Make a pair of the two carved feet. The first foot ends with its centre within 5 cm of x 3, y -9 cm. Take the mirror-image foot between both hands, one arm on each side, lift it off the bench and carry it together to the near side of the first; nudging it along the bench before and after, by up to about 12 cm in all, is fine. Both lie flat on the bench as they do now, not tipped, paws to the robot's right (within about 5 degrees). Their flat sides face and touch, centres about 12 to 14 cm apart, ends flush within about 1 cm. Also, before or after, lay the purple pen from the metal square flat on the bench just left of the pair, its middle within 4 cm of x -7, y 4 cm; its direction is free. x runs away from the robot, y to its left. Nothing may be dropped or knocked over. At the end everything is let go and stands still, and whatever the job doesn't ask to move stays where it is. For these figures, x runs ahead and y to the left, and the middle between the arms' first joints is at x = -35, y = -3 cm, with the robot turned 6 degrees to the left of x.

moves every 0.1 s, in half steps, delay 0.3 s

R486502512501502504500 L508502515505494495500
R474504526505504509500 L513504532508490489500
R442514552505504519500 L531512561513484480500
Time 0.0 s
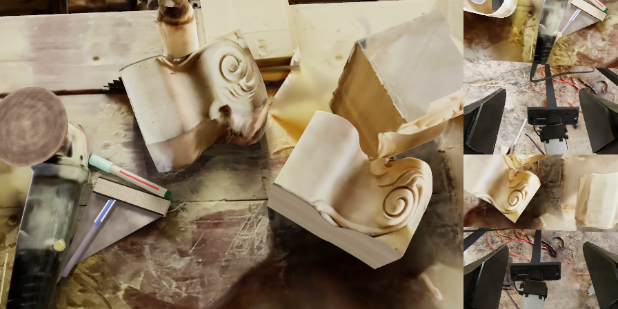C571 R571601284493587548599501514087 L436603267494588547599501512087

R412522572504504527500 L550520584516480472500
R379532593503502535500 L570532612520476462500
R359538604504500541500 L582536627523474455500
R348540609504500543500 L589536637526472449494
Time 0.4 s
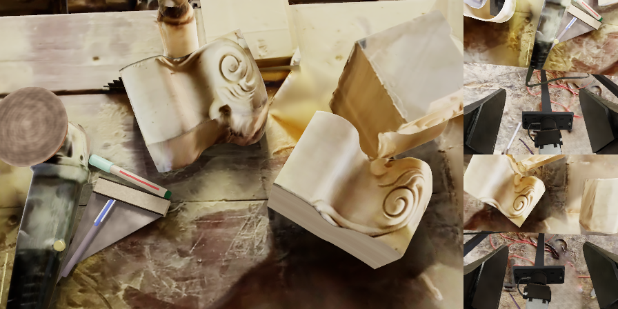C571 R567602288490587549599504514087 L438604271494587549599497517087

R344538608503500545500 L591534639526472447494
R344536608503498545495 L593530639526474447494
R342532608503498545495 L593528639526474447500
R347528607503498545500 L591530635524476449500
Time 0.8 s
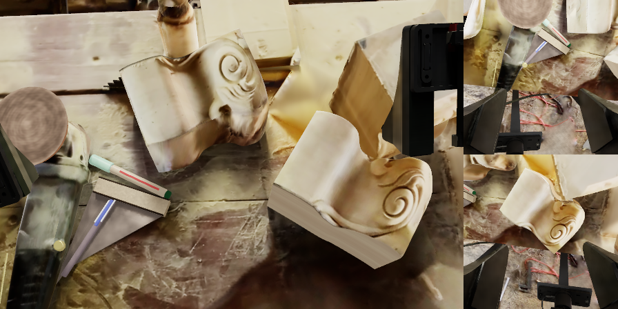C571 R547611302475585546597519517087 L449611287503584555594479527084

R346518609506498543500 L590532631523478451500
R366512599508498540500 L580534617520482459500
R386512588509496534500 L568536603515486464500
R421512571506498525500 L548534582512492473500
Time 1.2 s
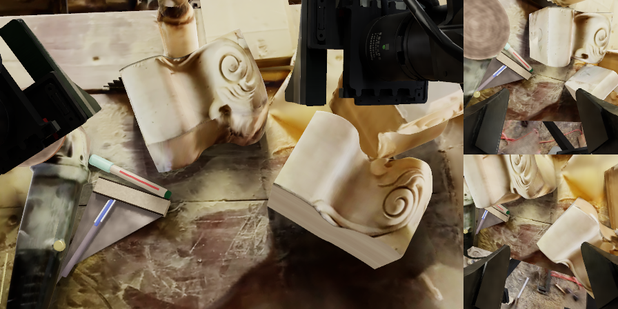C571 R524623316460582541592535518083 L461620306513577562583458536080

R444512562507498519500 L535534566509496481500
R464508549506498513500 L525532546506500489500
R474506539506498511500 L521530535503502490500
R479500529505500509500 L519524525501504492500
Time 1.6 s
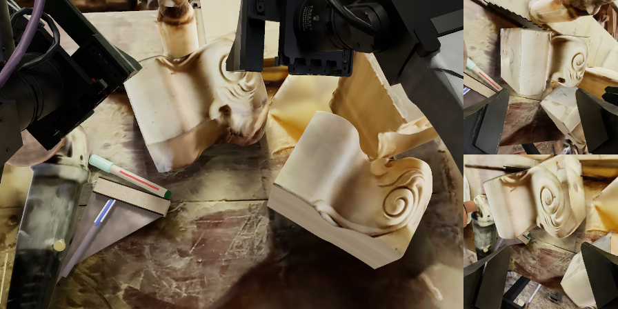C571 R510631328451577541587545519083 L469628320517572567574446540080

R484496524505500509500 L517520519501504494500
R485490520505500509500 L518512513501504494500
R485486518505500509500 L517506509501504494500
R485484516505500507500 L517502507503504494500
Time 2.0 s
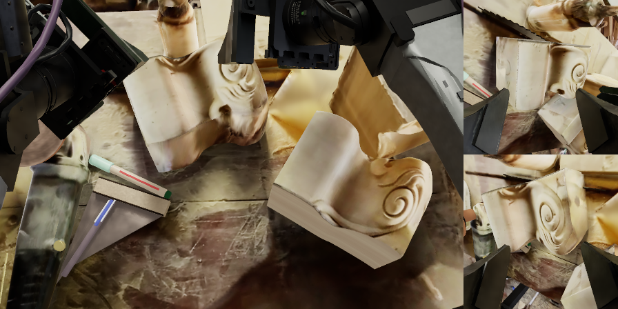C571 R508635332450576541586547519083 L470632324518572567573444540080

R486486514503500507500 L517502507501504494500
R488486514503500507500 L517504507501504494500
R488488512503500507500 L517504507501504494500
R491490509501500506500 L515502506501504494500
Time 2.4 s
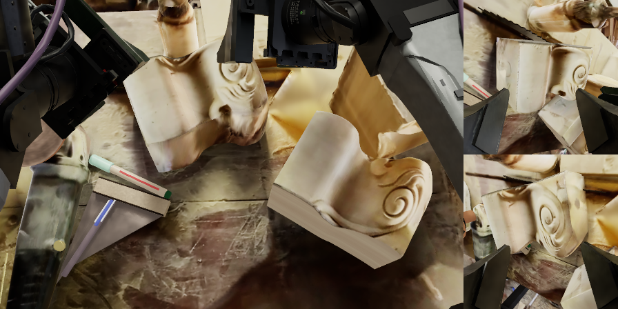C571 R508635333449576541586547520083 L470633325518572567573444540080

R493492505 L512500504
R495494503 L506498503
L502498502
hold
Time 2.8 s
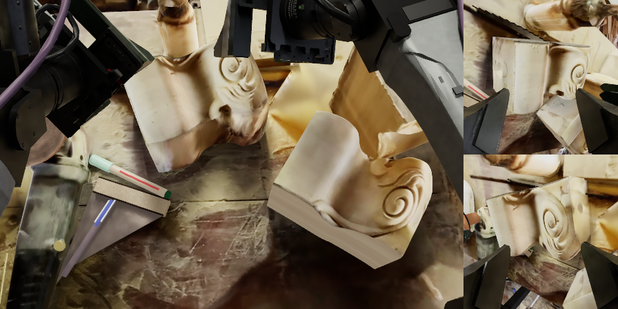C571 R507634334448575542585548520083 L472634325520572567572443539080

hold
hold
R499504504504500501500 L499502504502498500500
R499506508 L501504508504498501500
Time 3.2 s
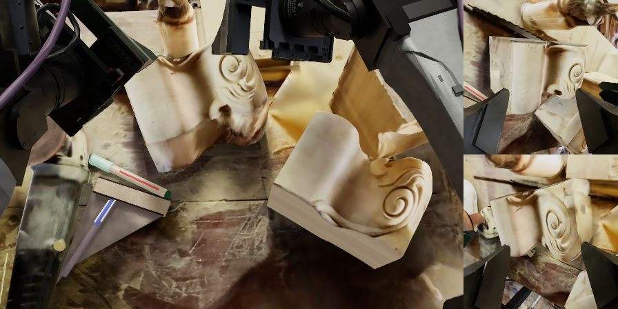C571 R506634334447574542585549520083 L472634325521571567572442539080

R499520508506500501500 L502518510
R499538504 L505534509504500501500
R502558500 L505552507
R502556500 L505560507
R499550504500500500500 L505556507
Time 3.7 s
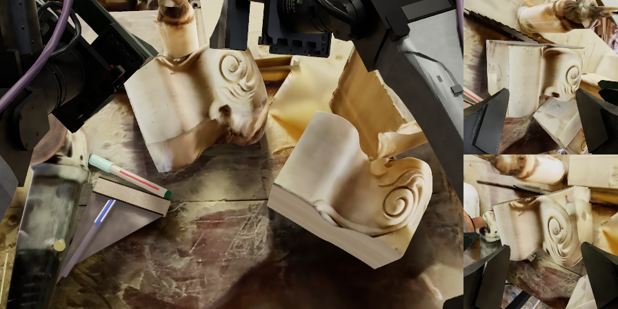C571 R506634336446572544584550521083 L473634327521569569571441537080

R495548507498500498500 L505550507502498502500
R490542513 L505538505
R490548515 L503530505500498502500
R490538511 L500522502
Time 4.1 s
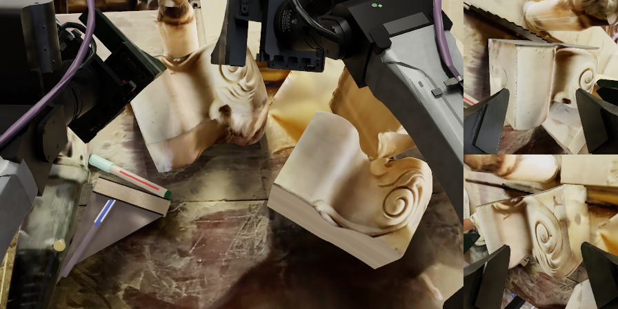C571 R505643337447573543584550521083 L474643327522570568571441538080

R490518511 L496520499
R491498509 L494516497
R491492507 L494514497
R493496503 L494508497
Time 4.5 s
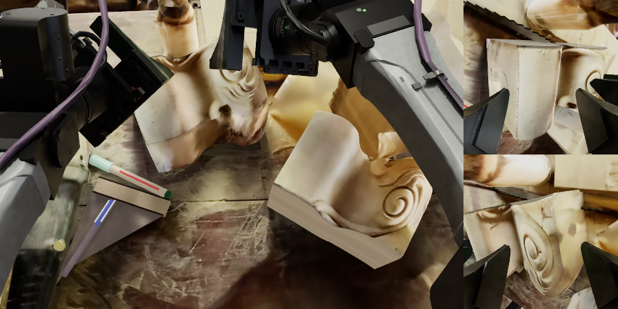C571 R505650338447574541585549519083 L476647327523570568571441537080

R494502499 L494508497
R496502497 L494510497
R496502497 L494510497
R496502499 L494508497
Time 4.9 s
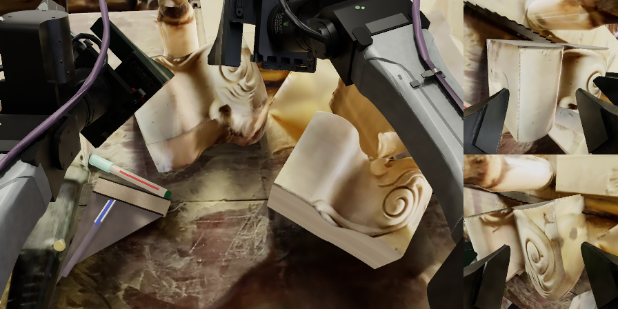C571 R504649340447573542584550520083 L476648327523570568571440537080

L494506497
L494504499
R504502503 L496502499
R504502503
R504502503
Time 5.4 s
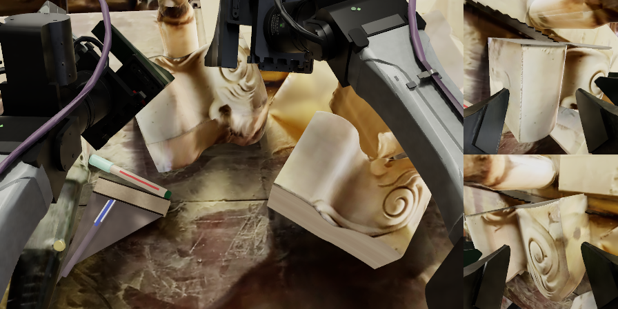C571 R503649339446573542584550521083 L476649327523570567571441538080

hold
hold
hold
R502500498496502501500 L500498500498500500494
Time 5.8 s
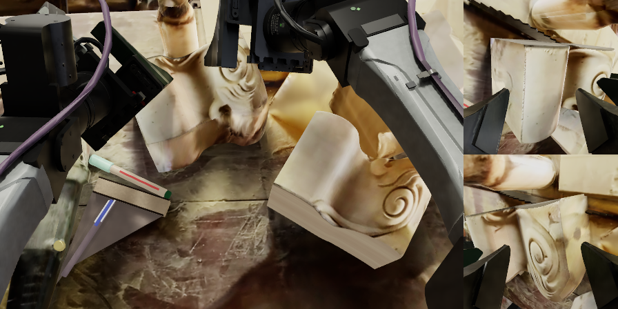C571 R503649339446573542584550521083 L475649327521571568572442538080

R501502496493502503500 L502498500498500498494
R501502496491504505491 L502498500499498496491
R503506494489504506491 L502500502499496494494
R501506492487504508488 L504500503497496491490
R498506490484504510493 L506502503497498491493
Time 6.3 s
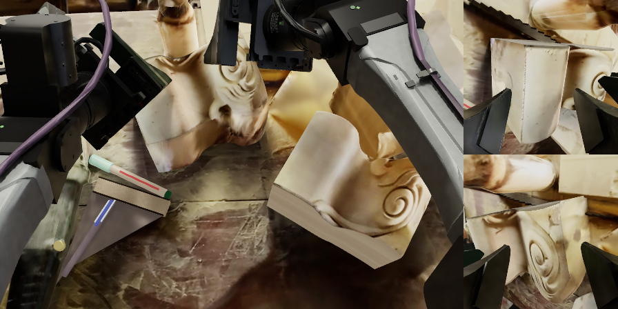C571 R503649340447573543584550520081 L475649327521571568571442539073

R487502480484498512493 L514498504499502490492
R478498472482494513500 L523492506502504486500
R462494458481488517500 L541484508505508482500
R449490448479484521500 L557474510509514477500
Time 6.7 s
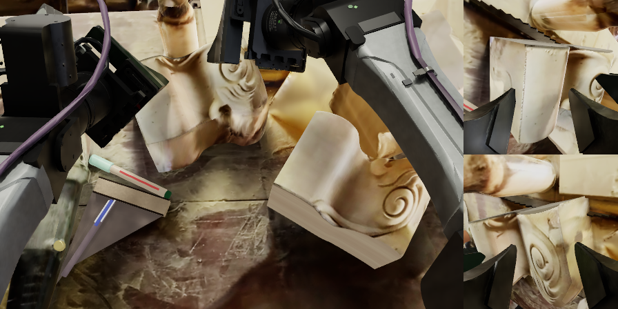C571 R502649341447573542584552516067 L475649327521571567569441541062

R436486438478480525500 L571464511512518473500
R422482426476476529500 L585456513515522470500
R416476423475474531500 L591446515517524468500
R411468420475472535500 L597438516519524466500
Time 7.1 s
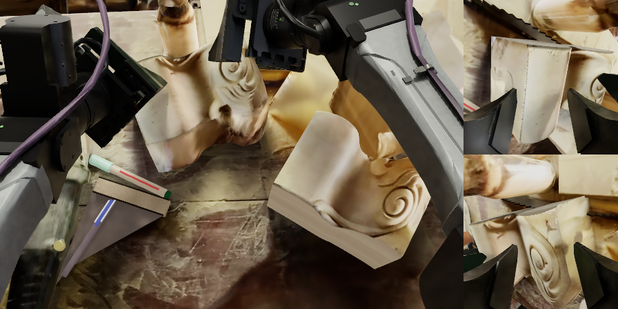C571 R503650341446573542584553514065 L475649327521571567569441541060

R409464422477472535500 L598432519521526465500
R409458422479472535500 L598424521523526465500
R408456424479472535500 L598422523525526465500
R406454423480472538500 L600420523525526465500
R408454424481472536500 L600420523525526465500
R408454424481472536500 L600420523525526465500
R408454424481470536500 L600420523525526465500
R406454423481470536500 L600420523525526465500
R408454424481470536500 L600420523525526465500
R408454424481470536500 L600420523525526465500
R408454424481470536500 L600420523525526465500
R408454424481470536500 L600420523525526465500
R406454423481472536500 L600420523525528465500
R407454421481474536500 L602418521527530466500
R405456415479478535500 L604416520527534466500
R407458407477480535500 L604412520529540468500
R408458397472482536500 L609412516529546468500
R409460389471482534500 L611412512529554470500
R414458382468480536500 L616414507527560468500
R418456375466480537500 L619416503525564467500
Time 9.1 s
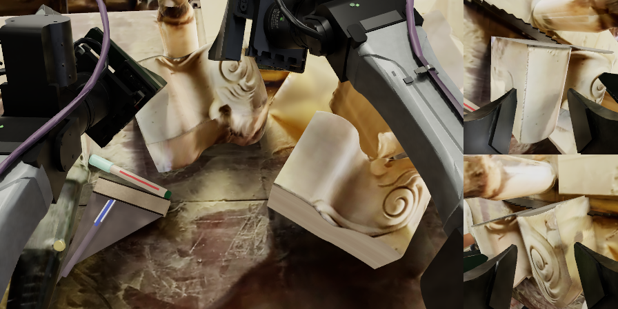C571 R503650341447573543583554512066 L475649327521571567569441541060

R422456369462478539500 L622420498523566465500
R427452366460478539500 L624422492521568465500
R429450362458478540500 L625426488520568462500
R432448360458478540500 L628428485516570462500
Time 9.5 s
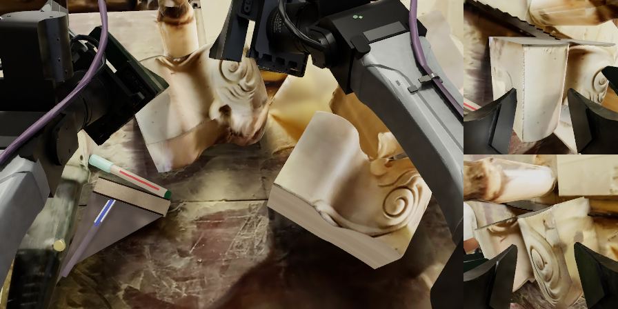C571 R503649341447571547582557508066 L476649326526571565574442535060

R431448364460476541500 L626430482514568462500
R431446368462474541500 L624432482512564461500
R428446374466474539500 L620432481512558459500
R427446380468472538500 L616434483512552459500
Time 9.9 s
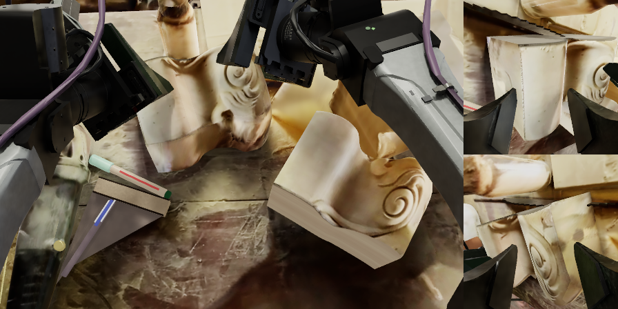C571 R506649338447571547581559502066 L477649326534572561578442525060

R424446386472470536500 L612434484512546459500
R423446394474470537500 L609434486510542461500
R421446393475470535500 L609434486510540461500
R421446393475468535500 L609434486510540461500
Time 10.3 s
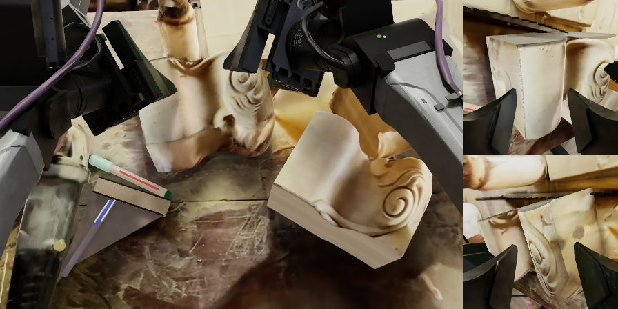C571 R508649336447571546579561497066 L478649326539572558579442518060

R421446393475468535500 L609434486512540461500
R421446393475468535500 L609434486512540461500
R421446393475468535500 L609434486512540461500
R421446393475468535500 L609434486512540461500
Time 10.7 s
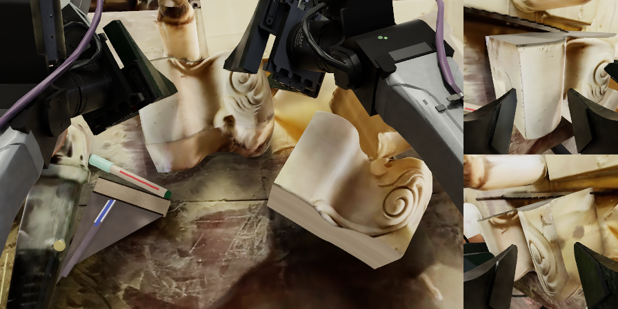C571 R508649335447571546579561497066 L478649326540572557580442518060

R421446393475468535500 L607434486512540461500
R421446393475468535500 L609434486512540461500
R421446389473468534500 L610434482510542459500
R422446385468466536500 L610432480508544457500
R422442383466464535500 L608430478507546454500
R423440379462462537500 L609428476505548452500
R421432381460460539500 L605426475503550450500
R418428383460460539500 L603424475504550448500
R415424388462458541500 L599422474502550448500
R412422400465458543500 L595420474502548448500
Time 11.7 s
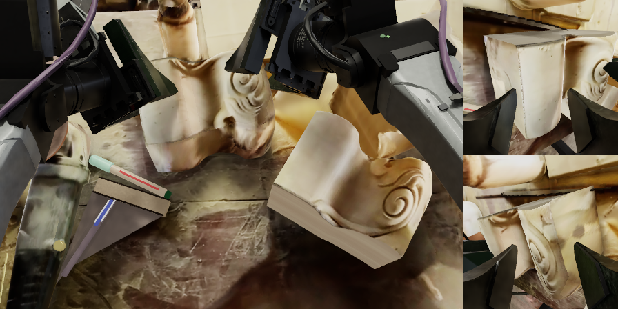C571 R509649334447572544579561495066 L479649326544572555579440516060

R408418412469458546500 L591418473502548448500
R409414416471460548500 L589416471504546448500
R409410420475462549500 L587414472503546450500
R409408422476462551500 L585412472503544450500
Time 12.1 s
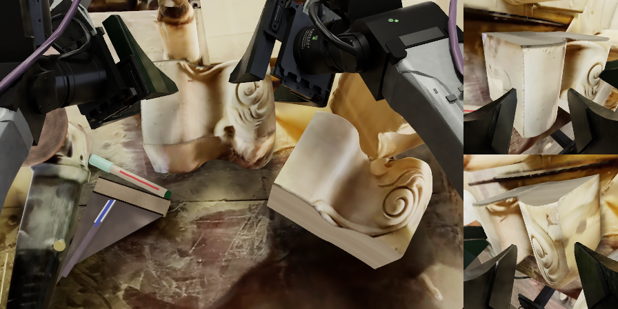C571 R510648329446578533580559490066 L479648326552570549575436512060

R407406430480464550500 L584412476505540450500
R408406438486466551500 L582412476507536453500
R408406442490468551500 L582412476509534455500
R407406444494470552500 L582412478508532457500
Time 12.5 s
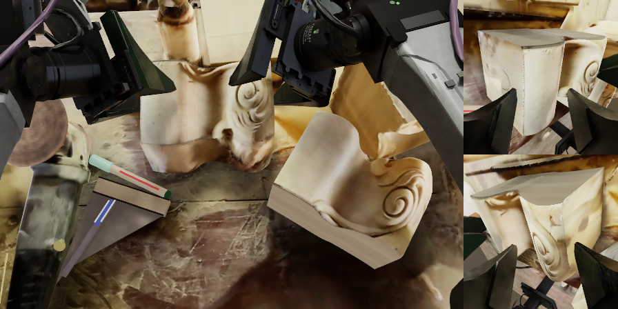C571 R510648328444579525580559489066 L479648326558569544573432510060

R407406446495470550500 L584414478510532459500
R409406446495470550500 L584414478510532459500
R409406446495470550500 L584414478510530459500
R407406446495470550500 L584414478510530459500
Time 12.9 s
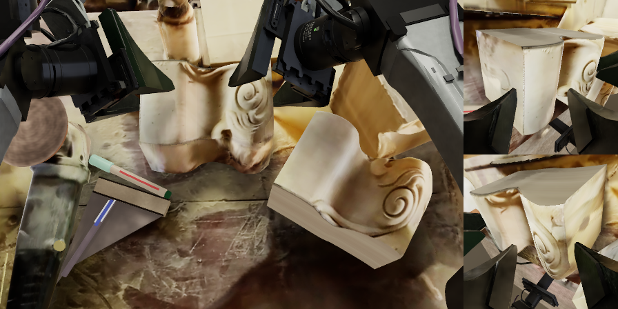C571 R509648327444579523579560488066 L479648326560568542572431509060

R409406446495472550500 L584414478510530459500
R409406446495472550500 L584414478510530459500
R409406446495472550500 L584414478510530459500
R409406446495472550500 L584414478510530459500
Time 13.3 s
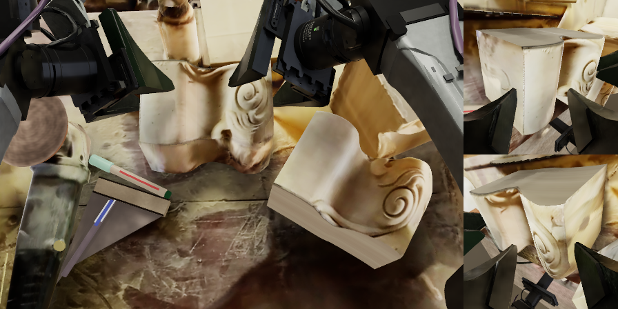C571 R509648327443579522579560488066 L479648326560568542572431509060

R412410451497474548500 L580418481510526461500
R418412455499476546500 L575422483508524463500
R433424460500482540500 L563436483505516468500
R447436464499490532500 L551448483502510474500
R464454468499492522500 L537466481496506485500
R481472475499494510500 L523482479492502497500
R490486482498492502500 L515492482493502507505
R499498492497490491500 L507502483491500517505
R500506500499490490500 L502506486491500517506
R503522505500490488500 L493506491494500515500
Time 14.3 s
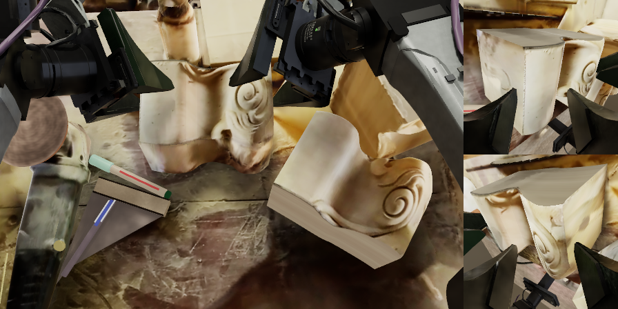C571 R509648327443579523579560488066 L479648327559569542572431511060

R503530492495492491500 L493504495497502510500
R504530488493492493500 L492508497497502506500
R505522482493494495500 L495508493
R503516480494494497500 L495510491
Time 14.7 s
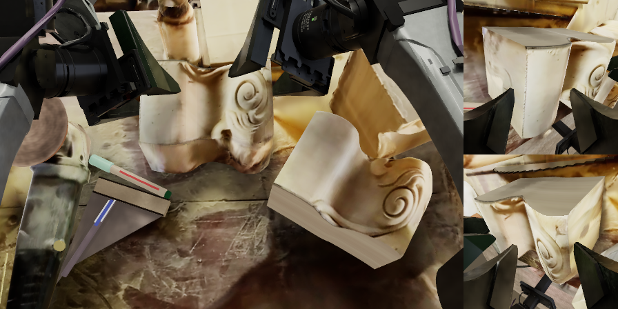C571 R509647331445580524581558491065 L479650326553574541577437513066

R503510478494494497500 L497508491
R503510478494494497500 L497508491
R503510478494494497500 L497508491
R503510478494496497500 L497508491
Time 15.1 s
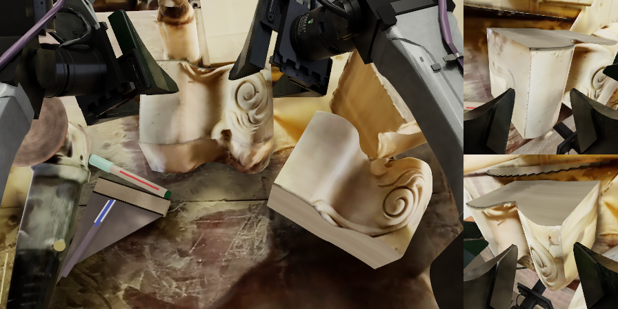C571 R509650331446581524582557491065 L479650326552575542577438514066

R503510478494496497500 L497508491
R503510478492496497500 L497508491
R502502484494496499500 L497508491
R502498488 L499506492
R502496488 L499502494
R501496490 L501498496
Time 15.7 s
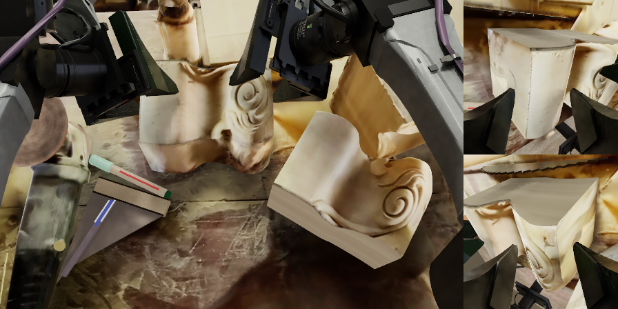C571 R510652330446582522582556491065 L478651326552575541578439513066

R501496490
R501496490
R501496492
R501496492 L502496500
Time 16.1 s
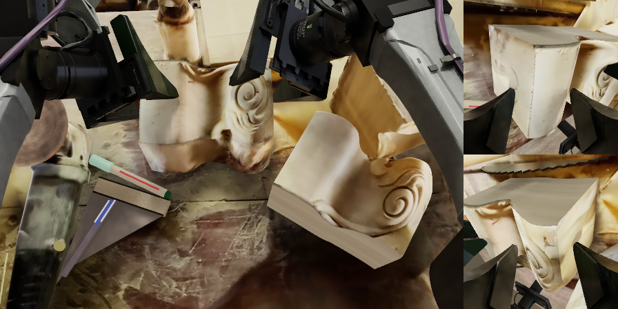C571 R510652330446582522582556492065 L478652325552576540578439513066

R501496494 L502496500
L502496502
L502496500
L502496502
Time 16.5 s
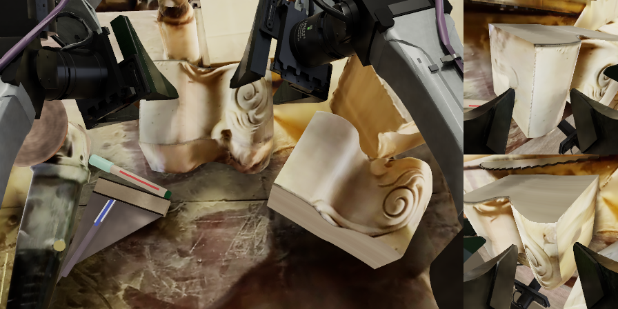C571 R510652329446582520582556492065 L478652325552576540578439513066

R499496504
R499496506
R499496506
R499496506
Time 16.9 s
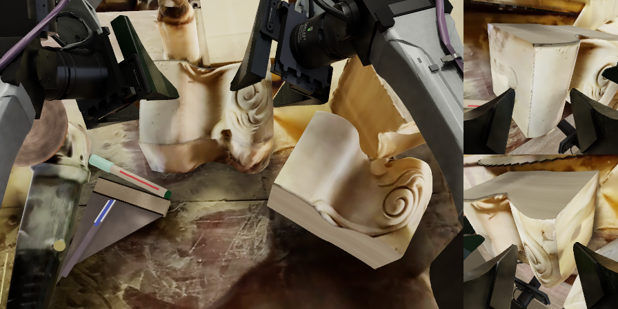C571 R510652328446582519582556492065 L479652325552575539578439513066

R499496506
R499498506
R499496506
R499496506
R499496506
R497496506 L502500500
R497496508504502501500
R491496505 L508498499
R486496502 L512498500498500498500
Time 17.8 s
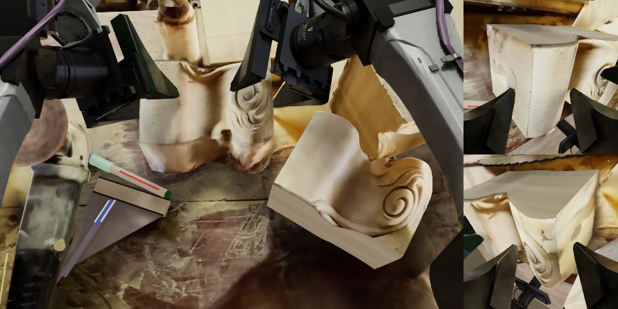C571 R510652328446582519582556491065 L479651325553575540578439513066

R472490498503498505500 L525492498499502494500
R460486496503496509500 L539488496498504490500
R443476490502492516500 L560480489496508483500
R422468482502488525500 L577474483497512477500
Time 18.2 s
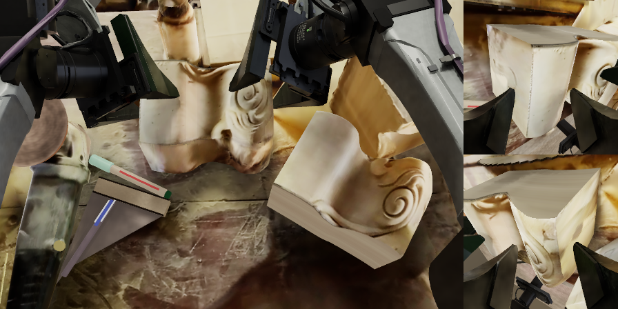C571 R509652328446582518582556490065 L479651325553575540578439513066

R403458475502484531500 L596466478496516471500
R386448467500480538500 L615456473495522465500
R378438464500478542500 L624446470498524461500
R368428460501476547500 L634434469498526457500
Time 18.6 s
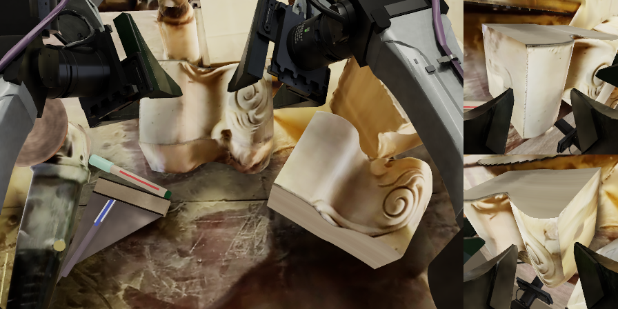C571 R509652328447583519583555490065 L480651325554575539577438513067

R366418462503474549500 L634426469501528456500
R364410462505474551500 L636418472503528454500
R364408462505474551500 L636414472505528454500
R364404462507474552500 L638412472505528452500
R364404462507474552500 L638412472505528452500
R364404462507474552500 L636412472505528454500
R364404462507474552500 L636412472505528454500
R364404462507474552500 L636412472505528454500
R364404462507474552500 L636412472505528454500
R364404462507474552500 L636412472505528454500
R364404462507474552500 L636412472505528454500
R364404462507474552500 L638412472505528454500
R364404462506474553500 L638410472505528452500
R364400462506474553500 L638408470505530452500
R364396462506474553500 L640400468507530451500
R362390459506474555500 L642392467508530449500
R362382459506474555500 L647382465508532447500
R361374457508472558500 L649370462508532445500
R359362455507472560500 L650358460509534441500
R359352453507472562500 L650344456507534438500
R360342451504474565500 L648332453507534436500
R360336451506474568500 L646324453508534434500
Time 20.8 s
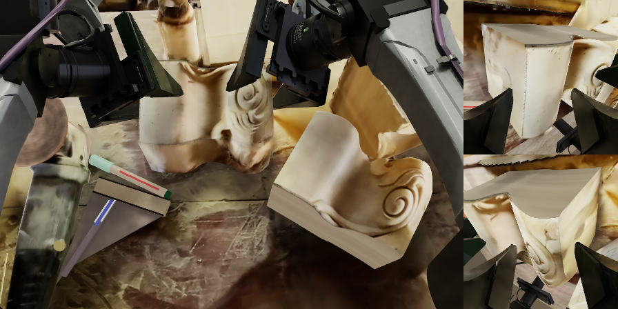C571 R509651328447583519583555489067 L480651325554575539577438513069

R360332451506474568500 L643322452508532432500
R360326451508474570500 L641320452508532430500
R360320451510472570500 L641322452510532431500
R362324451510472570500 L639322452510534433500
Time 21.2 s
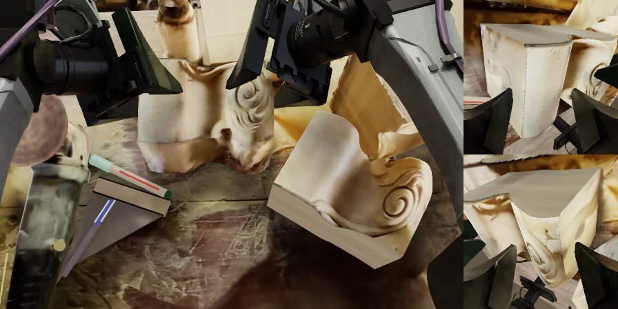C571 R509649327447583518582555487067 L480648325554575539577437514070

R362326451510470570500 L641324452512534433500
R362330451512470570500 L641326452514534435500
R362338449510470570500 L641338452512534435500
R364344447510468568500 L643342450513536437500
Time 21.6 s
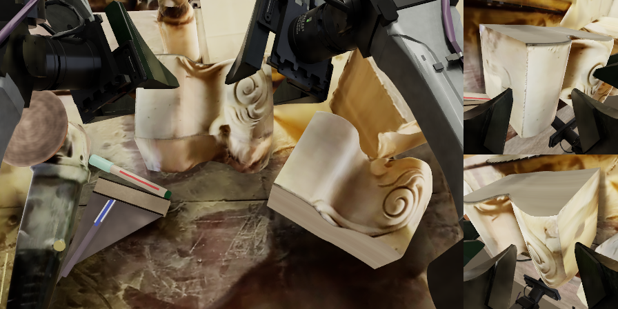C571 R509646327447583519582556485067 L479644325555574539575435516070

R362344447510468568500 L643340450513536437500
R364344447510468568500 L643342450513536437500
R364344449510468568500 L643340450513536437500
R364344449510468568500 L643342452513536437500
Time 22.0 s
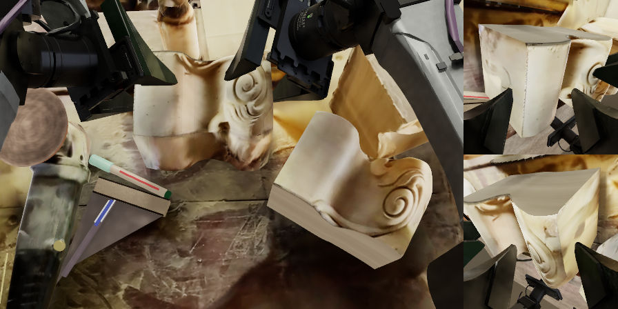C571 R508645328447582519581556485067 L479643325556573539574435516070

R362344449512468569500 L643340452513536437500
R364346449512468569500 L643342452513534437500
R364348449512468569500 L643342452513534437500
R362348449512468569500 L643342452513534437500
R362346449512468570500 L641342452513536437500
R362344449512468570500 L641342450513536437500
R361344445510468572500 L637340448514536435500
R359342443509468574500 L634340443514536435500
R358340436509468574500 L629340436514536435500
R357340430509468576500 L623340431514536435500
R356336424509466578500 L618342425514534435500
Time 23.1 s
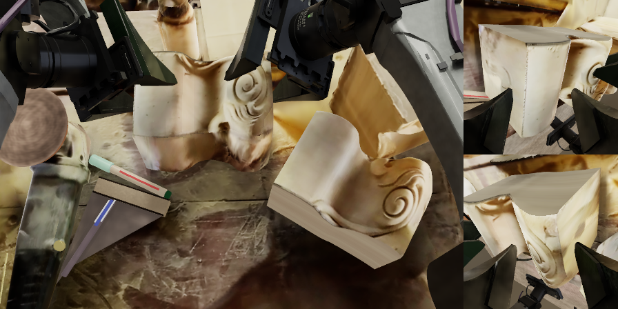C571 R508644328447582519581556484067 L479643325557573539573434516070

R354332422511466578500 L613334422516534436500
R354330424513466579500 L606328423520532436500
R356334422513466577500 L604326428522532436500
R360338421513466577500 L604328428523532439500
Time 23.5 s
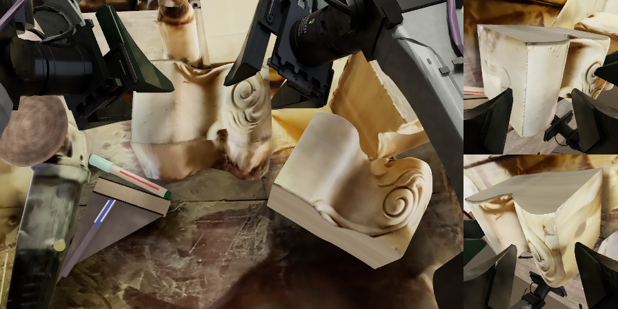C571 R508645325445582517580557481067 L478644322559572536571432519070

R364344419511464574500 L605332431525532439500
R369348418510464570500 L606338429525532441500
R371350418510464568500 L606340429525532441500
R373352416512466569500 L607342433525532443500
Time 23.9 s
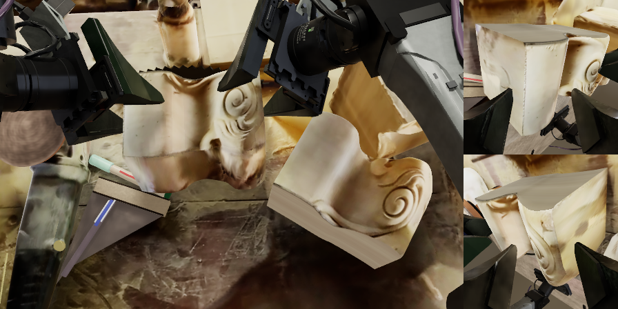C571 R506642322442579518577561480067 L476643317561571536568430521070

R377354417512466567500 L609342435525532443500
R378354421510466566500 L610344440525532443500
R379356427510466566500 L610346441525532443500
R379358431510466566500 L609348447524532445500
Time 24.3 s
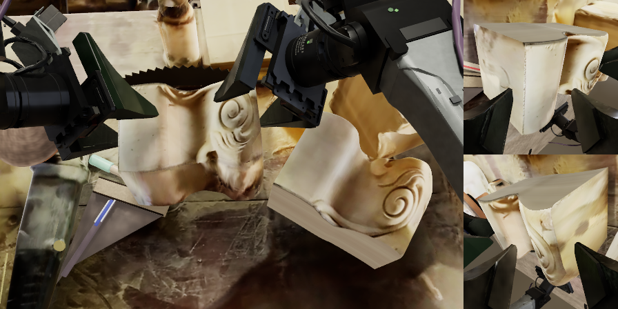C571 R505642318440578518576562480067 L474643313562570536567429522069

R381360432510466566500 L609350449524532445500
R380360436511464564500 L610348452524532445500
R380360438511464564500 L610348452523532443500
R380360438511464564500 L610348456523532443500
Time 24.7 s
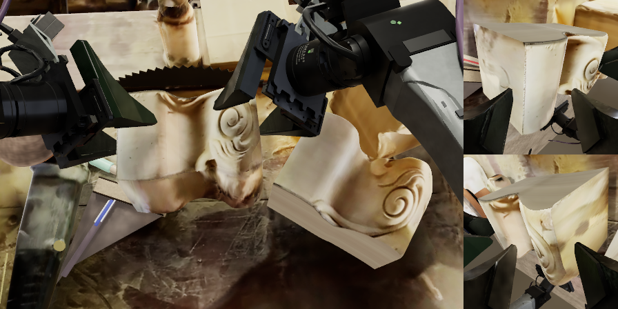C571 R505641315440578518575563480067 L474642310562570536567429522069

R382358440511464564500 L610350456523532443500
R382360440511464564500 L612348456523532443500
R382358440511464564500 L612348456522532445500
R382360440511464564500 L612350456522532445500
R382358440511464564500 L612350456523532443500
R380358438511464564500 L610348454524532445500
R380358436513464565500 L610348452524532445500
R379358431512464567500 L609348447526532445500
R379358427512464567500 L609348443526532445500
R378358421512464567500 L608348439526532445500
R377356419512464567500 L606348437528534446500
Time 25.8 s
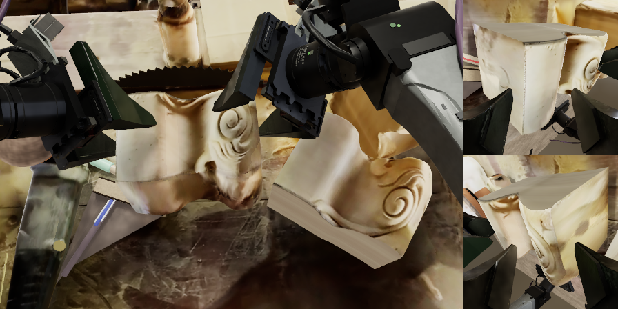C571 R505641315440578518575563480067 L474642310562570536567429522070

R375356413512462567500 L605348433530534446500
R376356411512462567500 L605348431531534444500
R378358409512462567500 L606350429531534444500
R380358409512462567500 L608352429529534444500
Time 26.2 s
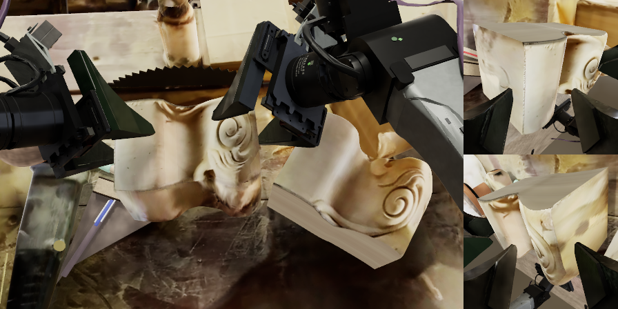C571 R504641311439577518575563481067 L474641307561570537568429521070

R382360412512464567500 L608354429529534444500
R382360412512464567500 L608356429529534444500
R383362414512464567500 L608358429527534441500
R387362417512464567500 L608362429525534441500
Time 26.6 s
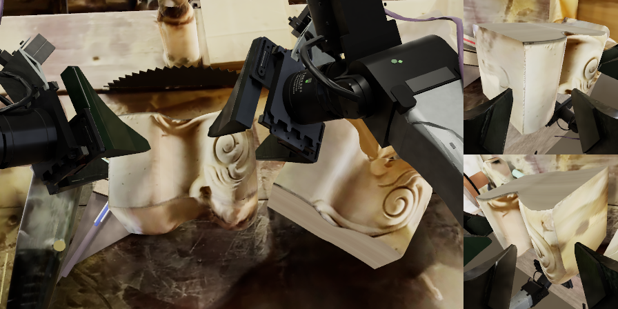C571 R503640306439577518575564482067 L473640301561570538569430519070

R388364421514466567500 L610366429523534441500
R390362423514466567500 L610368427521532440500
R392362425516466567500 L610370423521532440500
R393360430518468567500 L608370423519532440500
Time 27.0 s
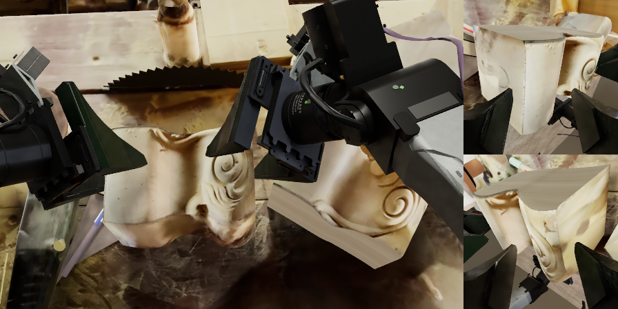C571 R503641300438577516575564482067 L472640297561569540569430517070

R395360434518468567500 L609372421517532440500
R396358436519470565500 L609376421515532440500
R397358442521470566500 L607380417513532441500
R399360445520470568500 L608384415511532441500
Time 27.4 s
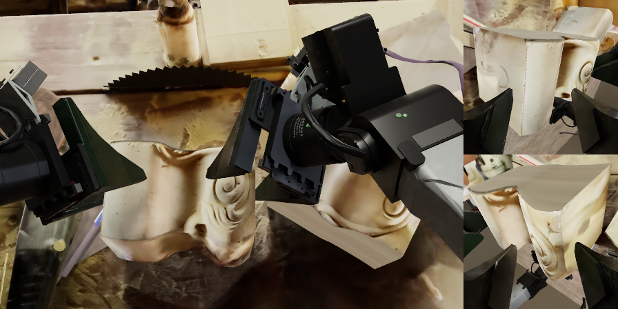C571 R503641293438577514575564481067 L472639293560568541569430515070

R399360447522470568500 L608386415511532441500
R400360451522472568500 L605390417509532441500
R399360459524472568500 L603392420509532441500
R398358467524472568500 L602392424507530440500
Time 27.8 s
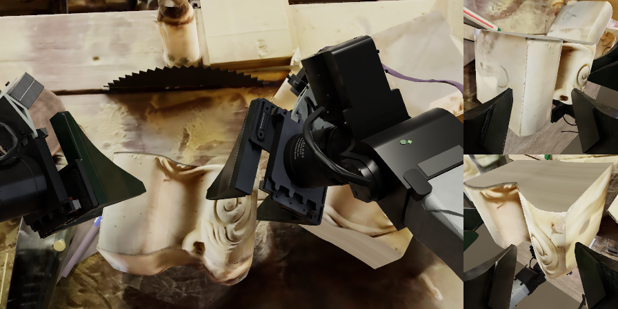C571 R503641287438578513575563481067 L473638289560567543570429513070

R399358475526472569500 L602394428507530438500
R400358479526474569500 L603394430505530438500
R401358483526474569500 L603394434505530440500
R401358487526474569500 L602394436505530440500
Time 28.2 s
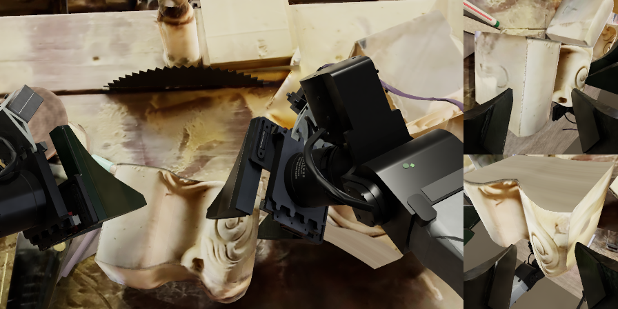C571 R503641282438578511576563481067 L473638286560567544570429512069

R400358491528474569500 L602392436503530440500
R400358491528474569500 L602394436503530440500
R400358491528474569500 L602394436503530440500
R400358491528474569500 L602394436503530440500
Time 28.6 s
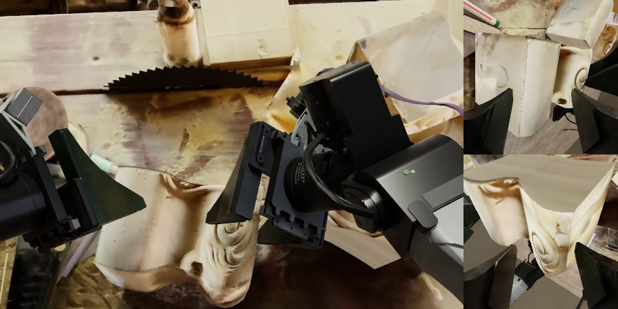C571 R503641281438578510576563480067 L473637285560566544570429511069

R400358491528474569500 L602394436503530440500
R402358492528474569500 L602394436503530440500
R402358492528474569500 L603394434503530440500
R404358492530474569500 L605396433503530440500
R407360488530474569500 L606398427501530439500
R409362486530476567500 L606400423501530439500
R413362485530476567500 L609402419499530441500
R417364484531476565500 L612404415499528441500
R421366484533478566500 L612406413499528441500
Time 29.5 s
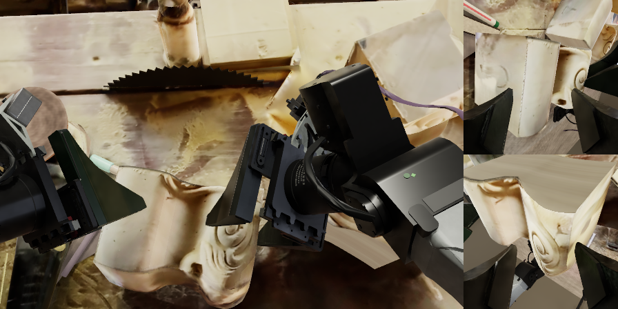C571 R503641280438578511575563480067 L473637285560566545570429510069

R426370483531478563500 L614410412496528443500
R430374483531478563500 L616412412496528443500
R431376486531478563500 L616414414496526445500
R435380486531478563500 L616416416496526445500
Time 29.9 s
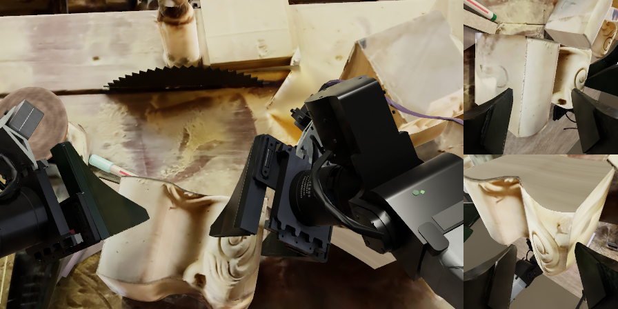C571 R505641277438578511575563481067 L474638281561566545569429510069

R437380489531478563500 L617416418496526445500
R440382493531478563500 L617416422496528445500
R440382495531478563500 L616418424496528447500
R442384495531478563500 L616418424496528447500
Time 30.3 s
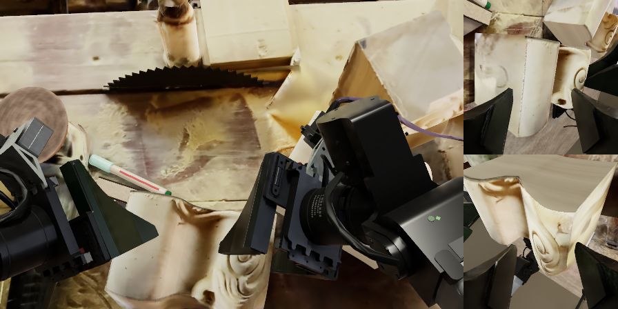C571 R507642272438578511575562480067 L477638277561565545569429510069

R442386495531476563500 L615418422498526447500
R440386495529476563500 L613418422498526447500
R440386497529476563500 L608418423498528447500
R436386497527476563500 L606418429498530447500
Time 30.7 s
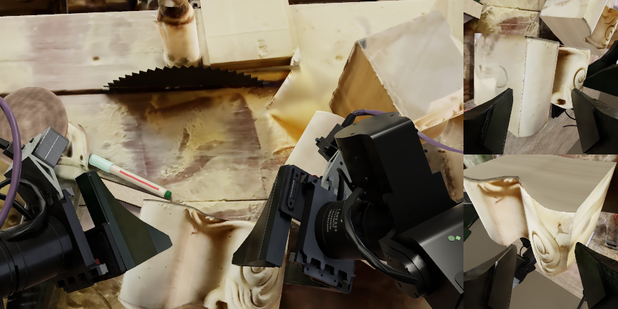C571 R511643270439578512576562479067 L481639275561565545569428509069

R434384496527476563500 L603418430498530447500
R429384500527476563500 L599418432497530449500
R427384501527476565500 L597416433497530449500
R422382505527476565500 L592416437497530449500
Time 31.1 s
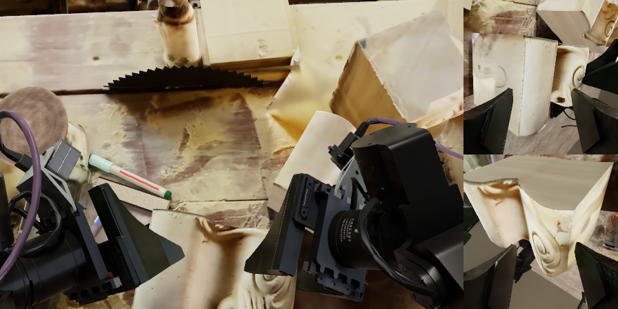C571 R514644268439579513576562480067 L484640272562565545569428509069

R422382505527476565500 L590416437497530449500
R420380506527476565500 L588416438499530449500
R420382506527476565500 L588416438499530449500
R420380506527476565500 L588416438497530449500
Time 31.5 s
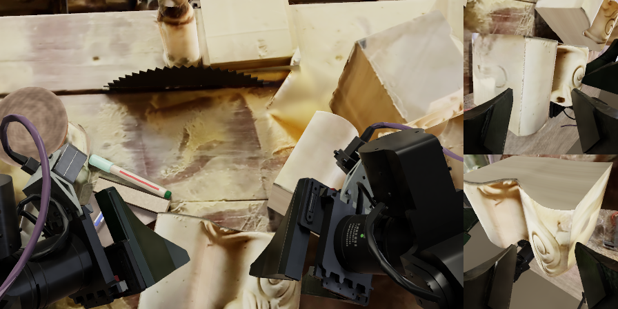C571 R515644267440579513576562479067 L485640271562565545569428509069

R420380506527476565500 L588416438497530449500
R418380506527474565500 L588416438499530449500
R418380506527474565500 L588416438499528449500
R420382510529476565500 L590418441497530449500
R419382514529478565500 L590420441497530449500
R419384516531482565500 L591426443495530449500
R420386522533486566500 L593434443491530450500
R422390525533488564500 L593442445489530450500
R423392529535492564500 L593450447487530452500
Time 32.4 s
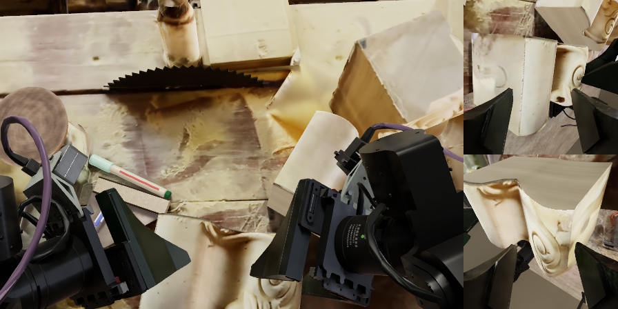C571 R516645267440579513576562479067 L485640271562565545569428509069

R425398531533492562500 L589460448485528453500
R427404532532492557500 L586468450482526455500
R429416532531490553500 L583474448484524457500
R435430531527490549500 L579482445482522459500
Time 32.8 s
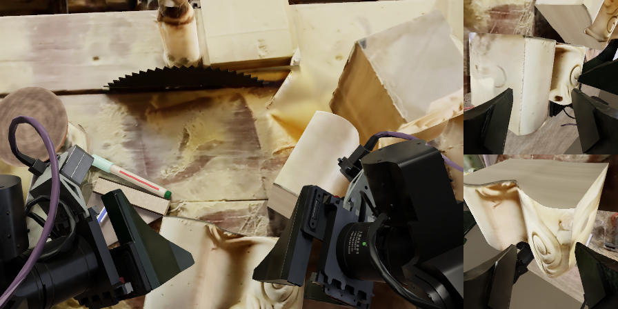C571 R516647266440579515576562478067 L486641271562566543569428509069

R437438529526488544500 L577482445482522461500
R441444530526490540500 L575478446484522461500
R445446530527490538500 L577472447486522459500
R448452527525490536500 L577470447486522459500
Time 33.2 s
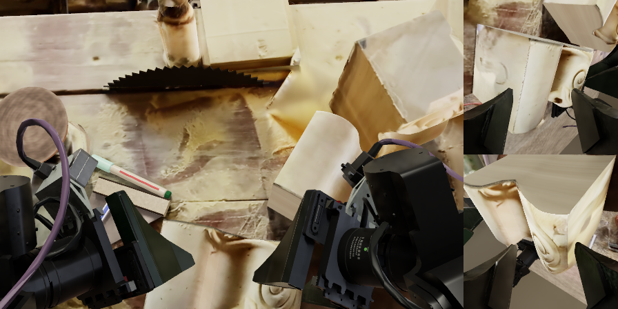C571 R516648266439578516574563475067 L486645271560568541570430513069

R447450529525490536500 L577470447486522459500
R447450529523490536500 L577470447486522459500
R447452529523490536500 L577470447486522459500
R447452529523490536500 L577470447486522459500
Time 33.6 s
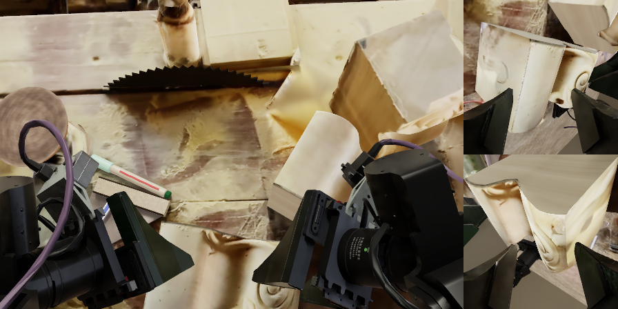C571 R516648266439577516574563476067 L485647271560569541571431514069

R447452529523490536500 L577470447486522459500
R447452529523490536500 L577470447486522459500
R447452529523490536500 L577470447486522459500
R447452529523490536500 L577470447486522459500
R449452529523496534500 L572470448487522462500
R451454531521500533500 L570472452489522464500
R455460528520510529500 L559474458493520469500
R462464525519516523500 L550478465496520473500
R470474514516516516500 L536484473499518482500
R477484505512514512500 L525488481500516488500
R486488498505506509500 L514492486503516494500
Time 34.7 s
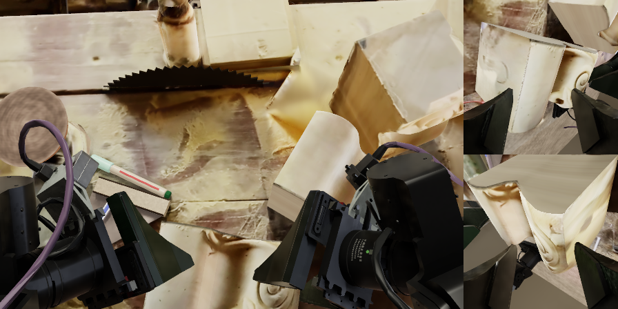C571 R516648266439577519572564473066 L485647271560569541571431514069

R497492491497500508500 L501494490504514499500
R507486491489496508500 L496488489506516503500
R516480490483494508500 L488482488507516507500
R519460497483496506500 L484464487507512507500
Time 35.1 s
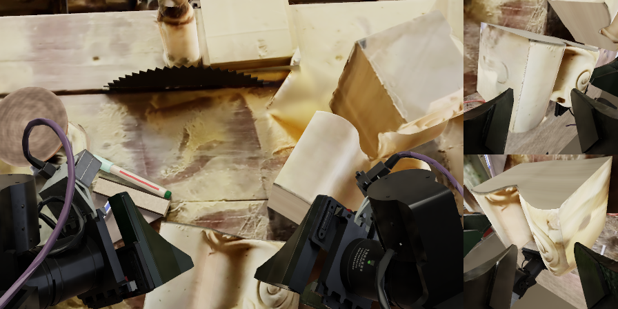C571 R517648266442578526571563469065 L485647270561569539572431511068

R516452498485494504500 L481452489505510507500
R516444500491496503500 L490438499505504505500
R520444501496498499500 L499430508506502503500
R535450509505506497504 L524440528507504505500
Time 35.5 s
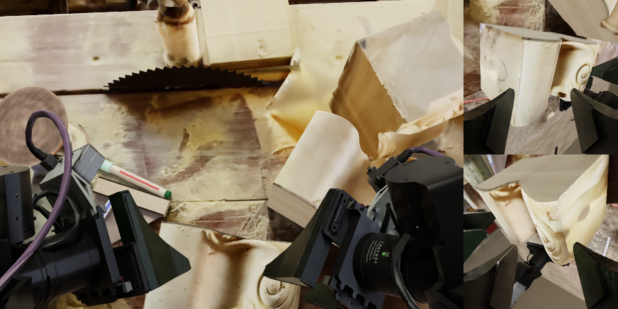C571 R519643266441578522569563465065 L484644270561570537574433505067

R550458520511512496500 L548452546509504507500
R575470529517520492500 L584474563511508510500
R591472540526526490500 L602488576510508512500
R602476548530530486500 L612494591514508514500
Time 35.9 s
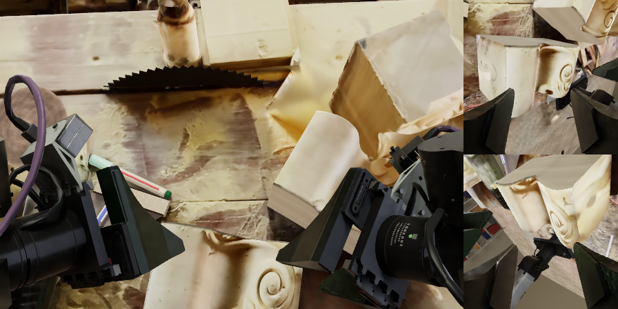C571 R523634269442578524568563462067 L485633275562568539575433499067

R606478550533532485500 L613492600518508515500
R607482552533534485500 L610490601520508515500
R607484554533534483500 L608490601520508513500
R592494560531528484500 L595496597519506511495
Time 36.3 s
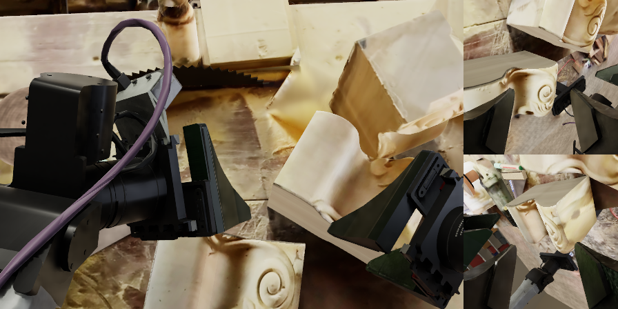C571 R537629275449576540563564457068 L504632285563571532577437489067

R577504564529524484500 L578504588515506508495
R553520563522516487500 L548514570511500508500
R538530558516510490500 L526520558507498507500
R523532548509504493500 L507518537505496507500
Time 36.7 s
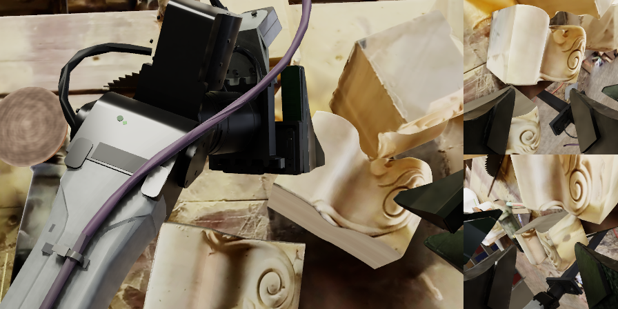C571 R552626281463573557557567452068 L523631300564570532577441476064

R518534539505502495500 L500514528505496507500
R514526526505502495500 L496506516505496507500
R513520520505502495500 L494500513505496505500
R513516518507502493500 L492500511507496505500
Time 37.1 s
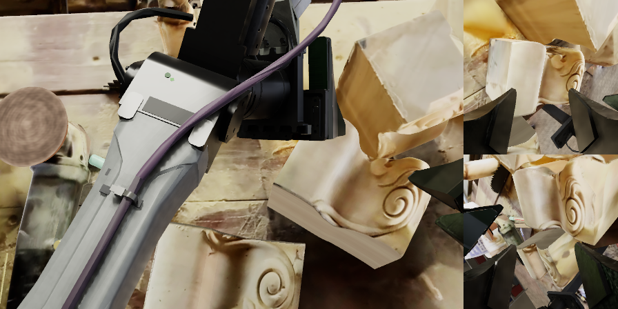C571 R556628287466571561556567452068 L529634309564570532577441474063

R511516518505502495500 L493500509505496505500
R511516518505502495500 L493502509505496505500
R512516516505502495500 L493500509505496505500
R510514514505502495500 L493500509505496505500
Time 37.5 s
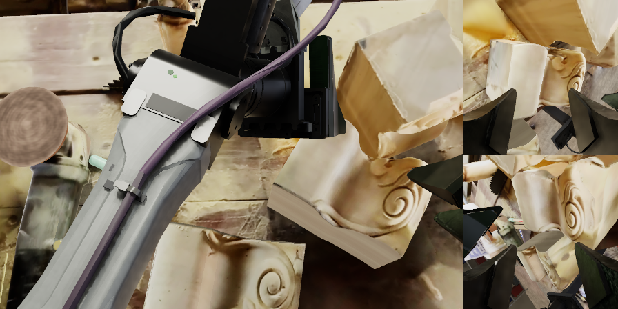C571 R556629287467572561556567452068 L529635309564570532577442474063

R508508511505500497500 L495500507505498505500
R507500509 L497498506
R503498505 L499496504
L502496502
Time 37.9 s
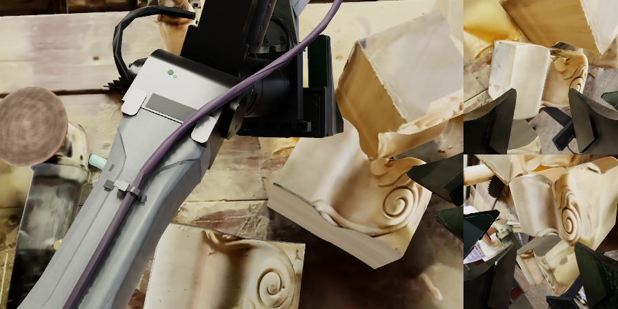C571 R557631289468572562557567452068 L528635310562571533578443475063

L502496500
L502494500
L502494500
L502494500
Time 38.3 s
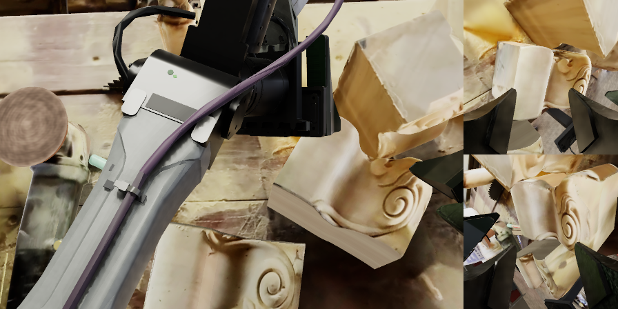C571 R558631290469571563558567453068 L528636311561572534579445475063

L502494500
L502494500
L502496500
L502494500
L502496500
L502494500
L502496500
L502496500
L502496500
L502496500
R500504500502500498500 L504498503502500498500
R502506502 L505502505505500497500
R499518504504500499500 L505514505505498497500
R499528504506498499500 L504530501
R501540506508498499500 L501548490
R503540509510498498500 L502550486
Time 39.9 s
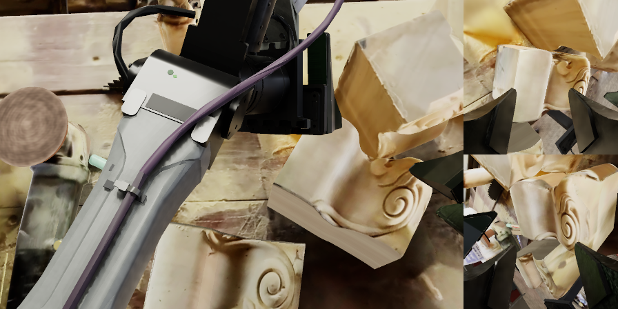C571 R557632290469571563558567453068 L528635312562570536579445473063

R506536517510498498500 L502546484
R506532525510498498500 L502536484
R509524534510500499500 L504520486502496498500
R509528536 L503508490
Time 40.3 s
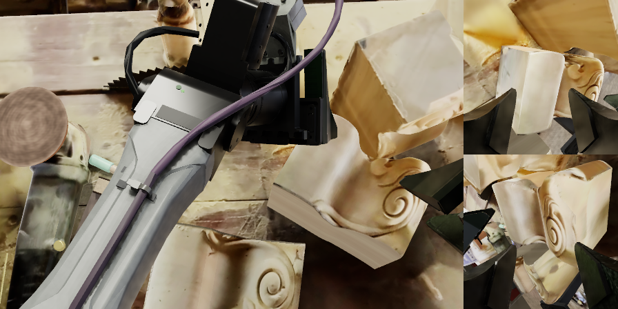C571 R557640288469573561558566452068 L528644311561571535579445474063

R508524527502500500500 L503500492502496498500
R505518521 L500500488
R504508515 L496498489
R502504512 L496496489
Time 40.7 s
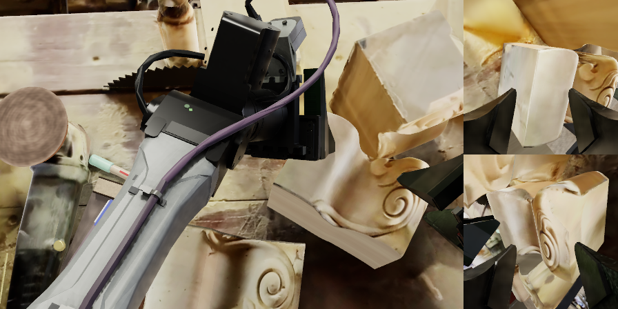C571 R558645291469572563558566453068 L529650309562571534579445473063

R502504510 L496492489
R501504508 L496492489
R501504508 L496494489
R501504508 L496494489
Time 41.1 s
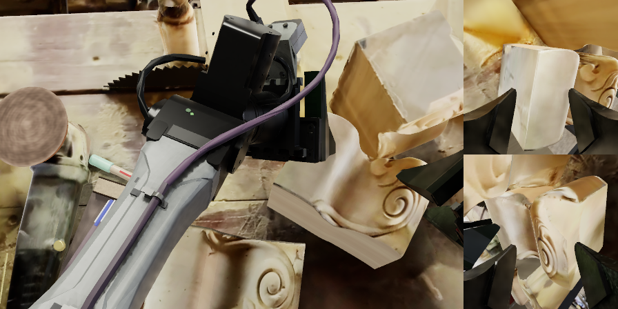C571 R559646292469572563558566453068 L529651309562570535579445472063

R499504506 L497494491
R499504504 L499496494
L499500496
L498504498
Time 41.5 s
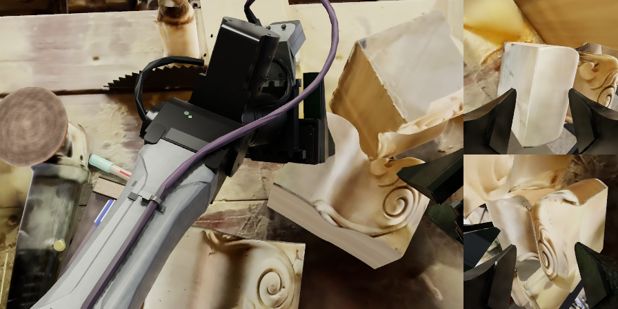C571 R559646293470571563558566453068 L529650309562570536579445473063

L500504500
hold
hold
hold
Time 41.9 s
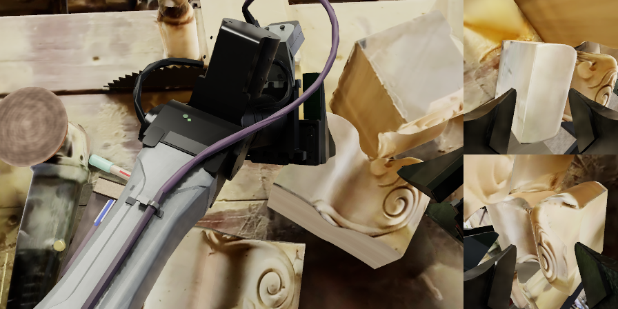C571 R559647294470571564559566454068 L529650308561570536579444474063

R496500499 L500502498
R496500501 L502502498498500500500
R491498503 L509502495
R487496506 L513500492
R480490509501500504500 L525498483496504497500
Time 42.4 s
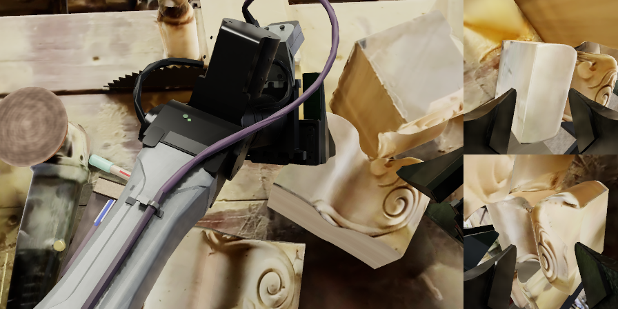C571 R559647294469571563558567454068 L529650308561570536579444474063

R474486512503498507500 L532494476495508493500
R466476513506494511500 L541488466492512489500
R455468516508492515500 L556484452486516484500
R445460518511488520500 L570476440483522477500
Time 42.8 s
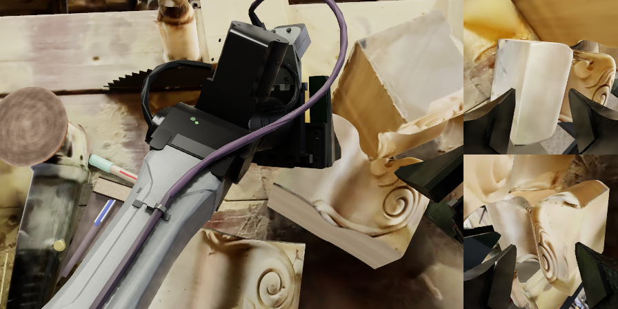C571 R559647294469571563559567454068 L531650307561571535579444474063

R437452519515486524500 L584470426480526473500
R432442522516484527500 L590460422482528469500
R427434526520482529500 L599450418483532467500
R425426527524480530500 L601440420485532463500
R425418531526480530500 L603428422487534462500
R424416533528480530500 L605426423489534462500
R424414533530478531500 L604422424490534460500
R424412533530478531500 L604422424490534460500
R424414533530478531500 L604422424490534460500
R424414533530478531500 L604422424490534460500
R424414533530478531500 L604422424490534460500
R424414533530478531500 L604422424490534460500
R424414533528478530500 L604422424490534460500
R424414533528478530500 L604422424490534460500
R424414533530478531500 L604422424490534460500
R424410533530478531500 L604422424490534460500
R424406533530478531500 L605420423490534460500
R422398533532478531500 L605418423492536460500
R423388531533478533500 L605416421492536458500
R417382528535480534500 L597414417492536458500
R409374525537480534500 L592414415492536458500
R400372520539478534500 L578416410490534458500
R390370516541476536500 L566418407488534460500
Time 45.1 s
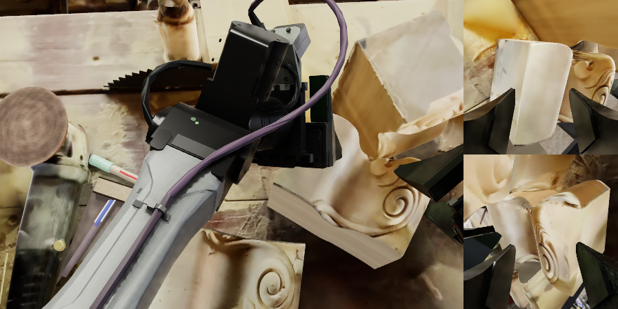C571 R559647294469571563558567453070 L531650307561571536579444475064

R380366519543472537500 L556420409484530459500
R375364522545470535500 L551420413484528459500
R370362533550468532500 L548420422482524457500
R368358543552466530500 L545418428480522455500
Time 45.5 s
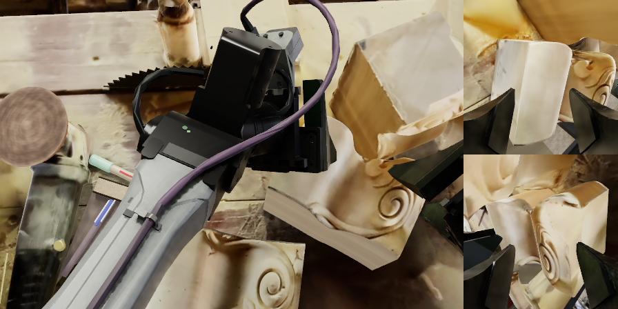C571 R556646293471572564559565453071 L528650306560570537580444476064

R369354549554464532500 L548418434482520455500
R373350554556464535500 L552418439482520455500
R383350555553468536500 L562420438484522455500
R387348554551468538500 L570420440486524456500
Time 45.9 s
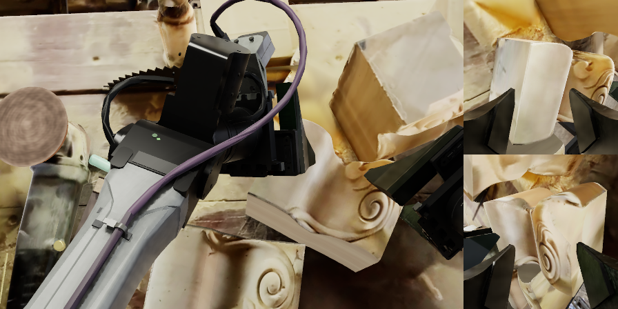C571 R549646293471572563565563457071 L521650305559571539581444482064

R395350551549470540500 L576420436488528456500
R402350550549472540500 L582422437488530456500
R404350548548472542500 L586422436490530456500
R404350548548472542500 L586422436490530456500
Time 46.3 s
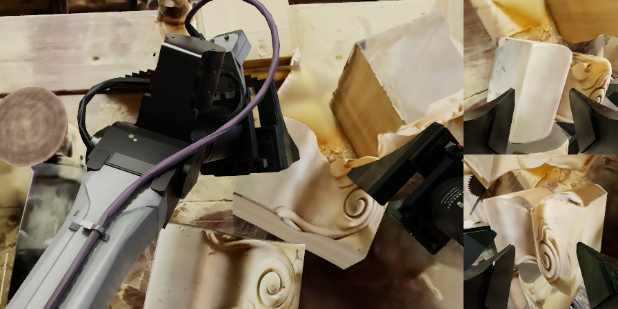C571 R545646294470571563568563462071 L517649305558571540581442487064

R404350548548472542500 L586422436490532456500
R404350546548472542500 L588422436488532458500
R404350546548472542500 L588422436488532458500
R404350546548472542500 L586422436488532458500
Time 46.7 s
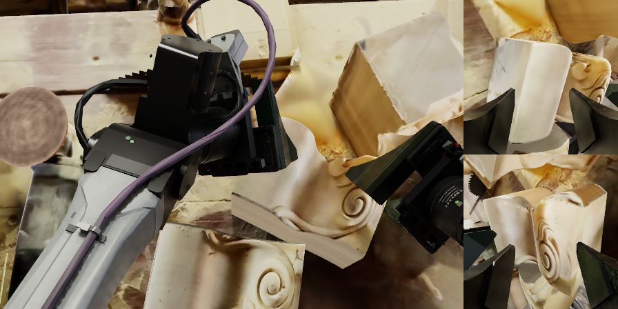C571 R545646294469571563568563462071 L516649306558571541580442487064

R404350550551472540500 L584422436486530456500
R401350554551472538500 L582422435484528455500
R398348562554470534500 L574424434480526455500
R393348567556470531500 L566424435478524454500
R388348572556468529500 L560426434477522452500
R384348576559466527500 L554428435475520452500
R382348575557464527500 L552428435473518451500
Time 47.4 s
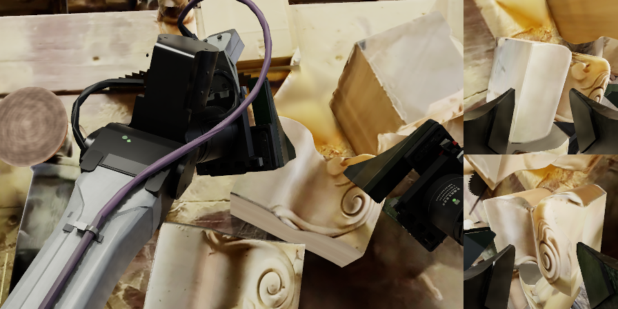C571 R544646295470571563569562463071 L515649306557571541580441489064

R380350573557464527500 L550430437473516451500
R377352565557462527500 L552430439475514452500
R376354560554462528500 L551432441479510452500
R373358554552460530500 L551432443481508451500
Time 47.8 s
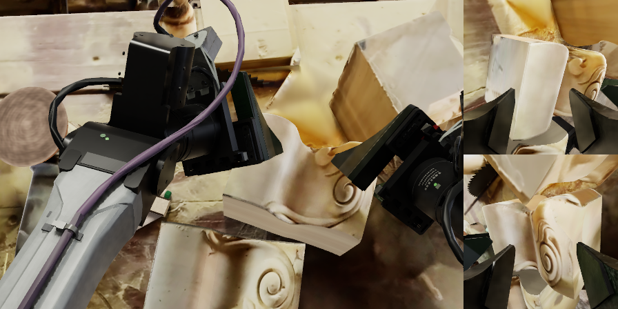C571 R541646299471571564574559468071 L511648307558570542578438496064

R369362549548458531500 L552430447483508451500
R368366543546458531500 L554430451485508451500
R369372537542458532500 L555432456489510454500
R374376532539462534500 L559434458490512456500
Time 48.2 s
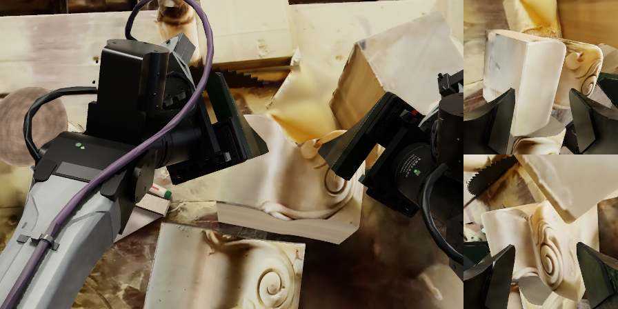C571 R538645303471570565579556476071 L507647305557570543575434506064

R379380526535464536500 L560436462492516458500
R386382521531466537500 L564438463496518461500
R388386518529468539500 L566440463495520463500
R390386516529468539500 L568440466497522463500
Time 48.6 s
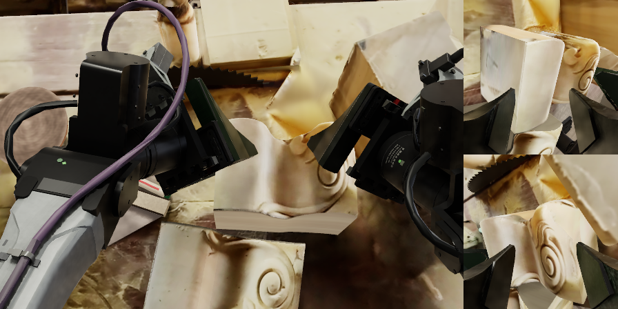C571 R535645306470569566583553482071 L504647304557569545572432515064

R391386514529470539500 L568440466497524465500
R391386514529470539500 L570440466497524465500
R391386514529470539500 L570440466497524465500
R391386514529470539500 L568440466497524465500
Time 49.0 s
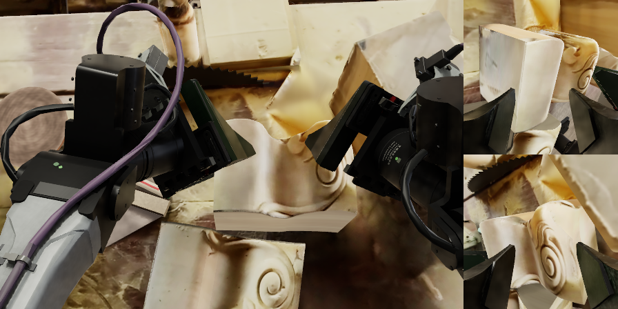C571 R534645306470569566584552484071 L504647303557569546571431516064

R391386514529470539500 L570440466497524465500
R391386514529470539500 L570440466497524465500
R391386514529470539500 L570440466497524465500
R397392513527470536500 L563446469497522467500
R403400514523472534500 L559450472496520469500
R419418514519476525500 L546464478496514475500
R435434515513480518500 L532474487494510483500
R456452512508486511500 L518484490496508489500
R476468509503492507500 L503496496494504497500
R491474495499498506500 L493494495496506501500
R505482482493502507500 L485492494497508506500
R512470461489504508500 L481474489499512506500
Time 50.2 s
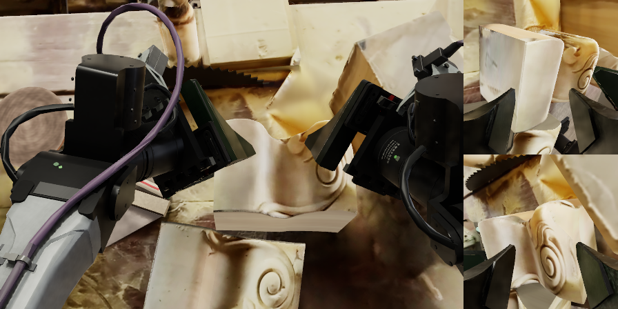C571 R534645306470570565584551484070 L503647303557569546571431516064

R513460437485504508500 L480458487501514506500
R507436422484504510500 L477438478503512505500
R500422415486502510500 L474424470504512503500
R483428409480498515500 L465426450504514501500
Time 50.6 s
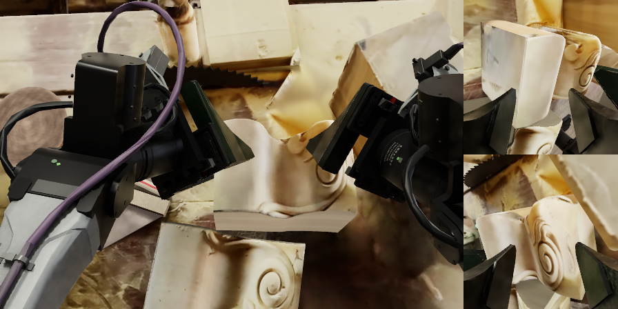C571 R535645304469572562584552483069 L503646302556571543572433516063

R468434404475494521500 L460436440506516499500
R453448396468490526500 L452460418504520499500
R440460388463486529500 L448484401500522500500
R438466388461484531500 L443502391496524501500
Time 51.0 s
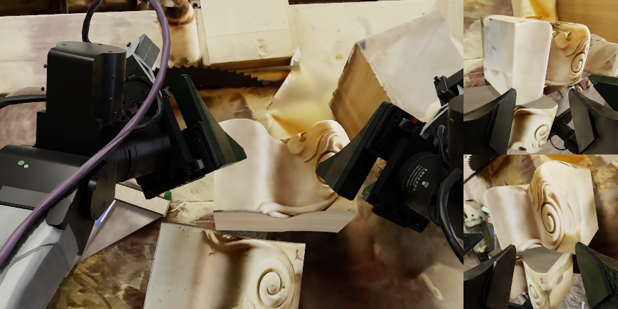C571 R535637293465574557581555480069 L500636299556570544574434511063

R438466390461486531500 L446506389496524501500
R445472397464488527500 L450506398496522499500
R450478402468488526500 L458506405498520498500
R464490416473492518500 L469510423496516497500
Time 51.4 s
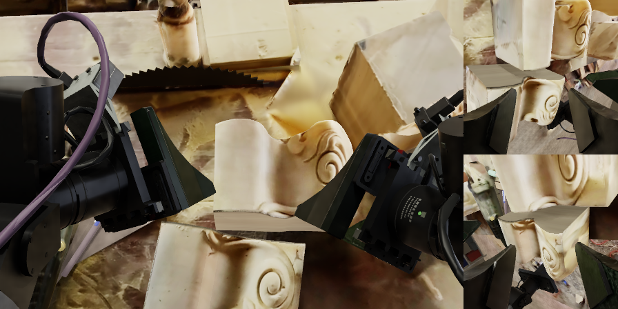C571 R527635280451577542576561477069 L491631287557569544576435504063

R477504426478494511500 L479516436497512495500
R490506444483498506500 L491516452495510495500
R498506457490500502500 L497516463493508493500
R500498470492502501500 L502508476493506493500
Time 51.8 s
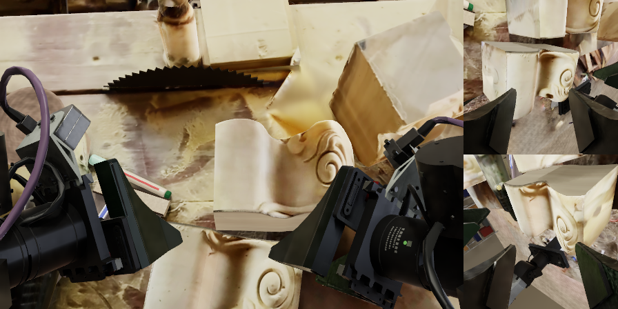C571 R520633269440575529571566475069 L483632275558569543577437499063

R500494476 L501504482493506493500
R499492480 L500502484495506493500
R501492480 L500500486495506493500
R501492480 L502500486495506493500
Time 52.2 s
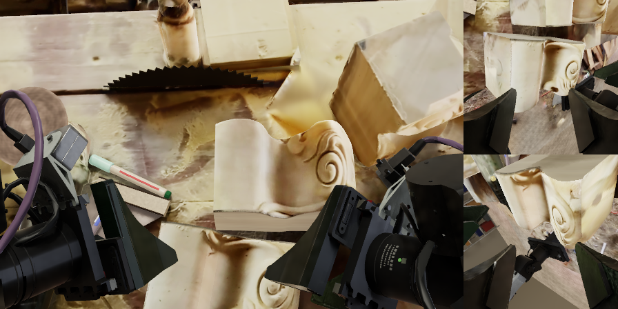C571 R519635265439575525570566473069 L482634272558570542577437499063

R501494482 L502502486495504495500
R502498486 L503502490496504497500
R501500492 L501502494
L501502496
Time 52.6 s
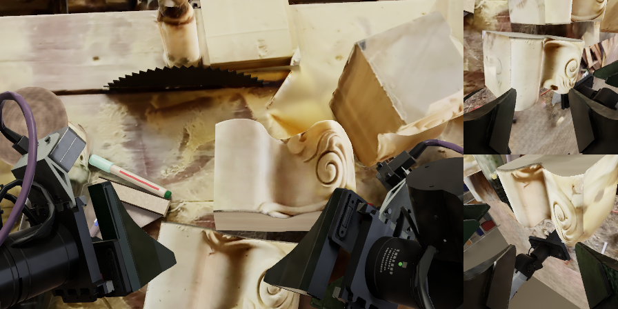C571 R519634264439575525570566472069 L482634271560569541576435498063

hold
hold
hold
hold
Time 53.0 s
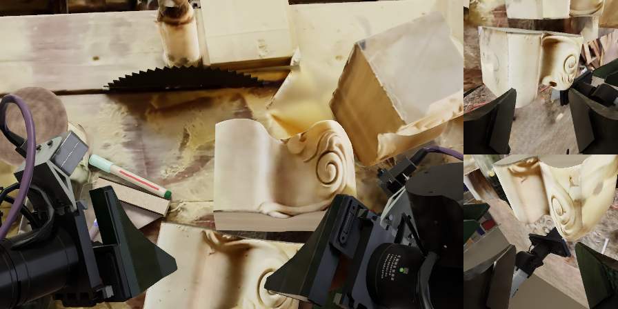C571 R519634262439576524570565470069 L483634270561569539576435497063

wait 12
R499502508506500501500 L499506506
R496506512508500501500 L499510510502498500500
R496520516510502503500 L500524512504498499500
R495536518510504503500 L500536516506498499500
R496554516510504501500 L501548518506498499500
R495558518510504501500 L501550520506496499500
R494554523510504501500 L503550519504496499500
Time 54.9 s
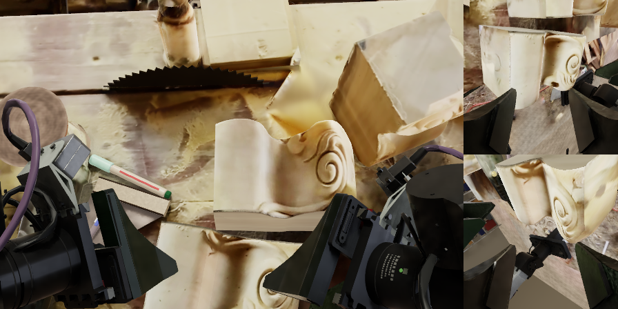C571 R518635262438575525569567472069 L483636269561569538576435498063

R496550530508504503500 L504546517
R497542534506504503500 L506536517
R499542536502504500500 L506528515502498500500
R502536531498502500500 L506518513
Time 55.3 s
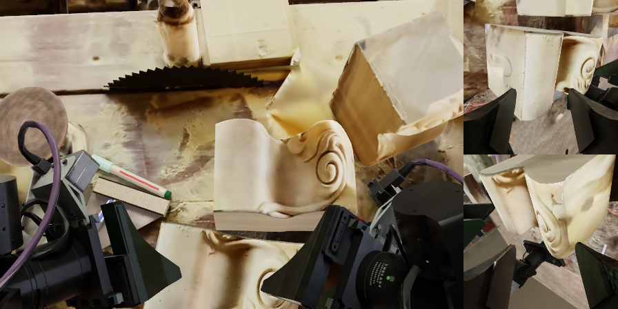C571 R518644262439574527569567473069 L483645268561569538575434499063

R504530525498504500500 L507514509
R504522517 L505510507
R503518509 L503506509
R503518507 L502502510
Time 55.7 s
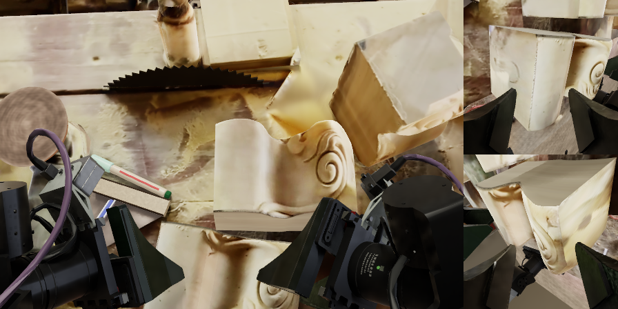C571 R518648266439574528569567472069 L483649269561569539575434499063

R503520505 L502502510
R503520505 L503502509
R503520505 L503502509
R503516505 L501502508
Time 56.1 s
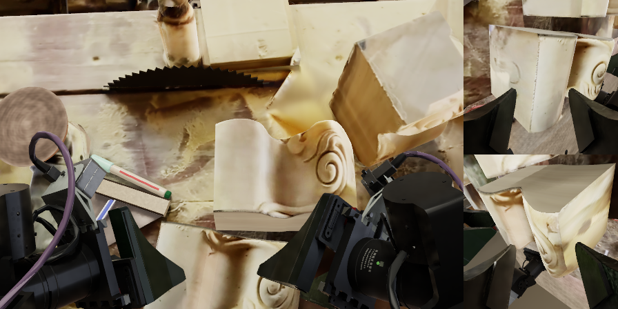C571 R518648267439574529568568473069 L483650269561569539575434499063

R502508502 L499502506
L499502504
hold
R498500500 L502498502
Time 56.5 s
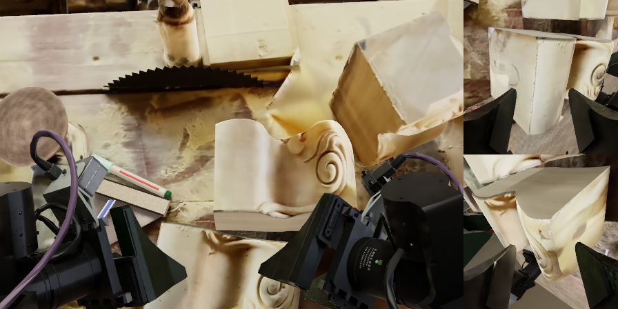C571 R518650267439574528569567471069 L484650269561569539575434499063

R496500499 L504498501498498500500
R490498501 L508498499
R486496502 L514496500498500498500
R477488505501498504500 L521492495499502494500
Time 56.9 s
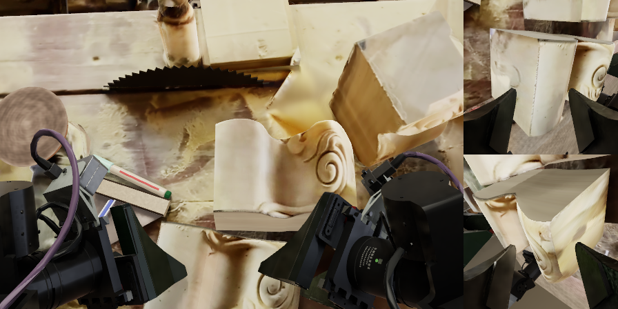C571 R518650268439574529568567471069 L484650270561569539575434500063

R469480505503498509500 L528488490498504490500
R463466507504496515500 L535484481494508483500
R454454509507494521500 L547476473493512477500
R446442510508492526500 L558468464490516470500
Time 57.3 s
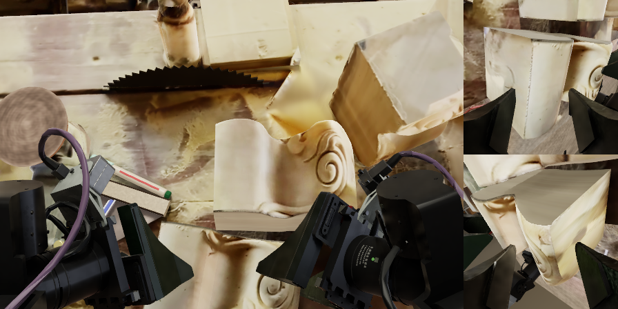C571 R517651268439574528569567472069 L486650269561569539575434500063

R436430511509490532500 L569460458489520464500
R430418512513488536500 L575454455490522460500
R423408513514486541500 L580446453490524456500
R421402515516486543500 L581440455493526454500
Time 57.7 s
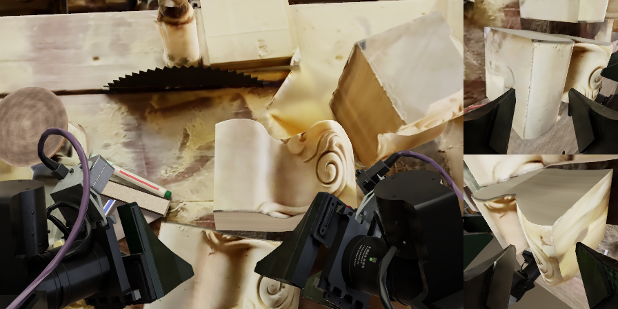C571 R517651268439574528569567472069 L486650269561570539575434502063

R419394514518484545500 L583436456493526452500
R419392514520484545500 L583434458495526453500
R417390516519484547500 L583432458495526453500
R417390516519484547500 L583432458495526453500
R417390514519484547500 L583432458495528453500
R417390514519484547500 L583432458495528453500
R417390516519484547500 L583432458495528453500
R417390514519484547500 L583432458495528453500
R417390514519484547500 L583432458495528453500
R417390514519484547500 L583432458495528453500
R417390514519484547500 L583432458495528453500
R417386516519484547500 L585430458495528451500
R417384516521484548500 L585426458495528451500
R416374518523484550500 L585420458497528451500
R416366518525482552500 L585414458497528449500
R416352520527482552500 L587404458500528447500
R416340520528482555500 L589394459500528445500
R418328520530480557500 L589382459502528446500
R418318518530480557500 L591372459502528444500
R421308517530478557495 L591362459504528444500
R421302517532478557505 L591352461504528444500
R423304515532476559500 L593350461506528444500
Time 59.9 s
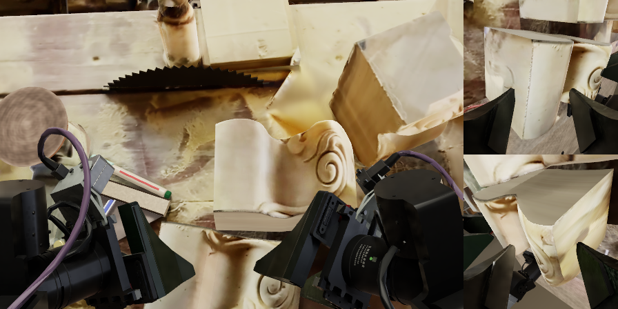C571 R517651268439574528569567471071 L486650269560570539575434502065

R423310513532476559500 L593352459506530444500
R422316509532476559500 L593360457506532444500
R420322504532474559500 L593366457506532444500
R419326502530474559500 L594372455506532444500
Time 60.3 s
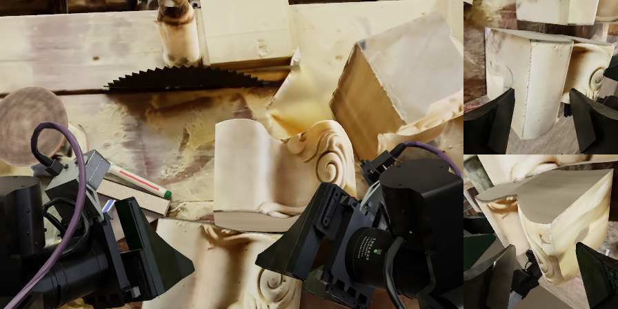C571 R517646270440574529569567471070 L486646270559569541575434503065

R419328502530474559500 L594374455506532444500
R419328502532474559500 L591374457508534445500
R419328502532474559500 L591374457509534443500
R419330502532474559500 L591376459509534443500
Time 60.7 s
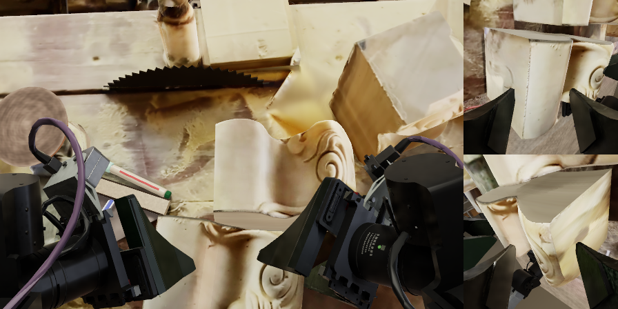C571 R518645270440574529569567471070 L486645270559570541575434504065

R419328502532474559500 L591374459509534443500
R419328502532474559500 L591376459509534443500
R419330502532474559500 L591374459509534443500
R421330502532472557500 L593374459509532443500
R423332501532472557500 L595374460507532442500
R427334501534470556500 L599372462507532442500
R431340500534470556500 L602372465507532442500
R437342499534468554500 L606372467509530441500
R440346497534466554500 L609370472509528441500
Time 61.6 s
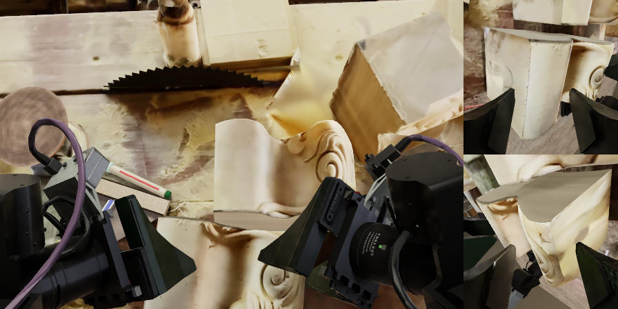C571 R518644270440575529569567472070 L487645270559570541575434505065

R444348496535464552500 L611368474509528441500
R445350492535462552500 L610368478513528441500
R445352488533462551500 L610368482515528440500
R444356486531462551500 L609368488517526442500
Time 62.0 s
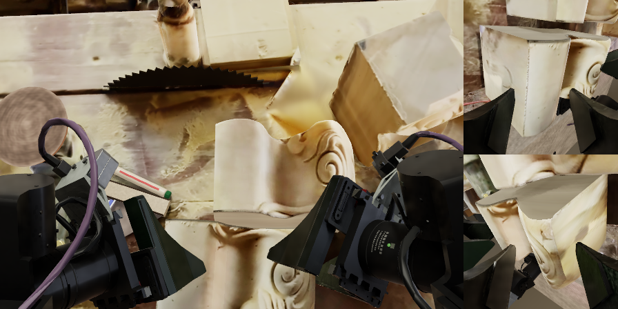C571 R521645271441575530571566475069 L490644269560570539573433508065

R444358482529460553500 L607368490517526442500
R444362480527460552500 L604370491519526442500
R443364477525460552500 L604372493518526444500
R443366475525460552500 L602374497520526444500
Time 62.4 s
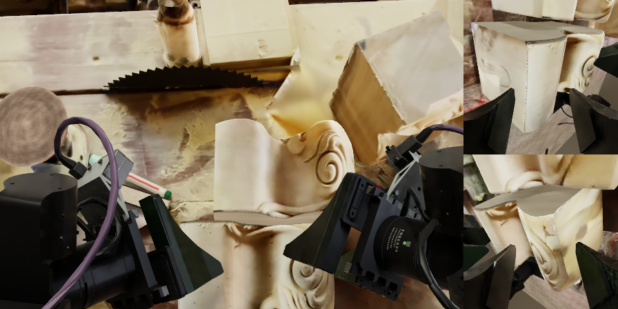C571 R526646273443576532574564481069 L495643269562569537571430511065

R439366473523460552500 L600376497522526447500
R440368471520462554500 L595378498522524447500
R434366470518464553500 L591382497522526449500
R429366471516464555500 L585384497523526451500
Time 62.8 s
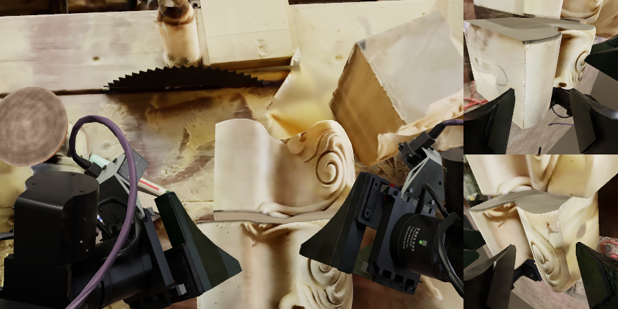C571 R531646274444576533577562486069 L500641269565567537567427513065

R425366471514466557500 L580390496523526453500
R421366472514468559500 L578392495523528455500
R417368472512470558500 L574394495525528457500
R415368471512470558500 L570396494525528457500
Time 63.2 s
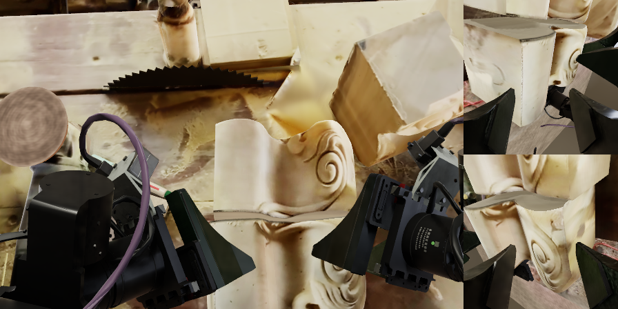C571 R534647274445577534579561490069 L503640269567564537564425514065

R413368471512470558500 L570396494525528457500
R414368469512470558500 L570394494525528457500
R413368471512470558500 L570396494525528457500
R413368471512470558500 L570396494525528457500
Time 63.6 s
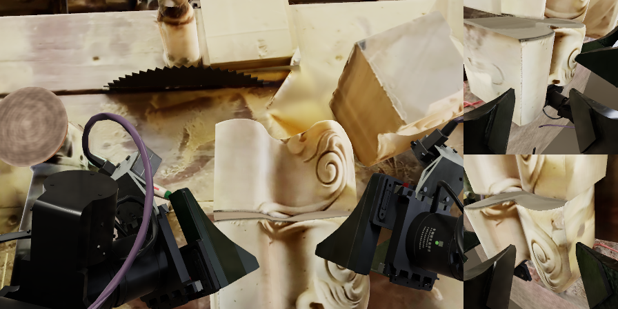C571 R535647274446577534579560491069 L504639269567564537564424514065

R414368469510470558500 L570396494525528457500
R414368469510470558500 L570396494525528457500
R414366469509468560500 L569396496525526457500
R414366469509468560500 L569398500525526457500
R414366469509466562500 L570404504526524459500
R411366471509466562500 L570408508526524459500
R411368471507466564500 L571416511526522461500
R411370473507464564500 L571420513524522461500
R413376475505466563500 L571424511522524461500
R414384479503468559500 L572426507522524461500
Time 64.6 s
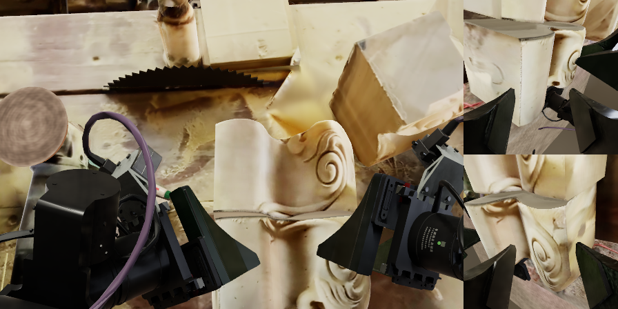C571 R535646274445576534579560492069 L504640270566564539564425515064

R418396480502470555500 L570428502520524461500
R422404482502474553500 L567430498520524462500
R423410485503476551500 L565434500519524464500
R425416485501476549500 L561444499517524468500
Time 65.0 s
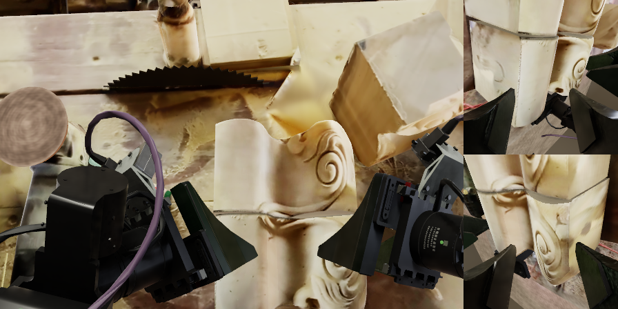C571 R535646274443576533578562494069 L504644272564566540566427518064

R426418483501476549500 L559446501517522470500
R426420483501478549500 L559448501517522470500
R426420483499478548500 L559448501517522470500
R426420483501478549500 L558448503517522470500
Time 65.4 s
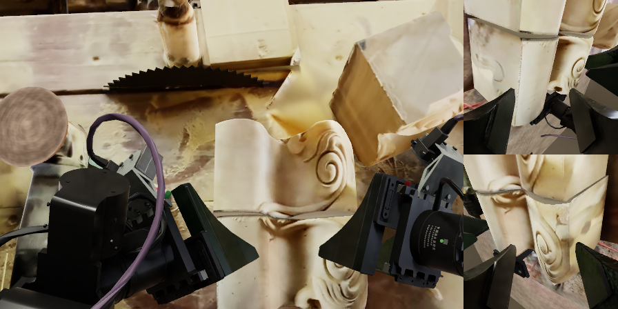C571 R535647274443576532579561494069 L504645272564566539565426518064

R424418483501478549500 L556446502517522470500
R424418483501478549500 L558446503517522470500
R424418483501478549500 L558448503517522470500
R426418483501478549500 L556446502517522470500
R424418483501478549500 L558446503517522470500
R424418483501478549500 L558446503517522470500
R425418485503478547500 L556444506519520470500
R427418487505478545500 L553440508520520473500
R430420492510478542500 L551432512526518474500
R432420494516478539500 L548422517530518474500
R434418498519478537500 L545416523532516474500
R433418504523480536500 L542410529536516475500
R432416508525480536500 L542410532536518475500
R431416514525480536500 L539410538538518475500
R431414516525480536500 L539410540538518475500
R429416514523480536500 L538410542536518475500
R430416512523480536500 L538410542536516475500
R430416512523480536500 L538410542536516475500
R431416512521480535500 L539410538534516475500
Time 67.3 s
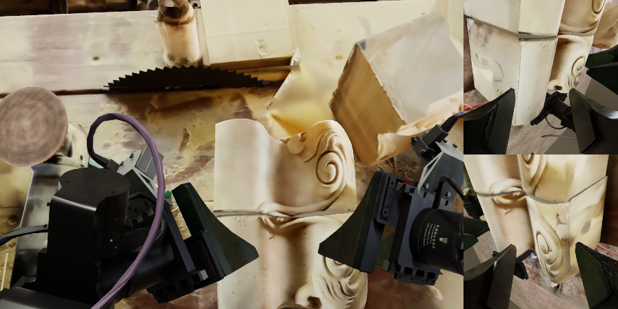C571 R535647275444576533579561495069 L504645272564566539565426517064

R431416512521480535500 L539410538534516475500
R431416512521480535500 L539410538534516475500
R431416512521480537500 L541410536534516475500
R431416512521480535500 L541412534534516475500
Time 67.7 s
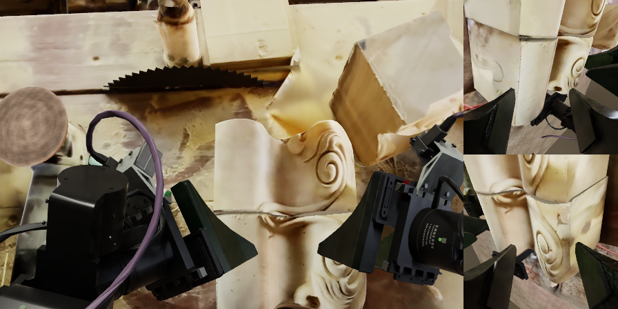C571 R535646275444576533579561495068 L504645273564566540565426517064

R431416512521480535500 L541412534534516475500
R431416512521480537500 L541412534534516475500
R431416512521480537500 L541412534534516475500
R436422511521482533500 L538416532532516476500
R440426511520484531500 L536422530530516478500
R450440507517488523500 L533436525525516483500
R461452504514492516500 L527450520518514489500
R474466498511494510500 L518466515513512494500
R487478492508496503500 L509482507507510497500
R498480484504496503500 L496484501504506501500
R508482473502496500500 L484488496500504502500
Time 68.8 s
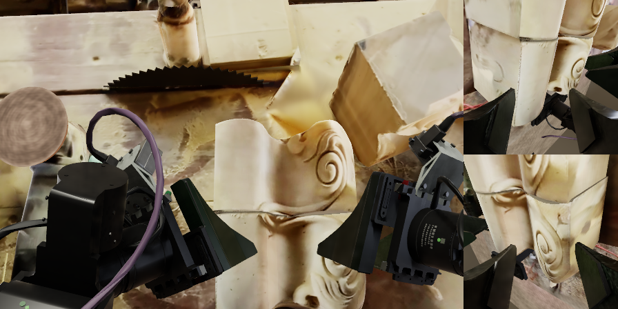C571 R535647275444576533580560496068 L504645274564566539565426517064

R514468458498496502514 L475474490495502503500
R519458442491496503500 L468458487495504505500
R520438434490494502495 L459444492500508512500
R516418434490494502486 L453442491505516519500
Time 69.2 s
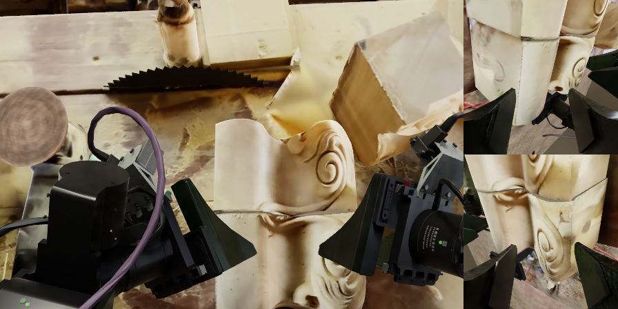C571 R535645275444575535580560498069 L503645273564567538566427518063

R519400440495492503491 L434468492511528536495
R525398441497492504500 L413498497512536554495
R532408446495494503500 L390538508511544574489
R531416452495494503500 L373564513511550587492
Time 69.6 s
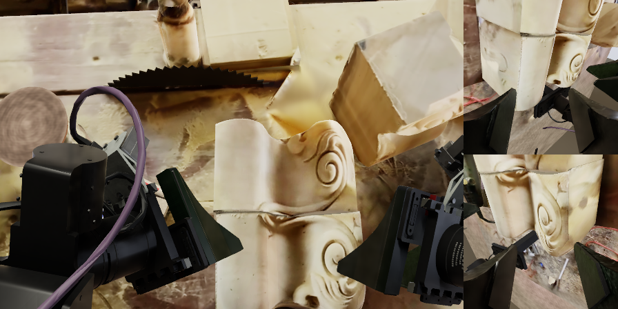C571 R539638269444576533580560497066 L499638274561570537571431515062

R524434461495496503500 L364574516512554595487
R515450468495496503500 L359570522514554597492
R504470472493496503500 L362562528514554595487
R497480477493496503500 L365556535514554595492
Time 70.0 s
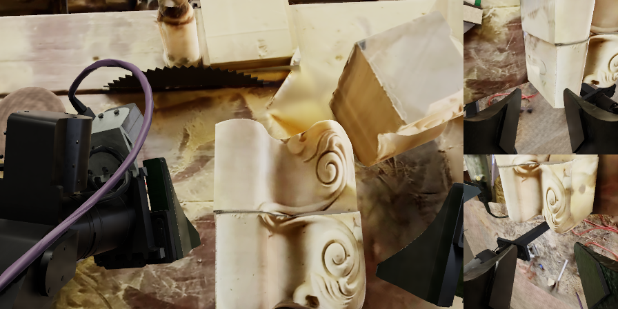C571 R546624267444574537580560499066 L486643278543584533590456496049

R493482481495498503500 L380550531514548585489
R492482483495498503500 L393552525511542576494
R492482485495498503500 L422546507502532555494
R492482485495498503500 L448536498498522538500
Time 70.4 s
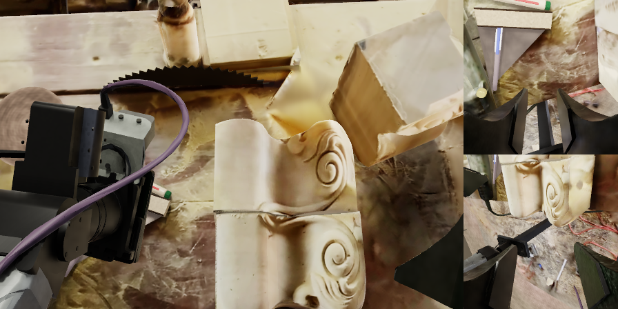C571 R548621266444574537580560499066 L469654281512594531596498471034

R492482485495498503500 L470518500498516524500
R494486485 L480508499500510516500
R496494487 L486502500498508512500
R497498491 L486504498499506510500
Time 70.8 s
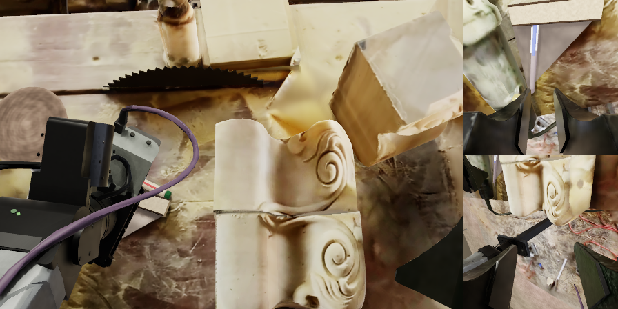C571 R548621266444574537580560499066 L459662282494594533589520459027

R497498495 L486504496497506508500
L489504494497504508500
L491504495497504506500
L493504495
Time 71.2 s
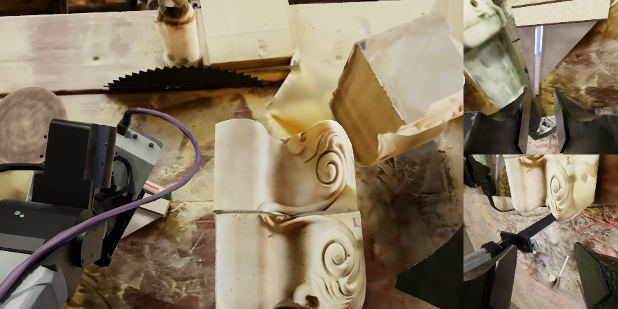C571 R547619264443575535579561498066 L458662283492594534587523457027

L495504495
hold
hold
hold
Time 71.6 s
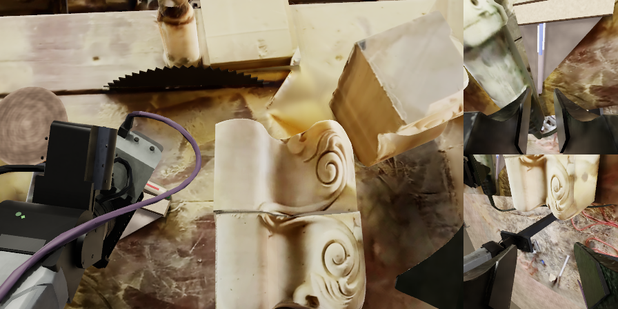C571 R547619264443575535579561498066 L457662282490594533586525455027

hold
L499504506
L500510514502500498500
L500524526504502499500
L501534536508504499500
L498546538506504499500
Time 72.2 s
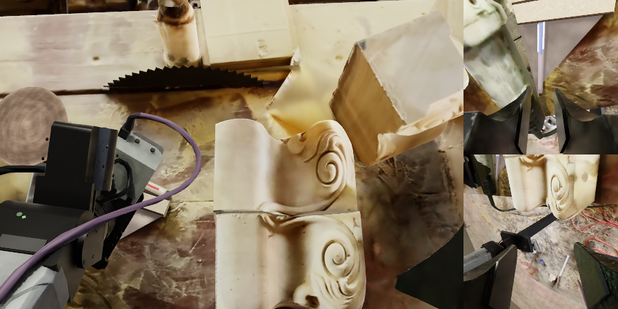C571 R547619264443575535579561498066 L457663282490594533585525454027

L497552536504504499500
L495546534
L494540527
L495528521505500497500
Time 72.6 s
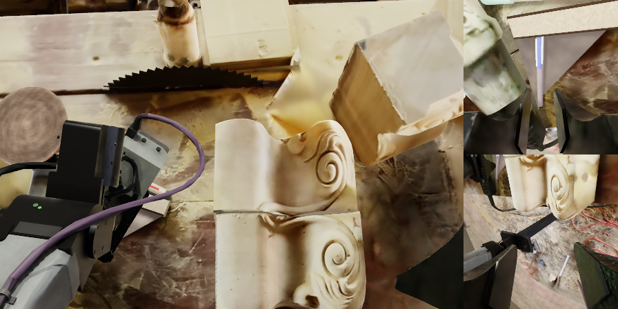C571 R547619264443575535579561498066 L457670285490594533584526453027

L498520516
L498514512
L499510508501500496500
L499506506
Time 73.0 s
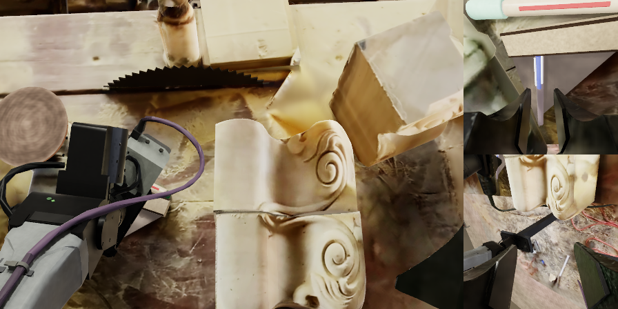C571 R547619264443575535579561498066 L456677288489594532584526452027

L499506506
L499506506
L499506506
L499506506
L497506506
L497506504
L499506504
L499506504
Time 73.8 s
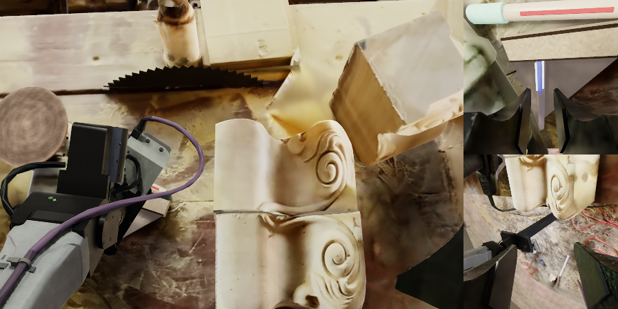C571 R547619264443574535579561498066 L456677288489594533583527452027

L499506504
L499506504500500498473
L499506504501500496473
L502502502501500496488
L502500502501500496493
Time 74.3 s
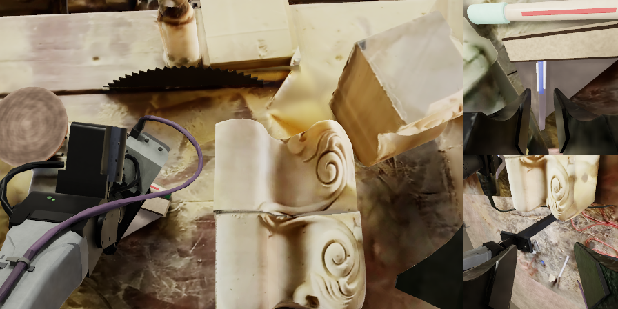C571 R547619264443574535579561498066 L456678288489594533584527452020

L502500502501500496493
L502500502501500496493
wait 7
L505496497498498498493
L505490491496498497493
L510474485494496497493
L517458478495494495493
L532442476496488489493
L546430478498482484493
L570428480500472472493
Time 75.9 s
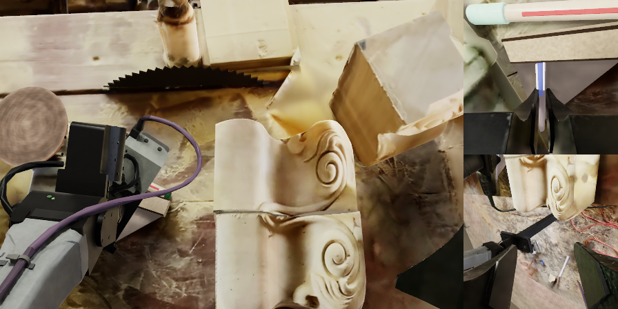C571 R547619264443574535579561498066 L455678288489594532584526452008

L588432481504464462493
L599446474501456456493
L602456469497450451493
L605460471495448449493
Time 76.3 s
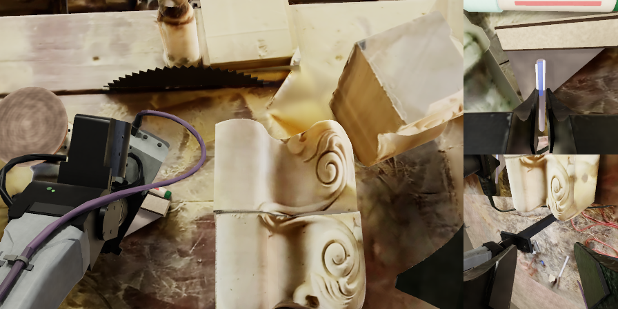C571 R547619264443574535579561498066 L460674286492596528589520458008

L605458473498448447493
L601462475499452449493
L597466474499456453493
L584484480500466462493
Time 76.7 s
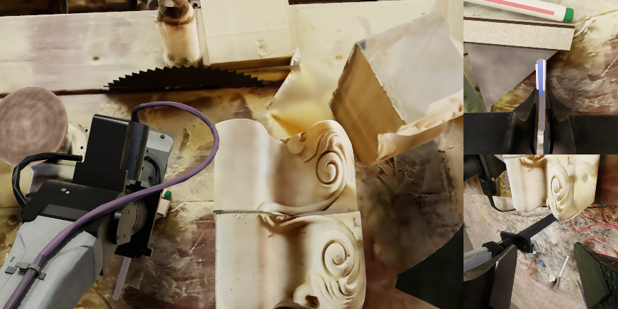C571 R547619264443574535579561498066 L472673282505597525598501478008

L574494493503474468493
L558502503506484477493
L547510509506492485493
L537512508504496488493
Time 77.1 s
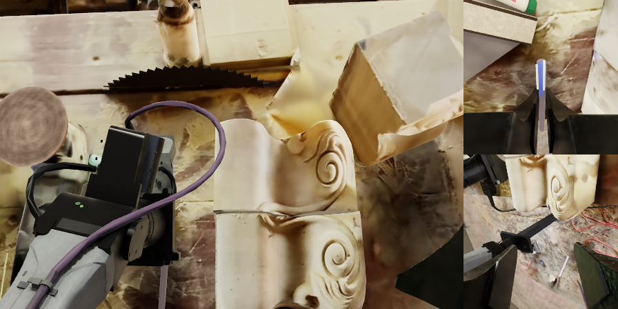C571 R547619264443574535579561498066 L482673279516596523599484498008

L530518502499498492493
L525514494499498492493
L522508491499498492493
L522502491499500492493
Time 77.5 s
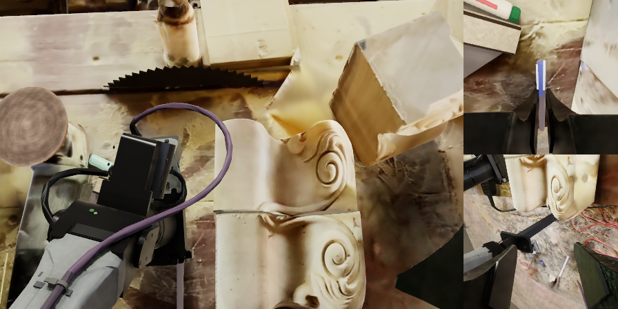C571 R547619264443574535579561498066 L486676280519595526598480501008

L522500491499500494493
L522500489499500494493
L522500491499500494493
L522500491499500494493
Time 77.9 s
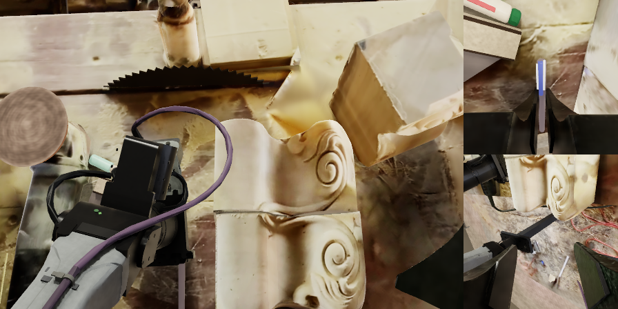C571 R547619264443574535579561498066 L486678280519595526598480502008

L522500491499500494493
L522500491499500494493
L520498491497500493493
L518498490497500493493
L518498490497500493493
L516498490
L509498491
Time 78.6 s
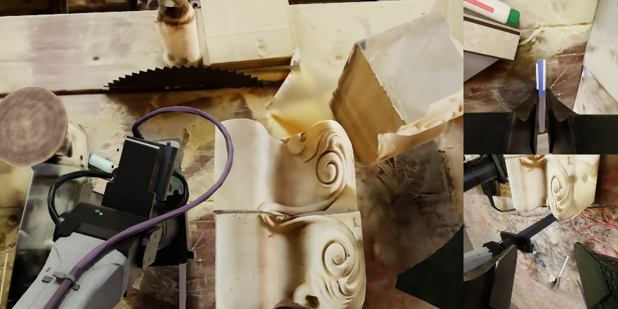C571 R547619264443574535579561498066 L487678280520595526598479502008

L505500493
L501498494
L501500494
L501500494
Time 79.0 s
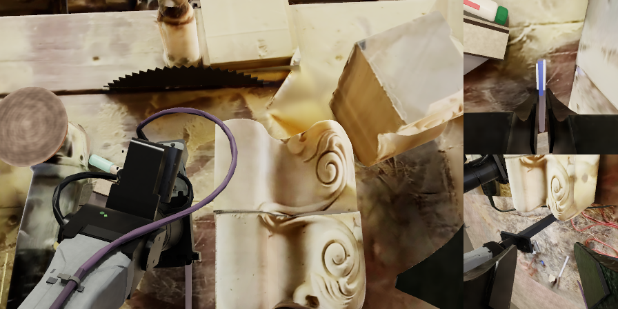C571 R547619264443574535579561498066 L489678280522594526597477502008

L499500494
L501500494
L501500494
L499500494
L499500496
L499500494498500500506
L499498494
L499498494498500502514
L499498494
L495492491498500502506
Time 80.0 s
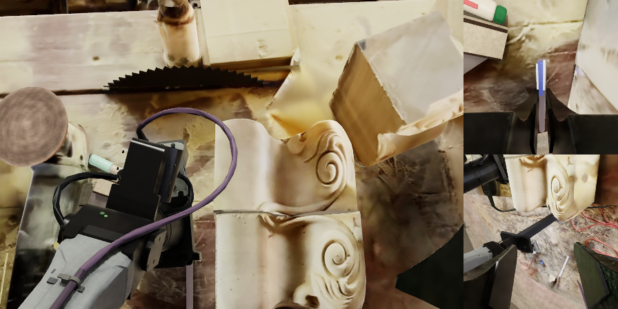C571 R547619264443574535579561498066 L489678280522594526597476502008

L486490488497500506500
L479474481495500505500
L475460476495500505500
L468434473497502506500
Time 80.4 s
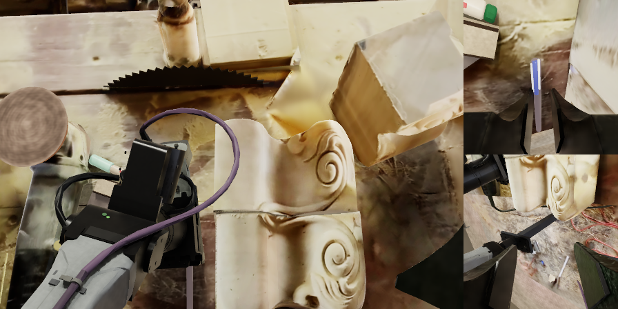C571 R547619264443574535579561498066 L490678279524594525597475502019

L461410476501502504500
L451392477
L442380481506502501500
L442380493510502499500
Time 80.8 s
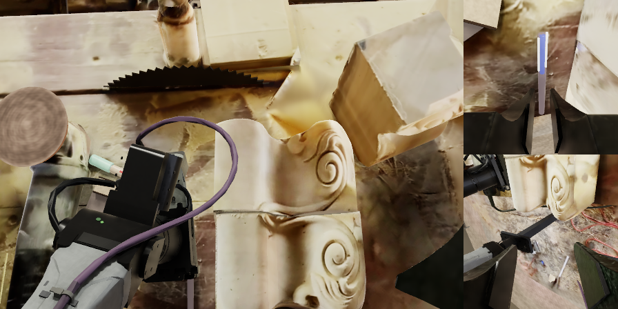C571 R547619264443574535579561498066 L488674273522596519597477503018

L448386498512504500500
L459410506514504500500
L470428514514502500500
L479448517514502500500
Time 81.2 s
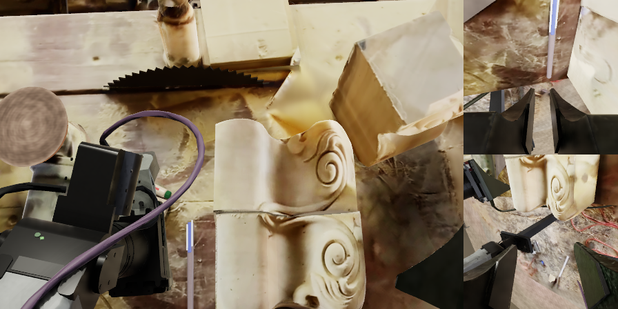C571 R547619264443574535579561498066 L481660268522596519597477504018

L485458522514502502500
L489464523514502502500
L488464525514502500500
L488464527516502500500
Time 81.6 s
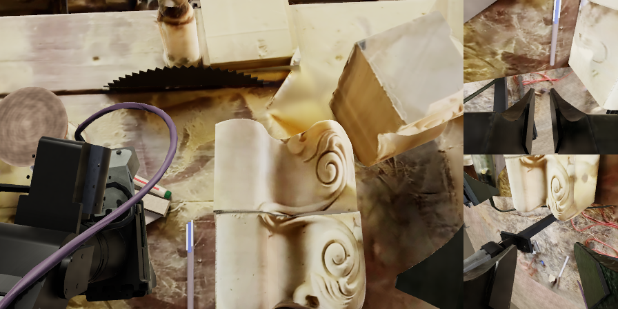C571 R547619264443574535579561498066 L478654267523595520597476504018

L490464527516502500500
L490468525514502500500
L494480515510500501500
L495494507
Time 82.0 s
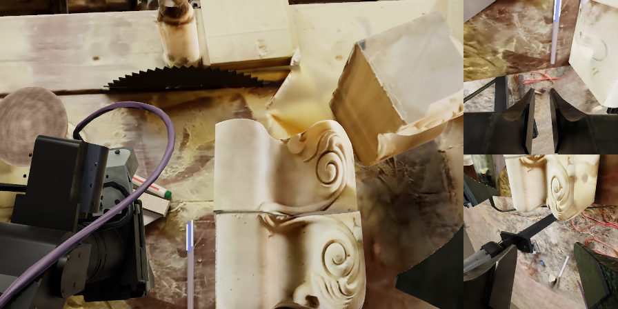C571 R547619264443574535579561498066 L477652268523595520597476504018

hold
hold
hold
hold
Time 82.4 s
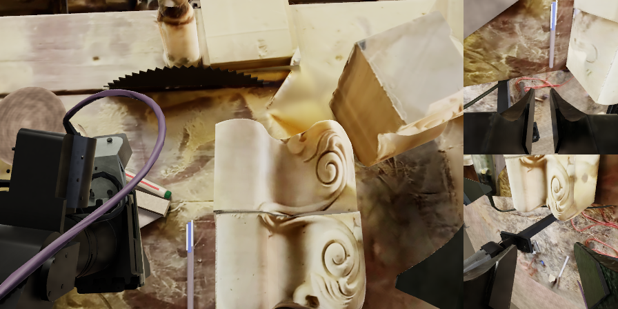C571 R547619264443574535579561498066 L477649270523594525597476502018

hold
L498504498
L498504498
L498502498
L498504498
L498502498
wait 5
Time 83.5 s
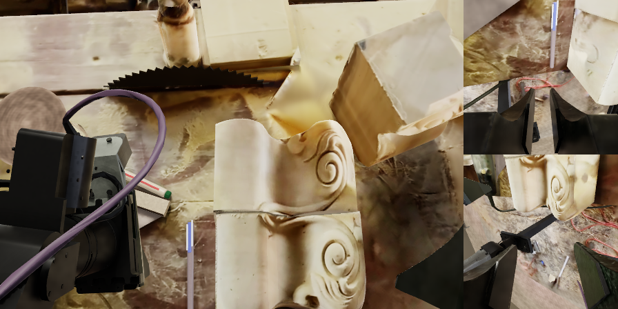C571 R547619264443574535579561498066 L476649270523594525597476502018

hold
hold
hold
hold
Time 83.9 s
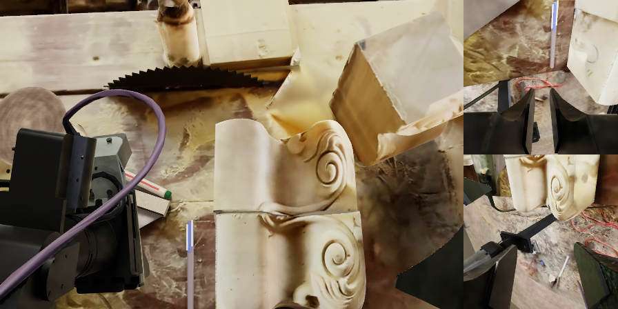C571 R547619264443574535579561498066 L476649270523594525597476502018

hold
hold
hold
hold
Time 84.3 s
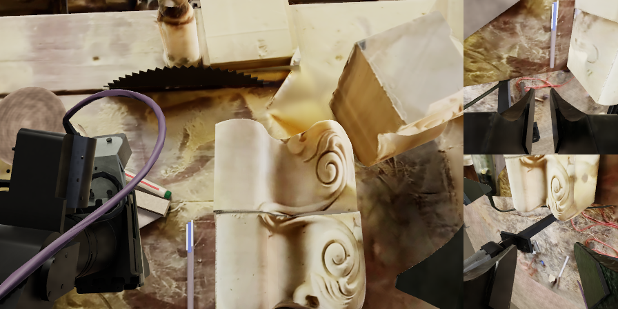C571 R547619264443574535579561498066 L476649270523594525597476502018

done
